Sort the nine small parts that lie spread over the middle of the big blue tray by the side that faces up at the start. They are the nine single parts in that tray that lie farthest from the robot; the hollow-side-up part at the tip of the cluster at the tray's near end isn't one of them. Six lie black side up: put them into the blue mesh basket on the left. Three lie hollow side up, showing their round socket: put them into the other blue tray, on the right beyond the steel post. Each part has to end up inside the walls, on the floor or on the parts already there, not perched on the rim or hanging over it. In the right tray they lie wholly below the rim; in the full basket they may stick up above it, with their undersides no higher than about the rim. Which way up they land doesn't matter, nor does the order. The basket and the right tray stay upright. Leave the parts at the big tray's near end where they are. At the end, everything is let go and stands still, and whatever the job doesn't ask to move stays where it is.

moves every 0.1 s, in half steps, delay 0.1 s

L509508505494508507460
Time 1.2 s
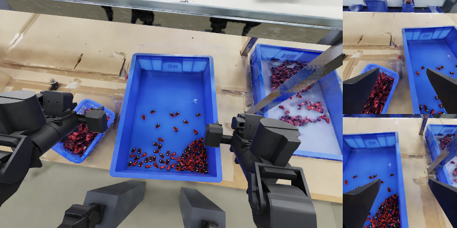C568 R550604282506566575600501491087 L436604302509564576599500488086

L518516511487514515460
L544530519475534527473
L564540523466552536494
L577556524463568539509
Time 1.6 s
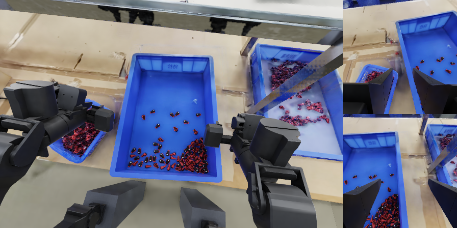C568 R550604282506566575600501491086 L443609304512574566595510471041

L582564524464572537500
L580580529466572531500
L573588534469568528500
L565602540473562522500
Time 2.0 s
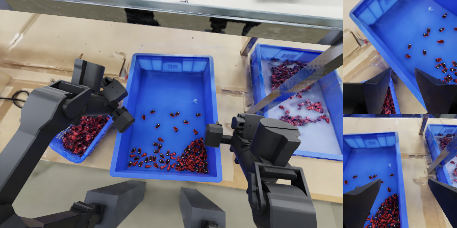C568 R550604282506566575600501491086 L459624308518591537566516427042

L560608545475556518500
L551614549480546514500
L546614551481538511500
L535596546485528507500
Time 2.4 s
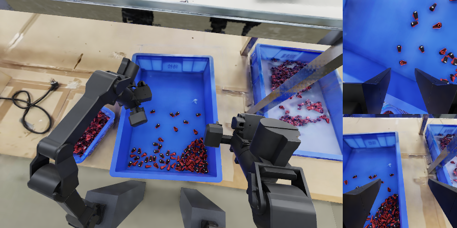C568 R550604282506566575600501491086 L471647315517598514534508406042

L527580538489522505500
L517552527495514503500
L512532516496508502500
L506512508
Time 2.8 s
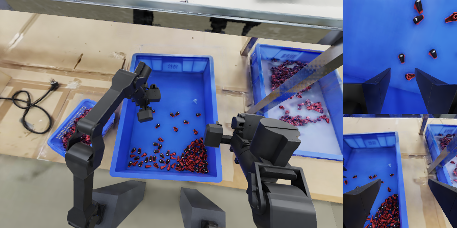C568 R550604282506566575600501491086 L475662321515599504521501402042

L502502504
hold
hold
hold
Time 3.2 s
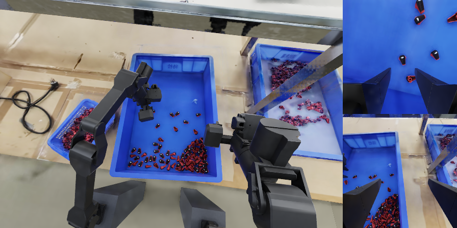C568 R550604282506566575600501491086 L476663321515599504520501402042

hold
L502512499
L502524499
L505542502497500499500
L511548504
L512544503
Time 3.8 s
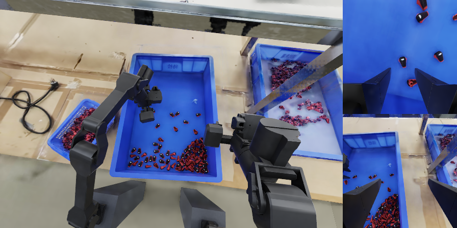C568 R550604282506566575600501491086 L477670321516599503520500402042

L514534502
L512520501500498500496
L505512502
L503506501500500500460
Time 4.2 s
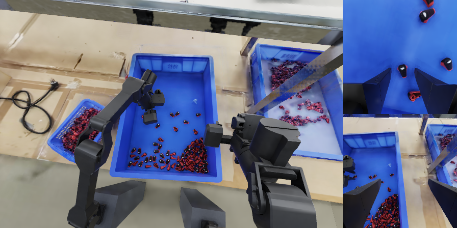C568 R550604282506566575600501491086 L479675322516599503521499402035

L501502502500500500466
L500500500500500500478
L500502500500500500489
L501500502500500500489
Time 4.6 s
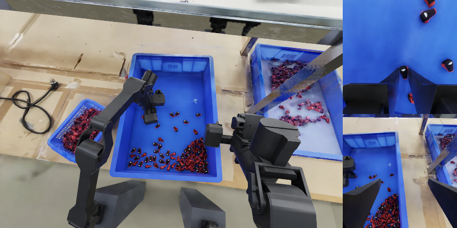C568 R550604282506566575600501491086 L479675322516599502521499402012

L501500502500500500489
hold
hold
hold
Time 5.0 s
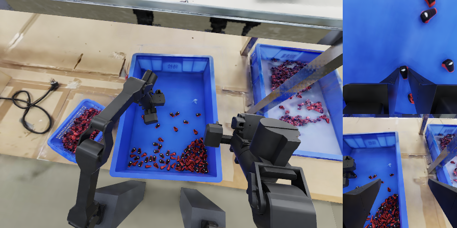C568 R550604282506566575600501491086 L479675322516599502521499402012

hold
R495508503496498500460 L497484495
R488516503489498501460 L493466490
R474536506480492500472 L481428478503498501490
R460554510473486499494 L470398468504498503490
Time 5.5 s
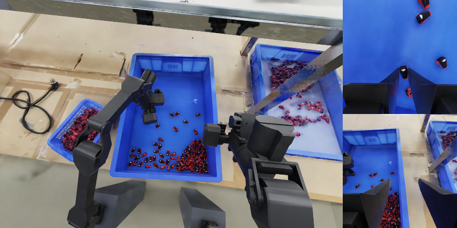C568 R549606282505570572600501492042 L478671320515599503521499402012

R448572516471480498510 L454382462505494502490
R440580517471476498500 L443380463505488502490
R436584519471474498500 L418396465506480504490
R435586517472474497500 L401410467506474504490
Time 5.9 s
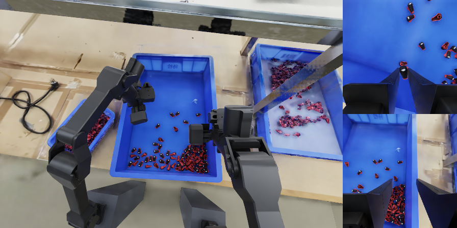C568 R538620286497583556600500506043 L468648314514599507526503404012

R435584517474474497500 L380448474508468503490
R437584516473474495500 L369476479509464505490
R436582519475474494500 L363516485505462506490
R436582519475476494500 L365536490505464506490
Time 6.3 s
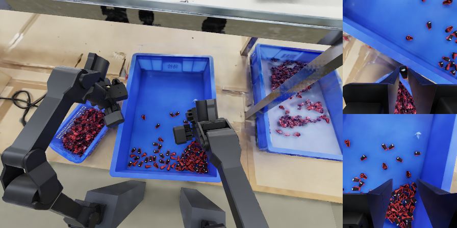C568 R526637290491592538597500524043 L444638310508599515547509412012

R441578516475480494500 L375560492505470506490
R447568514478484495500 L382568493507474506490
R459554510482488495500 L404566494505484506490
R467544509484492494500 L424558493504490505490
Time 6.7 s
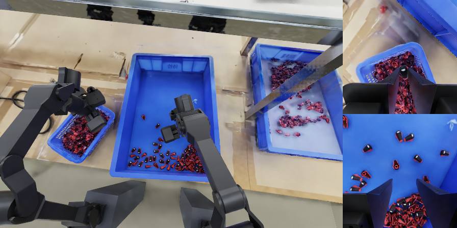C568 R514652293490597522593501537043 L419650309500598520564515424012

R479528507489496496500 L451538494
R486518504493498499500 L469524495
R495508503 L489510496
hold
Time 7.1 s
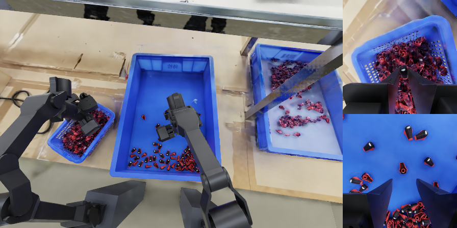C568 R510658294492599514592502540043 L409657308499598522565517426012

hold
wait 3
R498510501 L500502500501500502522
R497522504 L500502500500500500522
R495534509 L500502500500500500520
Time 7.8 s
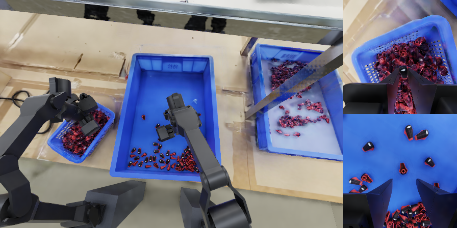C568 R510659295492599514592502540043 L409657308498598522565517426023

R495540513 L499496503
R494534516
R497530512
R497518508500502500496
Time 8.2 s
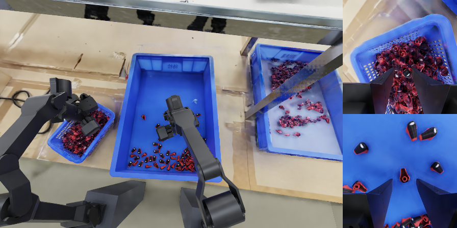C568 R509666297492599514592502540043 L409657308498598522565517426032

R498512505
R500504504500500500460
R499502503500500500465
R501500502500500500477
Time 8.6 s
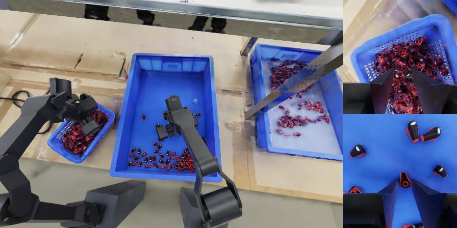C568 R508668298492599514592502539014 L409657308498598522565518426032

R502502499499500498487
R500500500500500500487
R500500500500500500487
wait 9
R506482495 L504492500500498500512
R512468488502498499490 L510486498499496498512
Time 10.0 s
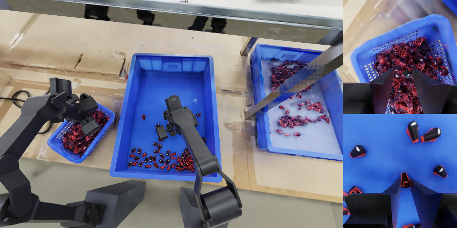C568 R509668298492599514592502539014 L409657308498598522565518426035

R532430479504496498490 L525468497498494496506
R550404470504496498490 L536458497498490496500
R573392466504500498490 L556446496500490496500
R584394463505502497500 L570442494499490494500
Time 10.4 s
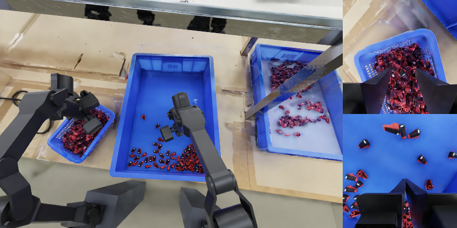C568 R516653293492599515591501541000 L415651307499598521569516430044

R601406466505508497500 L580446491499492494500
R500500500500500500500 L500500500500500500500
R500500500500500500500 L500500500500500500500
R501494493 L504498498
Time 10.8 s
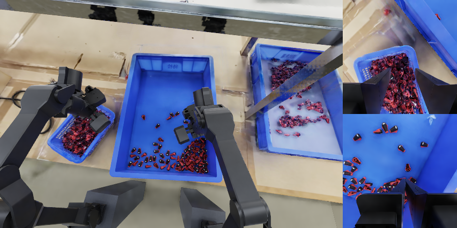C568 R526642290493598518592499539000 L423645307500598521572514432044

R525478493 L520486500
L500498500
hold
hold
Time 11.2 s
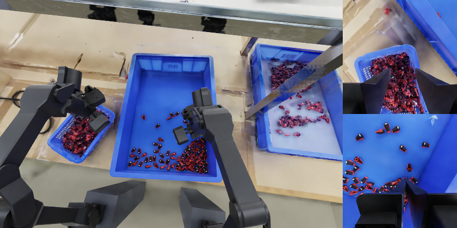C568 R527640289494598518592499539000 L424644306500598520572514432044

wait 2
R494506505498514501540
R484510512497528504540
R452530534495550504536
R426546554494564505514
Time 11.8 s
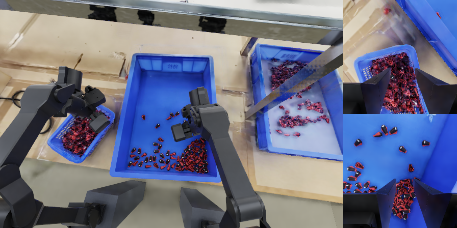C568 R524643292495598517598501522046 L424644306500598520572514432044

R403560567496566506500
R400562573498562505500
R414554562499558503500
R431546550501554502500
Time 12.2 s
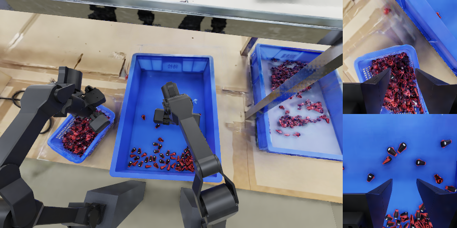C568 R507654302501599516598502482044 L424644306500598520572514432044

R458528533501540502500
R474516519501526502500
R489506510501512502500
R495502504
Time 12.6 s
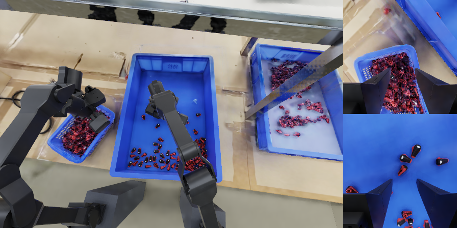C568 R499660307504599515591502458044 L424644306500598520572514432044

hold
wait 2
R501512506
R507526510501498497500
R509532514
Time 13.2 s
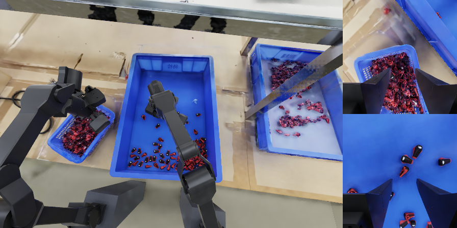C568 R498662308504599516591503458044 L424644306500598520572514432044

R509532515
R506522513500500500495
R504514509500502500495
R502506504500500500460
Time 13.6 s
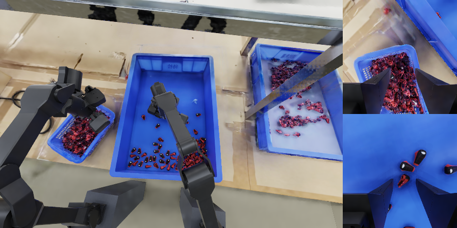C568 R500668310505599516591502458036 L424644306500598520572514432044

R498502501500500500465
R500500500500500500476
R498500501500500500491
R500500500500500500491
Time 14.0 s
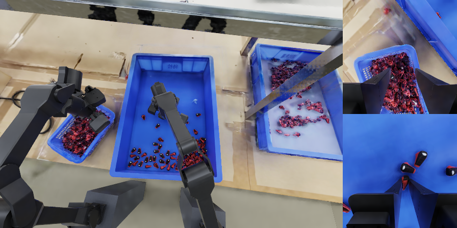C568 R500668311505599516591502458010 L424644306500598520572514432044

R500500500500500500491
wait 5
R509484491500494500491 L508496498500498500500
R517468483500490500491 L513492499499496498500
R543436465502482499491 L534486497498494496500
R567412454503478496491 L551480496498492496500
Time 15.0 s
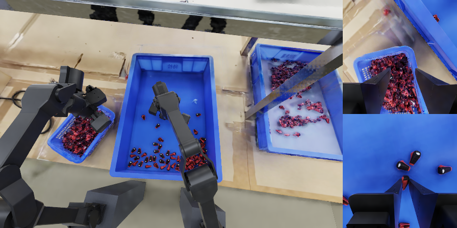C568 R503663308504599516593502462010 L426642306500598520574513434044

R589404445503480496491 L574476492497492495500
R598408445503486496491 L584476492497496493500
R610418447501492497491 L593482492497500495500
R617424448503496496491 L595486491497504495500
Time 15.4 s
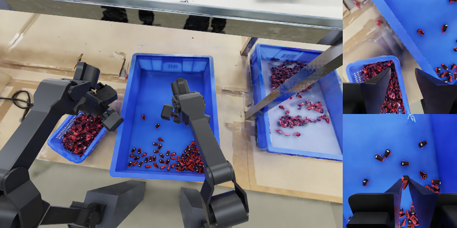C568 R520644299504598518596501474010 L441638305503598519577510436044

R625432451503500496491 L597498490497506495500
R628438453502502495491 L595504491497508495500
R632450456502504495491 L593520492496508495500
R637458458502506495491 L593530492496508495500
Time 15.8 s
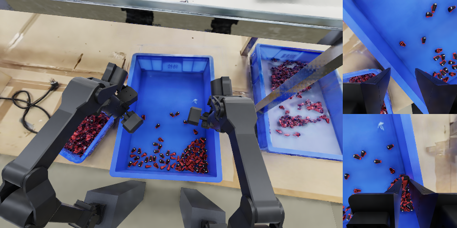C568 R546630290506598520596500473010 L460638303506598517574507433044

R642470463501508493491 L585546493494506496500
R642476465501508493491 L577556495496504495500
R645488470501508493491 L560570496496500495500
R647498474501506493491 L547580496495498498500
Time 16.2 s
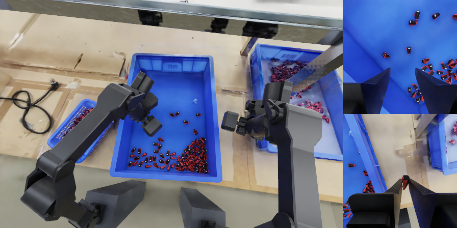C568 R574624283511597521595496468010 L477647302510599514572503430044

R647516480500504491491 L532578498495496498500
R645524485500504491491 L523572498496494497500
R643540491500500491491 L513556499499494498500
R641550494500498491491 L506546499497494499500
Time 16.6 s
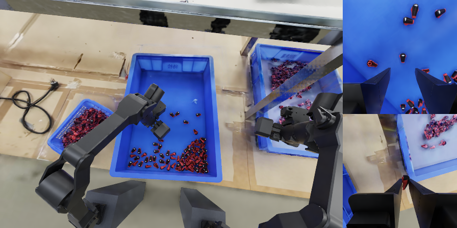C568 R603628279516597521593492465010 L482662301511599511574500433044

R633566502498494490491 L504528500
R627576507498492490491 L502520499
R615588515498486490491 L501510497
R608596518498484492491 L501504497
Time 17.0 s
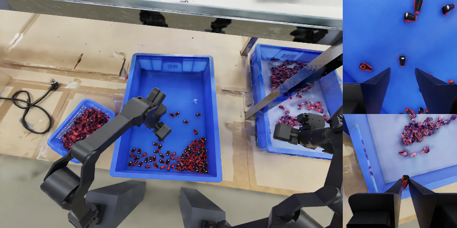C568 R629642279520596521594486470010 L483667301511599511575499434044

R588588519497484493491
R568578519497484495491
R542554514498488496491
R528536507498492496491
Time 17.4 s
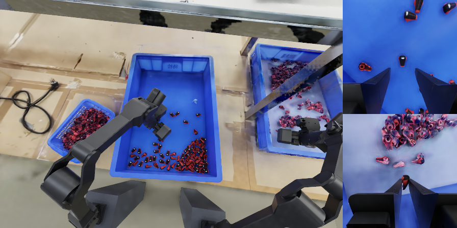C568 R646661283521595522597482482010 L483668301511599511575499434044

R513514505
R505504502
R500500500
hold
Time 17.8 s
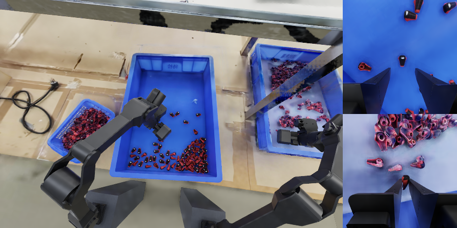C568 R647663284522595522597482483010 L483668301511599511575499434044

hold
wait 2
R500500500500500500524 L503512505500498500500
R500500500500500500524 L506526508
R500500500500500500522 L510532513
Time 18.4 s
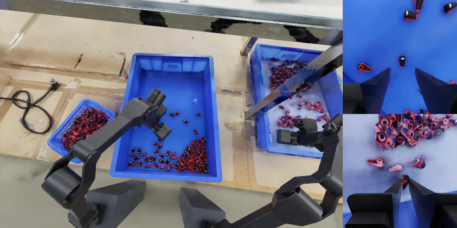C568 R647663284522595522597482483033 L484670302511599511576499435044

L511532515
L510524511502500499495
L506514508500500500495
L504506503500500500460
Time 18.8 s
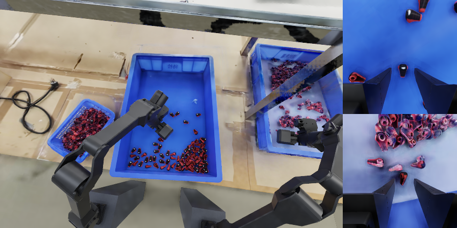C568 R647663284522595522597482483034 L485675303511599511576499435036

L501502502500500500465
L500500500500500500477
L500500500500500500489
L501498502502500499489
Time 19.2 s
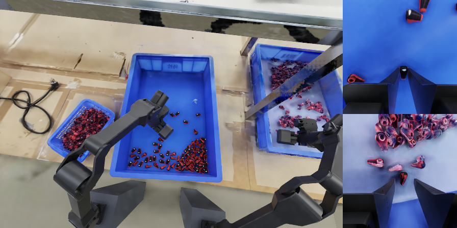C568 R647663284522595522597482483034 L485676303511599510576499435012

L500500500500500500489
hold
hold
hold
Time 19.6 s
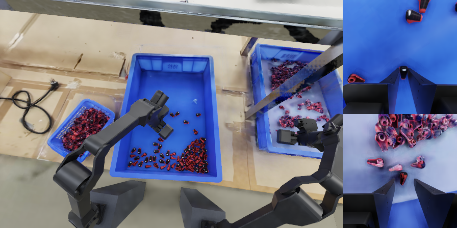C568 R647663284522595522597482483034 L485675304511599511576499435012

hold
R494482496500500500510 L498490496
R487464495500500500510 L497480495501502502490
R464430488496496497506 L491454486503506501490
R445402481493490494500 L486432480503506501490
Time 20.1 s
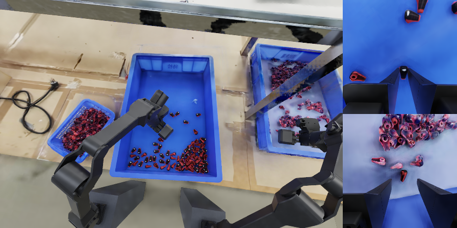C568 R644656282522595521597481484044 L485671302510599511575499434012

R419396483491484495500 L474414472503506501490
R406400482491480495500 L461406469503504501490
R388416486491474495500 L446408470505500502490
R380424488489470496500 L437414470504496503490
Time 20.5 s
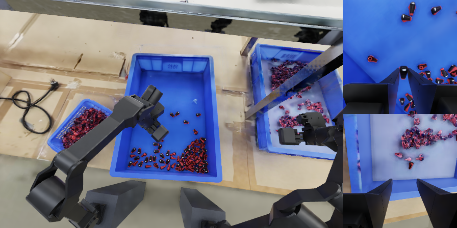C568 R629637280523595519597477496044 L480655297511599512573501432012

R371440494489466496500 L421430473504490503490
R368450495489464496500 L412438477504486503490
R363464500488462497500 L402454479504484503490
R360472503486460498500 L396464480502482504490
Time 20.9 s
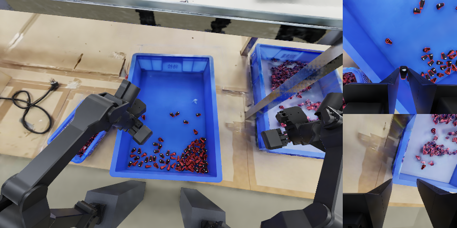C568 R603624280521596518595475521044 L464641293508598516578504437012

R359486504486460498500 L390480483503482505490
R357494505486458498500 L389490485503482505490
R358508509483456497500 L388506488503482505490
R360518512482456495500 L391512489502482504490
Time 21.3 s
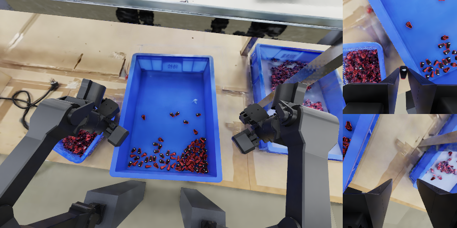C568 R571621282518597513582478553044 L439638290502598519586508449012

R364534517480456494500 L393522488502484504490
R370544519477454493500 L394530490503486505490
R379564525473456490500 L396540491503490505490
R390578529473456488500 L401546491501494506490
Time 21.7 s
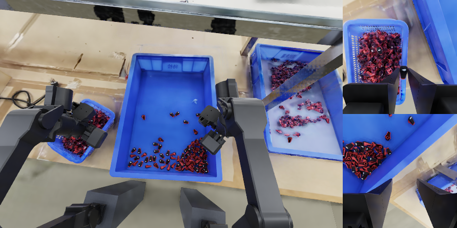C568 R543630287520598504560485579044 L417643288497598520590511458012

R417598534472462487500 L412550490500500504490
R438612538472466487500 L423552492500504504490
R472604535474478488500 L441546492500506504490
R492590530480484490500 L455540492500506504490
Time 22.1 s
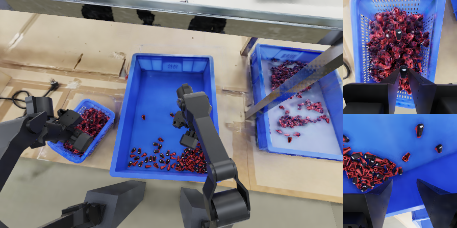C568 R529652294529595491538497593044 L401653286494598520589514457012

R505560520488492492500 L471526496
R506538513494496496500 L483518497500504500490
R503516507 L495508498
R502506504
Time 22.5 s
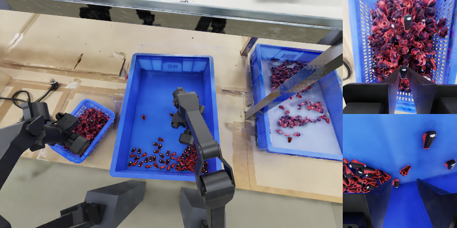C568 R530661296533593485535502594044 L397657286494598521588515455012

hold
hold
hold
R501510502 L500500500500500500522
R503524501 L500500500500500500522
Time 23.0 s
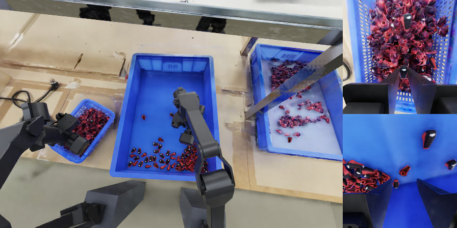C568 R531661296533593486535502594044 L397657286494598521588515454013

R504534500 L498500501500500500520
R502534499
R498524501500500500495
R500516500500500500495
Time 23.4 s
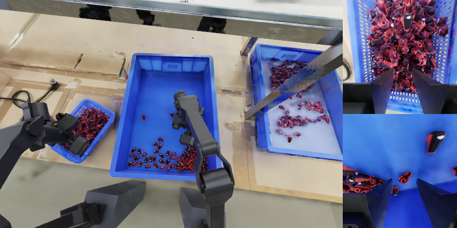C568 R531667296533593486535502594043 L397657286494598521588515454032

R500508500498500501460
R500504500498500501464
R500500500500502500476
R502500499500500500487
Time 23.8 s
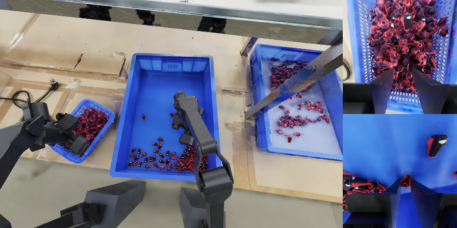C568 R531668297532594486535502594014 L397657286494598520588515454032

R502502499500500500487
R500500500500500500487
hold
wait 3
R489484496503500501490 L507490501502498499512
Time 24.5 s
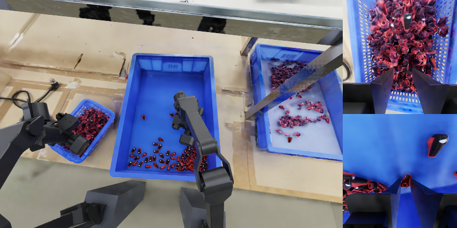C568 R531668297532594486535502594014 L397657286494598520588515454032

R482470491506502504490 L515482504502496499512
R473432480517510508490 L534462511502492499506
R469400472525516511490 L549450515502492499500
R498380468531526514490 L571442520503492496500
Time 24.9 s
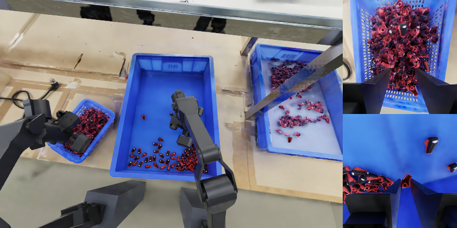C568 R527655294528596494541494591014 L403651287494598521590514458044

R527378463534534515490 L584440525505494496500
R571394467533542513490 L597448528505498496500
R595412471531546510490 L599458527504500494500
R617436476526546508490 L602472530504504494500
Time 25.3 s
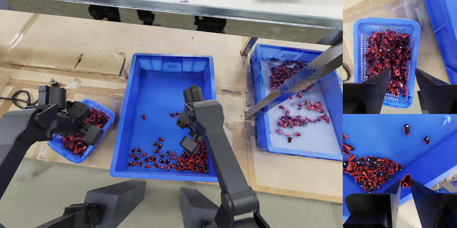C568 R539633287520598509564480574014 L421641293496597523591513460044

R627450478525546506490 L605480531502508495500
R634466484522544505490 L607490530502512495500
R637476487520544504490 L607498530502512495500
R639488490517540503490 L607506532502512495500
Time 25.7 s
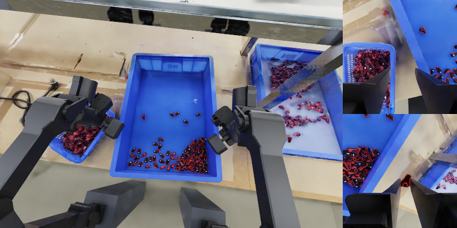C568 R562626283520596518583473550014 L440638298501597524588511455044

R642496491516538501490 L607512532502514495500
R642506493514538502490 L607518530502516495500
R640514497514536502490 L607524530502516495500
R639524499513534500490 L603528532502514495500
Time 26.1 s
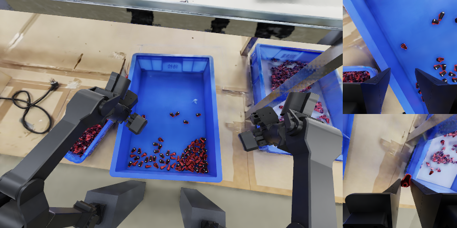C568 R591626281524595522593471522014 L461641304506597525584509446044

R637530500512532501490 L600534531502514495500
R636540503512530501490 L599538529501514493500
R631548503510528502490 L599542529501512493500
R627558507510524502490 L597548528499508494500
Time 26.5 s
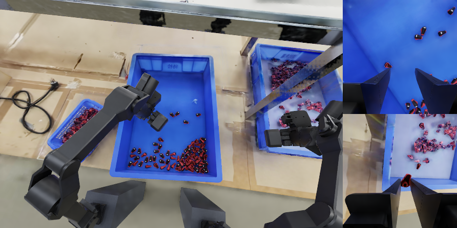C568 R618633280529593524596471499014 L482649310512596525579506438044

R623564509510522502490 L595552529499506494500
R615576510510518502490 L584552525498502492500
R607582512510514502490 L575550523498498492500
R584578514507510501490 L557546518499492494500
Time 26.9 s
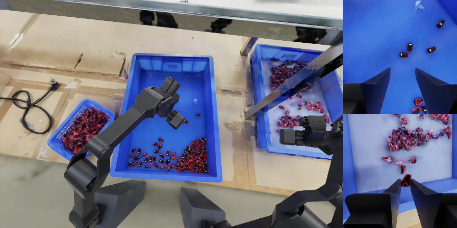C568 R642648281531592525595473483014 L500660315517596524577502436044

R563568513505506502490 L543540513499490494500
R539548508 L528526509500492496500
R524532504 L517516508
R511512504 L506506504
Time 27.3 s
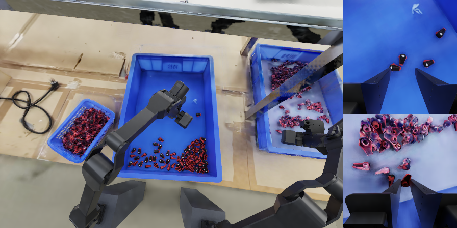C568 R654661283530591527594475478014 L508667317519595524581499441044

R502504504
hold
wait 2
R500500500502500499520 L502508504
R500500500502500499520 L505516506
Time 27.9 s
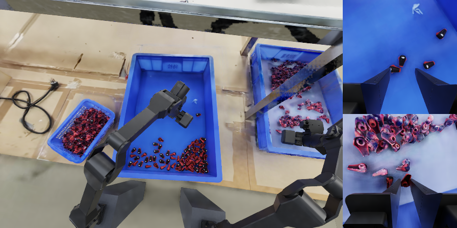C568 R654662283530591527594475478014 L508668317519595524581499441044

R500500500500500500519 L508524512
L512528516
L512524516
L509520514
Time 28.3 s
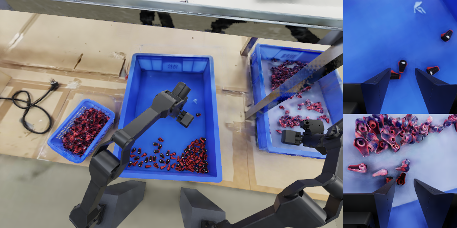C568 R654662283531591527594475478033 L510673319518595524581499441044

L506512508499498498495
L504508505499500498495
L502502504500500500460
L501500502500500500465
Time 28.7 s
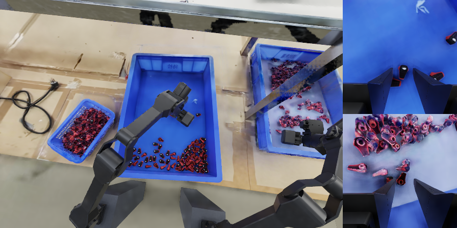C568 R654662283531591527594475478033 L511675321519595524581499441030

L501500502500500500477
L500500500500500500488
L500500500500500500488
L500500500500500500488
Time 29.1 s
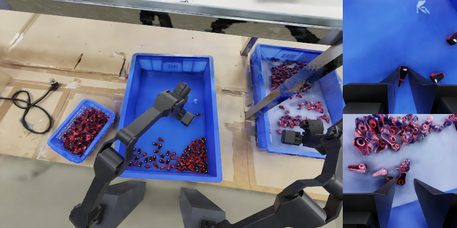C568 R654662283531591527594475478033 L511675321519595524581499441012

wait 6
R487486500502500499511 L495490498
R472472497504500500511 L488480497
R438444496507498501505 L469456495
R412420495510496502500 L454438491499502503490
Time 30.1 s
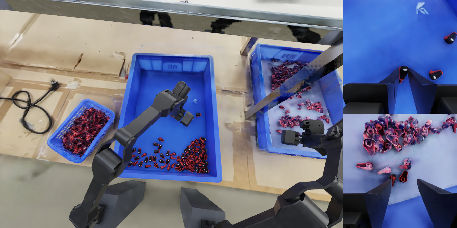C568 R648656282530591529594475478043 L508671320518595524581499441012

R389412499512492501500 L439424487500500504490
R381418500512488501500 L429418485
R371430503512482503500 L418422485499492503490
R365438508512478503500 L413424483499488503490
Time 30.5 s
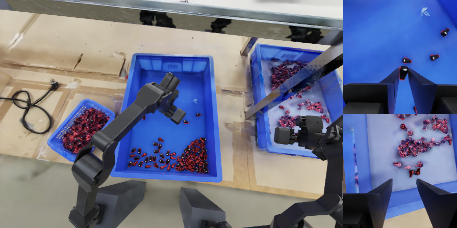C568 R629640283528588538596477482043 L497657318517596524581500442012

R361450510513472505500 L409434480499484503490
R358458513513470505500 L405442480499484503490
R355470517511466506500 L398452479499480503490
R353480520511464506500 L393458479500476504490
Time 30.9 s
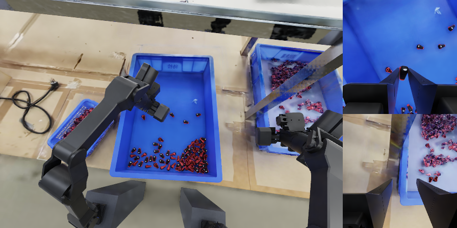C568 R601630285517585550598481499043 L478644315513596525587501450012

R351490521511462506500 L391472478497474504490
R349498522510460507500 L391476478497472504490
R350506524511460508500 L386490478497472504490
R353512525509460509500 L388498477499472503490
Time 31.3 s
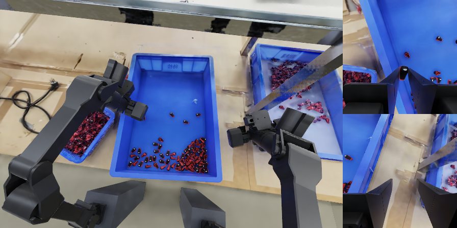C568 R568628291496580560595485527043 L453637310505597525595503469012

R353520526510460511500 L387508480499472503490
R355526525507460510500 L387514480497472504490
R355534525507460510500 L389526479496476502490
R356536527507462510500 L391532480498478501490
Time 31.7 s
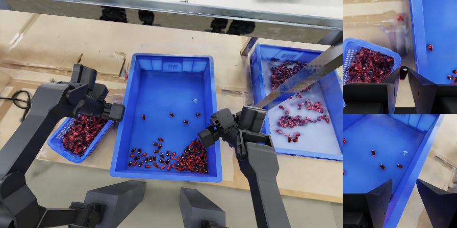C568 R542632296476576560587488549043 L432639307499597524599504486012

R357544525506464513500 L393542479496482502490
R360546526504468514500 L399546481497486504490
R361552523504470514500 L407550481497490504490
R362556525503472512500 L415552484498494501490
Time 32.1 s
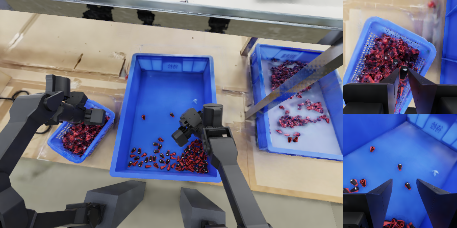C568 R511643302454570554572493569043 L409649302494597522600506498012

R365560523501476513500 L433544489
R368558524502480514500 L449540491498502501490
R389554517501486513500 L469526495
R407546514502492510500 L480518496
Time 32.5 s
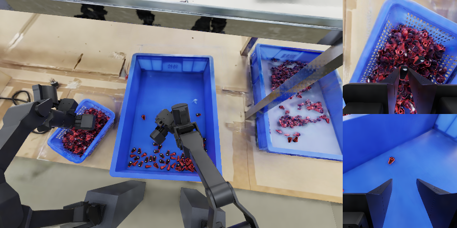C568 R488654306442566548562498578043 L399656300494598521600506498012

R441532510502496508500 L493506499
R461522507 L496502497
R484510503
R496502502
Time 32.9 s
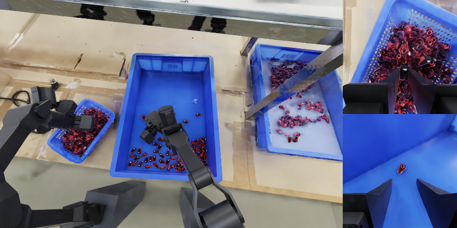C568 R476661307438563547560499580043 L397657300495597522600506498012

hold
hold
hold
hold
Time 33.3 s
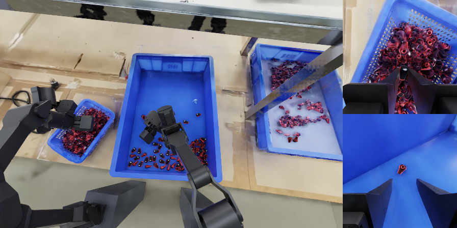C568 R476661308438563547560499580043 L397657300495597522600506498012

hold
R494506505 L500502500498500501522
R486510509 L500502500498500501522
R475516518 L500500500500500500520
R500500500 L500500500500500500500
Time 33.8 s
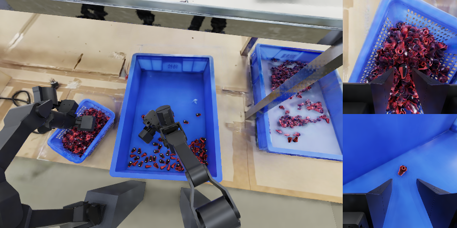C568 R474662309438563547560500580043 L399657300496598521600505497033

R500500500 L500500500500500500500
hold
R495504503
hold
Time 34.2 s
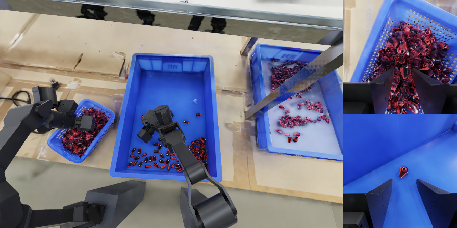C568 R473663309438563547560500580043 L398657300495598521600506497032

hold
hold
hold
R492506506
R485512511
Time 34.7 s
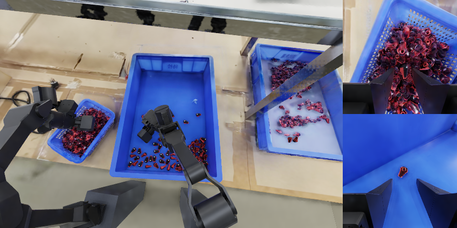C568 R473663310438563547560500580043 L398657300495598521600506497032

R476516520
R470518525498500501500
R473518522
R477512517
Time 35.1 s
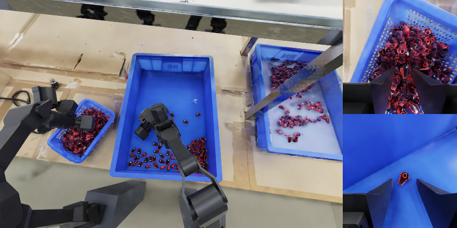C568 R469666313438563546560500580043 L398657300495598521600506497032

R485508511501500502495
R491504509500500500495
R496500506500500500460
R499502503500500500465
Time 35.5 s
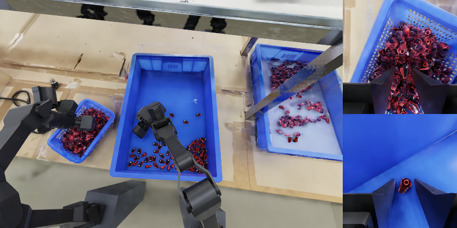C568 R466668315437563546560501580030 L398657300495598521600506497032

R502502499500500500477
R502502499500500500488
R502500499500502500488
R499502498500500500488
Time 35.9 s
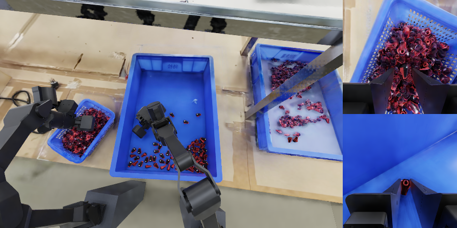C568 R466668315437562546560500580014 L398657300495598521600506497032

hold
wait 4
R515490493499500498490 L507492501500496500500
R529482486500502496490 L514486502500494500500
R564458477501504493490 L536468507500488500512
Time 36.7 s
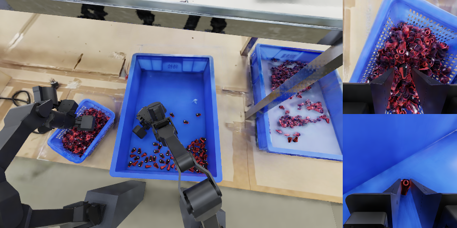C568 R467667314438563546560501580014 L399657300495598520600506498032

R588440466500506491490 L551452509502482499512
R609432460499510489490 L570440514504480498505
R617434459499514489490 L581440513502480499500
R622436459499518489490 L593444514503484501500
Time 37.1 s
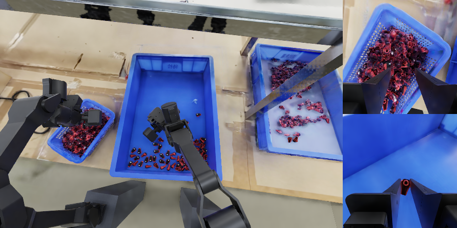C568 R485655308444567549564497577014 L410649301493598519599505510043

R624438462499522489490 L595450515503486501500
R628444467498526490490 L600460515503492501500
R632448467498528490490 L602466516504496500500
R635454468498530490490 L604476515
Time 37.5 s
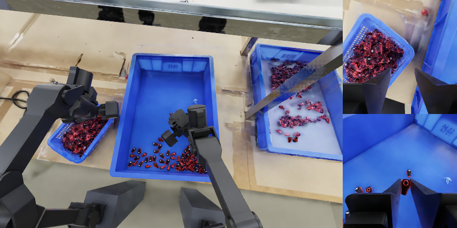C568 R510642301458571556575493566014 L429640304490598519598506517042

R633454469497532488490 L604482515504500500500
R637460472495534489490 L605492517506502499500
R638462473496534491490 L605498517508504498500
R641470476496536491490 L605510517505502497500
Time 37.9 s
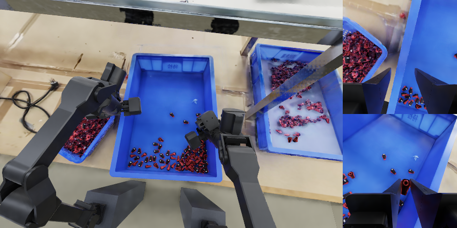C568 R541633294479576562588488545014 L453638307490597522598507516042

R639476477494536492490 L605514517505502497500
R642480478494536492490 L602524516507500497500
R643484480494536492490 L601532517508498498500
R644492482491536491490 L597542519510496498500
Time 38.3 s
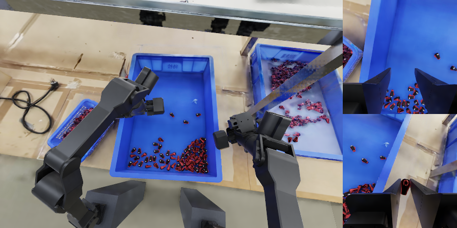C568 R569629289499579561596484522013 L473644310491596525599505516042

R645498483492536493490 L594546516509494496500
R645506483492536493490 L588554514508490494500
R644512486492536493490 L585558516508486494500
R641520490490532493490 L573558515506484495500
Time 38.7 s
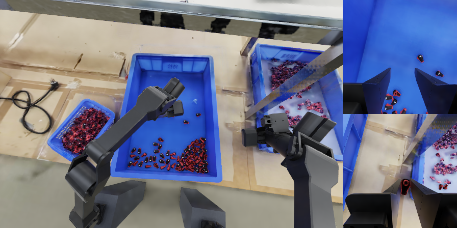C568 R594629286515582555598480502014 L489654312491595529598503521042

R641528490489530496490 L563556513506484495500
R638536493490526498490 L549546510506486495500
R636542494489526496490 L537536509507486497500
R631552497489522496490 L525522506504490498500
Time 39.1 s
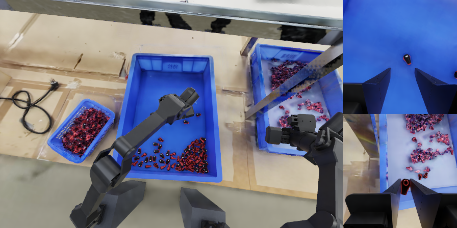C568 R622636284528585544596477484013 L500665314489595531595500531042

R627558498490518498490 L518512505503494496500
R622568501490514498490 L509500505
R617570501490510498490 L504496503
R594566503490504498490 L501498502
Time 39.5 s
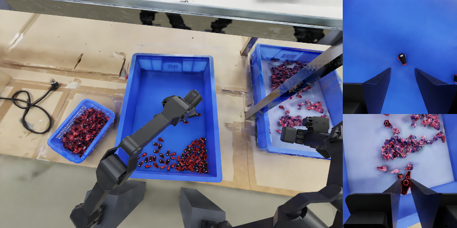C568 R649652284534588533593474474013 L502669314489594532594499535042

R577556504493502499490 L502494504
R548540504 L502494504
R532526503 L503494501
R516510501
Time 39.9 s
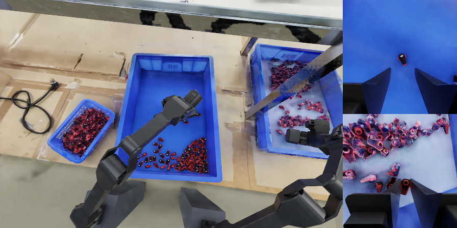C568 R660662284534589530593473474013 L502668314489594532594499535042

R505500502
hold
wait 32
R500500500499500498521 L498510505
R498502501497500499521 L497514512
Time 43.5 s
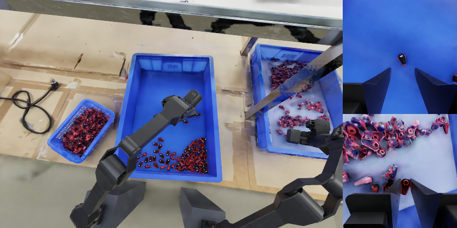C568 R661662284534589530593473475014 L502668315490594532594498535042

R500500500500500500519 L495524518
L495528522
L496524520
L497520517
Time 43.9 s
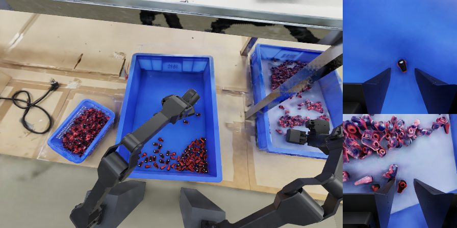C568 R661662284534589530593473475033 L501673318489594532594498535042

L498512510501500502496
L499508507
L502502504500500500460
L501502502500500500466
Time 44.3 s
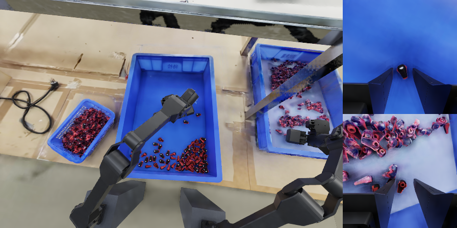C568 R661662284534589530593473475033 L500675320489594532594499535029

L500502500500500500478
L502500499500500500488
L498498501502500499488
L502500499502500499488
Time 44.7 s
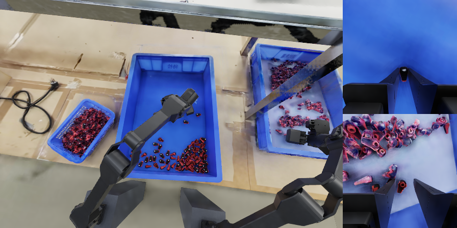C568 R661662284534589530593473475033 L500675320489594532594499535013

hold
hold
hold
hold
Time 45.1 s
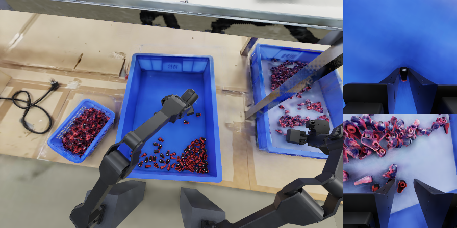C568 R661662284534589530593473475033 L501675320489594533594499535013

R497496499500500500512 L491484500498508501490
R495492498500500500512 L485468496495516504490
R490484493500500500505 L454432491493528508490
R489476490 L433408485491536509490
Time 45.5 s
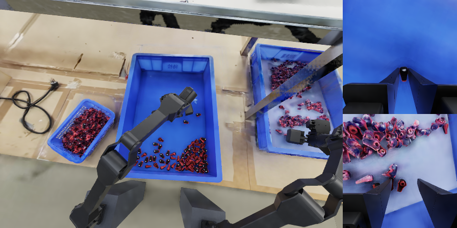C568 R660661284534589530593473475045 L498671319490594531596501528012

R482464486 L407400479491536509490
R479458483 L394406476491530509490
R474450481 L384420473491522509490
R475442479 L377426473492518506490
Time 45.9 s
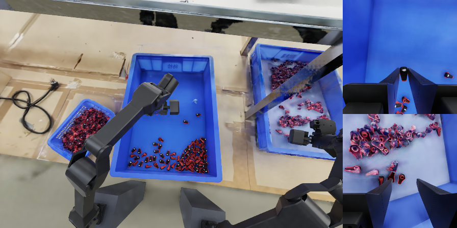C568 R656652281535589530593472475044 L477650315491596526600508504012

R473440480 L369442470492516506490
R473442480 L367452471492514506490
R475450483 L362470469494514505490
R479456483 L360482468495514503490
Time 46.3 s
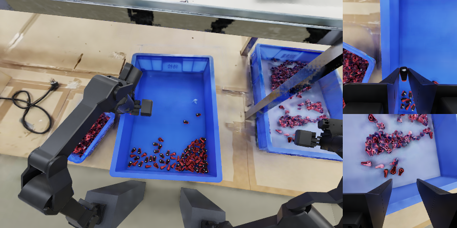C568 R652641278535589530593472475044 L454640310490597522599511495012

R481462487 L360504470495518503490
R484468490 L359520471495522504490
R488474492 L367544474497528504490
R490478493 L375558474499532503490
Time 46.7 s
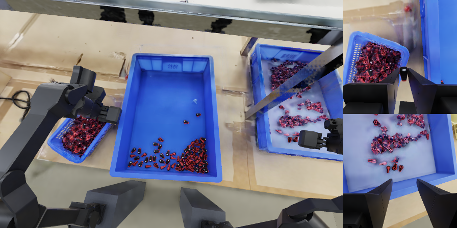C568 R648633275535589530593472475044 L423643303492598520597512479012

R493486494 L403566481499534503490
R496492497 L425566486499532503490
R497496499 L456548492499524503490
L473532495501516502490
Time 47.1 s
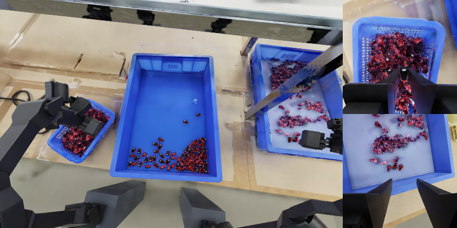C568 R648631274535589530593472475044 L409654300496598520591512460012

L490512498500506500490
L497504499
hold
hold
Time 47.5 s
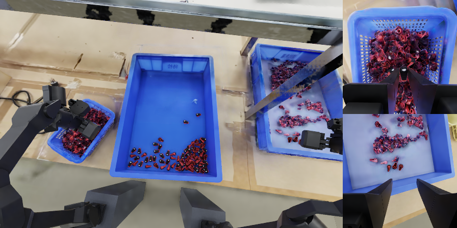C568 R648631274535589530593472475044 L406656299496598520589512456012

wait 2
L500500500502500499521
L499502498500500500521
L500502500500500500520
hold
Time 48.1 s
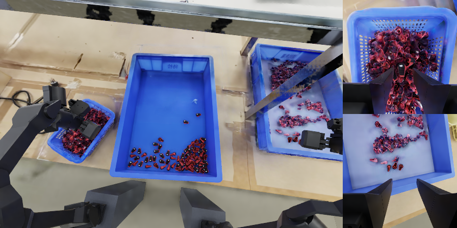C568 R648631274535589530593472475044 L406657299497598521589512456034

hold
hold
hold
hold
L512484501500502500512
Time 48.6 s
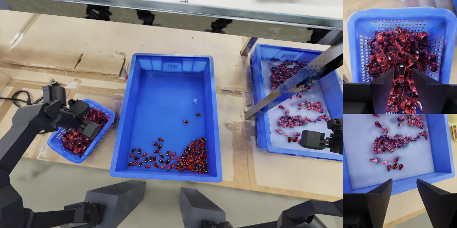C568 R648631274535589530593472475044 L406656300497598521589512456032

L527468501501504497512
L563440504502510495505
L592420508502516495500
L622424511503528492500
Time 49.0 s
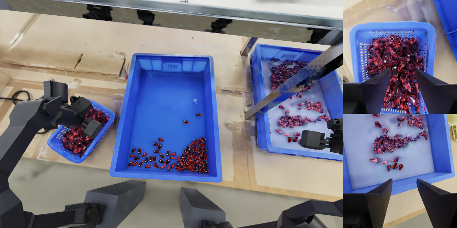C568 R648631274535589530593472475044 L415648300499598521587511452043

L635438510503536492500
L644466510502544490500
L647486513500548491500
L647510513500552491500
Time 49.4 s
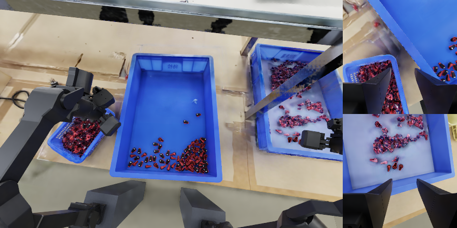C568 R648631274535589530593472475044 L447638303513597521569506428042

L647520513501554493500
L643536513501552493500
L641546514500550491500
L638556513498546492500
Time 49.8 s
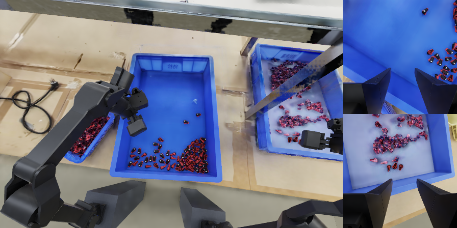C568 R648631274535589530593472475044 L473643304523596515544504410042

L636560512498546492500
L631566512499540494500
L629570511498536492500
L609564511498526492500
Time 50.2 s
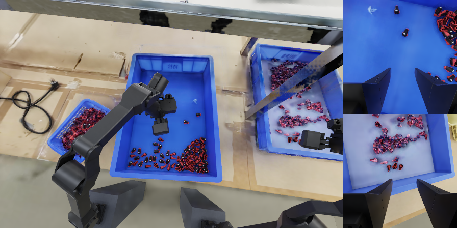C568 R648631274535589530593472475044 L500656306531595506515501401042

L590554509499518494500
L559536508500508496500
L540522506
L517508503
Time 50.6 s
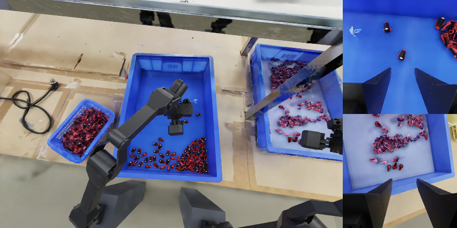C568 R648631274535589530593472475044 L516667307535594501504500400042

L505500502
hold
hold
L504508500
L509516500
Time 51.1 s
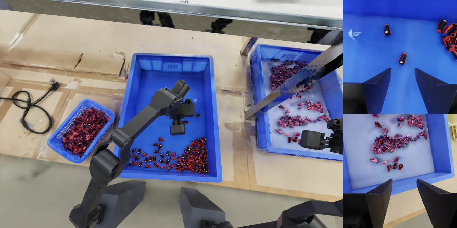C568 R648631274535589530593472475044 L518668307536593501504500400042

L515526500
L521530501
L521524501
L518520501
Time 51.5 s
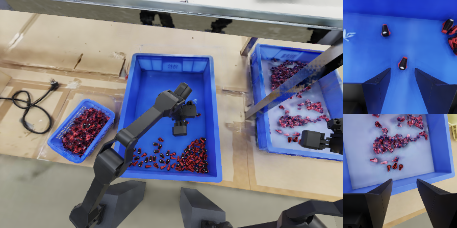C568 R648631274535589530593472475044 L520673307535593501504499400042

L511512499500502500496
L507508501
L505500502500500500460
L500502500500500500466
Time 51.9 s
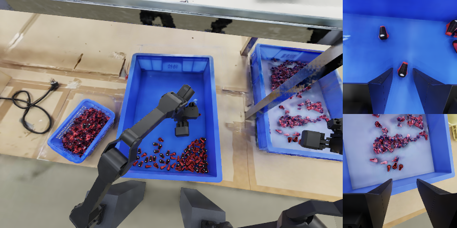C568 R648631274535589530593472475044 L523675307535594501504499400029

L498498501500500500478
L499502498500500500489
L500500500500500500489
L500500500500500500489
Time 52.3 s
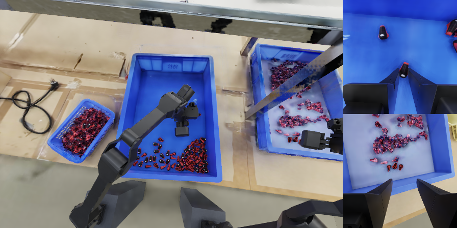C568 R648631274535589530593472475044 L523675307535594501504499400012

hold
hold
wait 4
L486486498503502501490
L471474496
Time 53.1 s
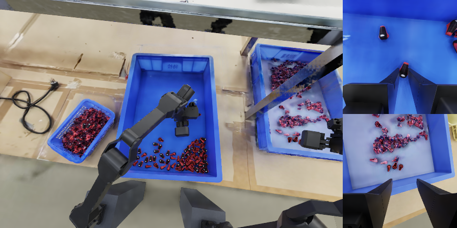C568 R648631274535589530593472475044 L522675307535594501504499400012

L437446492504500505490
L408424488507498506490
L388418482508494507490
L380418483508488507490
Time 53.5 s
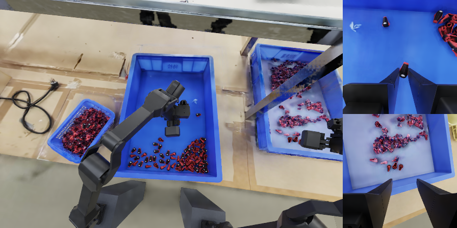C568 R648631274535589530593472475044 L506661305532594505505504400012

L374424481507482510490
L373430482507478510490
L367438480507474510490
L365444479506472508490
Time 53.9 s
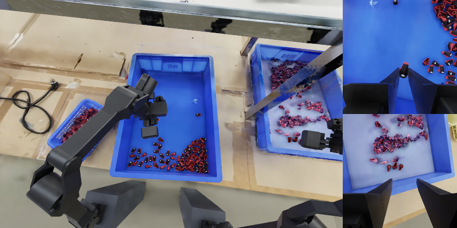C568 R648631274535589530593472475044 L483648302526596513516509402012

L360456479504468509490
L356464481503468512490
L354478480501468513490
L353488478501468513490
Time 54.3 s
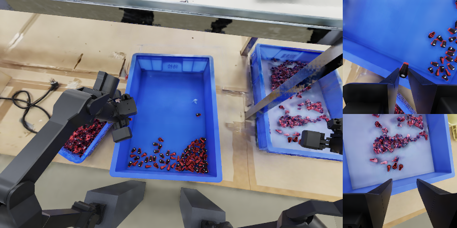C568 R648631274535589530593472475044 L451639299514597521538514409012

L353508478501472513490
L355522477500474513490
L363544480499482512490
L369558479497486512490
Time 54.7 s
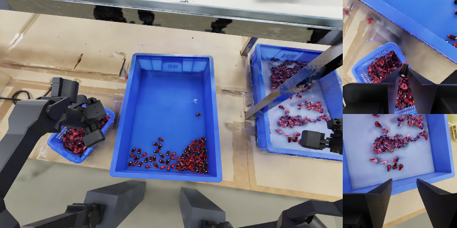C568 R648631274535589530593472475044 L425642295503597522552517416012

L394564485498494510490
L417562488497500508490
L450546492498502505490
L469532495500502504490
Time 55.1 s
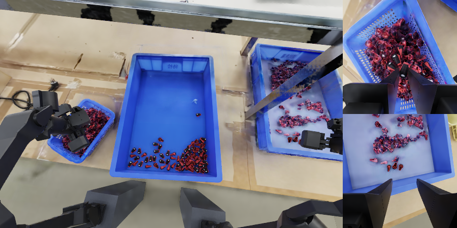C568 R648631274535589530593472475044 L405653292497598521553519418012

L487512500
L496504500
hold
hold
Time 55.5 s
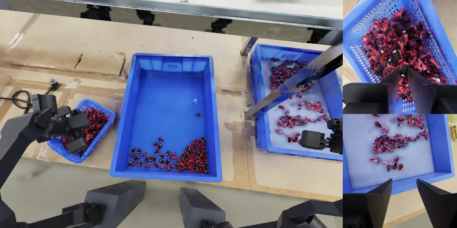C568 R648631274535589530593472475044 L403656292496598521552520417012

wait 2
L499500498500500500522
L500500500500500500522
L500500500500500500520
hold
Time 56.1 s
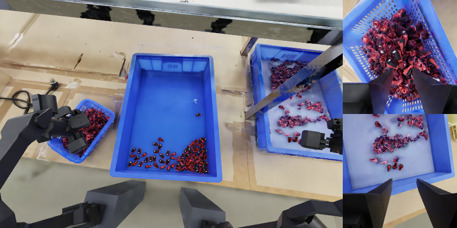C568 R648631274535589530593472475044 L403656292496598521552520417035

hold
hold
hold
hold
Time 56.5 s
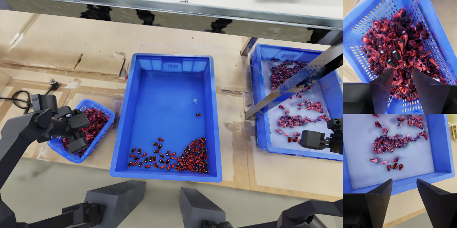C568 R648631274535589530593472475044 L403656292496598521552520417032

L514484502503498496512
L527470505505494496512
L563444513512490492505
L594426518518488487500
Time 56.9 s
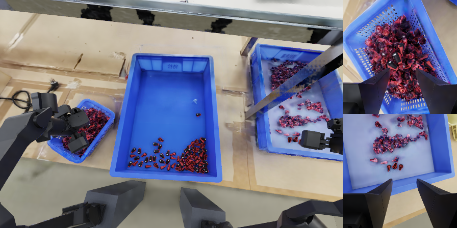C568 R648631274535589530593472475044 L407652293497597523555521419045

L624428524521494484500
L633440524520498482500
L644462526519506480500
L647476526519512475500
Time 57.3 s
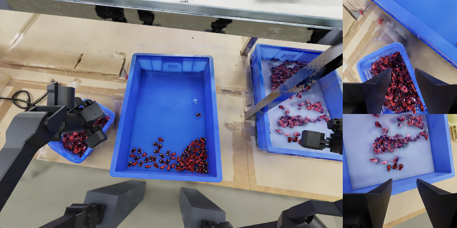C568 R648631274535589530593472475044 L431639298506593536560526424043

L650496527517518475500
L649510526512520474500
L646526525508520474500
L646532525508522474500
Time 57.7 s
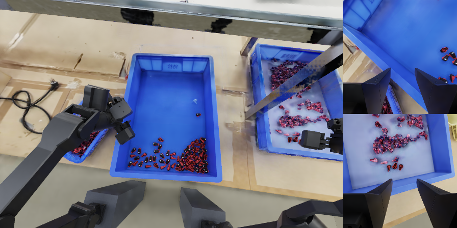C568 R648631274535589530593472475044 L462638304526586544555524420043

L642542526505522473500
L642548525503522472500
L639554524500520471500
L637558524498518472500
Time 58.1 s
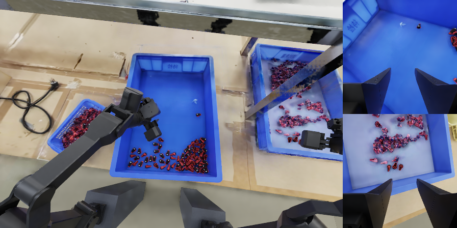C568 R648631274535589530593472475044 L491646308547578541547517413043

L634560523495516471500
L632562522493512470500
L610556519493506475500
L592548517494500478500
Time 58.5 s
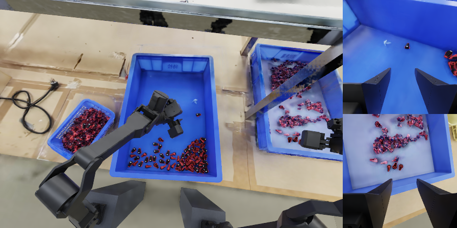C568 R648631274535589530593472475044 L518659312565568533541505409043

L562532511495498485500
L539518508495498489500
L517508503
L505502502
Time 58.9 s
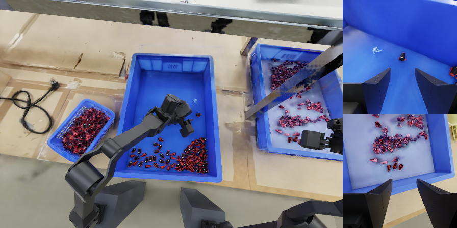C568 R648631274535589530593472475044 L529665314571563532543498410043

hold
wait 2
L506506504
L516512506
L529518511
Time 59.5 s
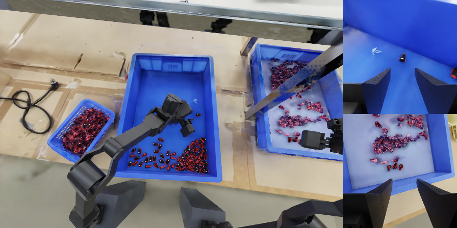C568 R648631274535589530593472475044 L531665315571563532542498409043

L540522515
L541520516
L537518514
L526516512
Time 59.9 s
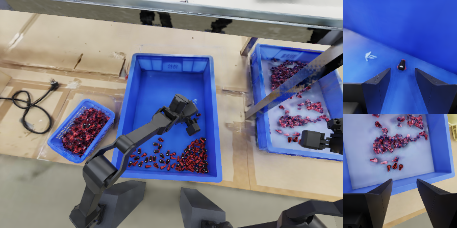C568 R648631274535589530593472475044 L538670317571563532542498409043

L520510510
L513506509502500499496
L509506505
L505502502500500500460
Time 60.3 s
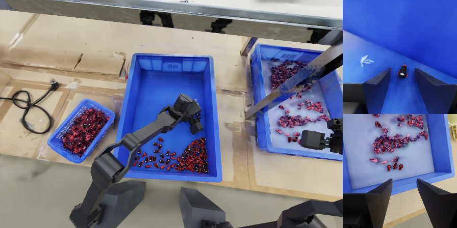C568 R648631274535589530593472475044 L541672319571563532542498409038

L503500501500500500465
L498500501500500500477
L498502501500500500488
L500502500500500500488
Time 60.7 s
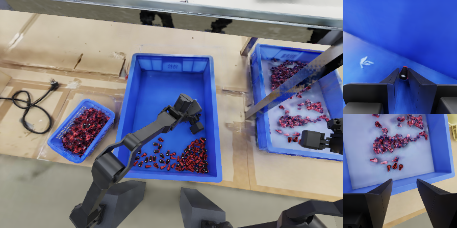C568 R648631274535589530593472475044 L542672319571563532542499409012

L499502498498500501488
hold
hold
hold
hold
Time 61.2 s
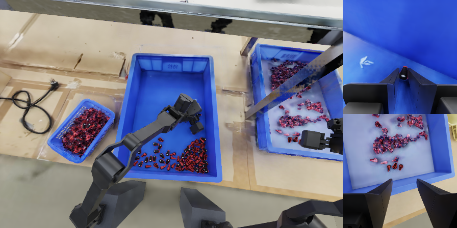C568 R648631274535589530593472475044 L542672319571563532542498409012

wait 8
L486490498502500504490
L471480494503502505490
L433454489503498512490
L407432486506496517490
L388424482505492520490
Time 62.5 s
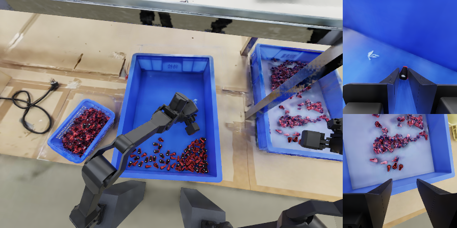C568 R648631274535589530593472475044 L530665317566568533543502410012

L380426479503488521490
L374432477501484522490
L371438478501480522490
L368442478500478520490
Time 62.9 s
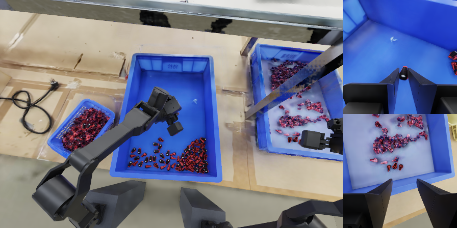C568 R648631274535589530593472475044 L505651313551576540551510414012

L367446474499476521490
L365452475496472520490
L363456476496472520490
L361464476493472519490
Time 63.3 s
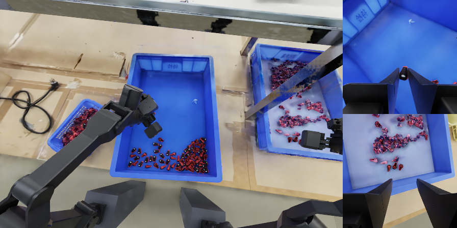C568 R648631274535589530593472475044 L480643309535582545562515423012

L358470475493472519490
L359480473491472518490
L357486472488472517490
L357498472485474516490
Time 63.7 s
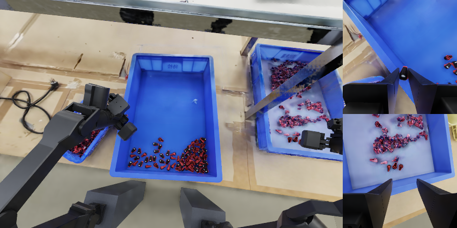C568 R648631274535589530593472475044 L448638304513589543575519437012

L358506474485478516490
L359518473484482514490
L359530473483486515490
L367544474482492513490
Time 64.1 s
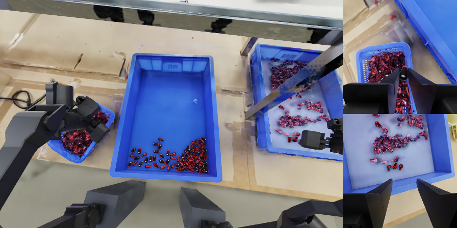C568 R648631274535589530593472475044 L422641299501594535581520444012

L374554477483496510490
L397556482484500508490
L418554485487504506490
L449540491491506504490
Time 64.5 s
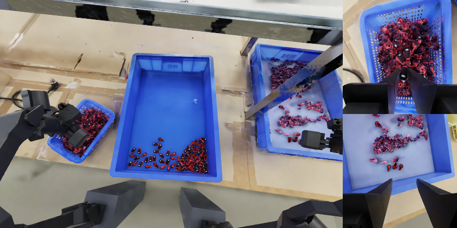C568 R648631274535589530593472475044 L397653293494597522580518443012

L469526495495506503490
L487508500
L496500500
hold
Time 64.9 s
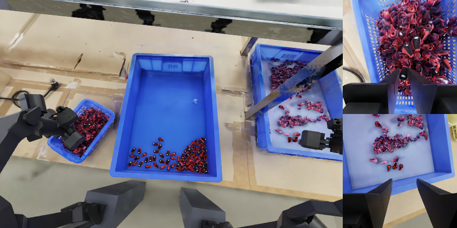C568 R648631274535589530593472475044 L393656292494598520579517441012

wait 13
L500500500500500500522
L501500502500500500521
L500500500500500500520
hold
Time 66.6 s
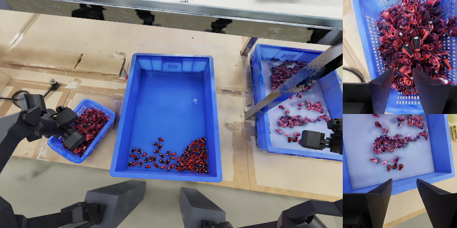C568 R648631274535589530593472475044 L393656292494598520579518441034

hold
hold
hold
hold
L501488497500500500512
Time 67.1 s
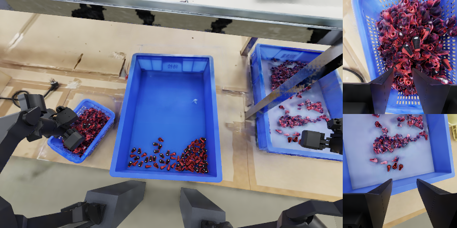C568 R648631274535589530593472475044 L393656292494598520579518441033

L502476495500500500512
L507450486500500500505
L510430478
L509428476
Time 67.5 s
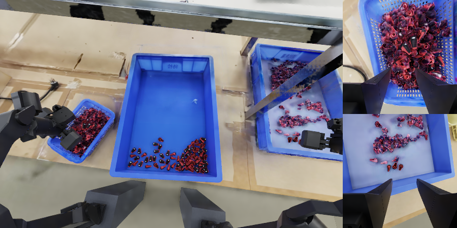C568 R648631274535589530593472475044 L394647290494598520579517441042

L508438479
L506460484
L502474490
L500488496
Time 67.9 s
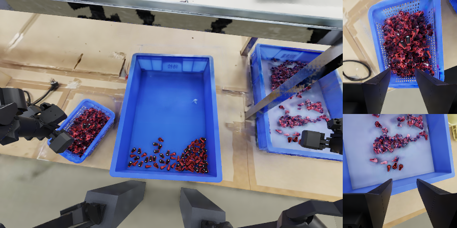C568 R648631274535589530593472475044 L395638287494598520579518441042

L501494497
hold
hold
hold
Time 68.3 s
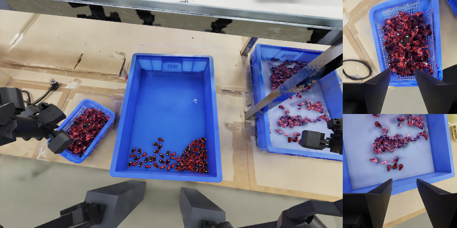C568 R648631274535589530593472475044 L395637287493598521579518441042

hold
hold
hold
hold
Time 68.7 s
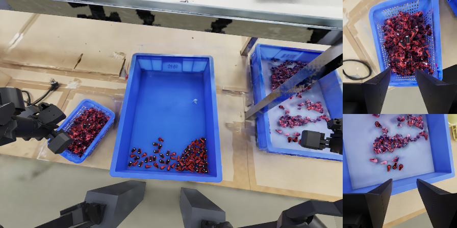C568 R648631274535589530593472475044 L395637287494598520579518441042

hold
hold
hold
hold
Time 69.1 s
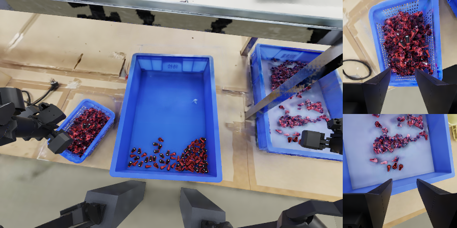C568 R648631274535589530593472475044 L395637287494598520579518441042

hold
hold
hold
hold
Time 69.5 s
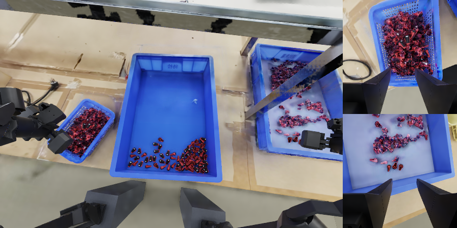C568 R648631274535589530593472475044 L395637286494598520579518441042

done
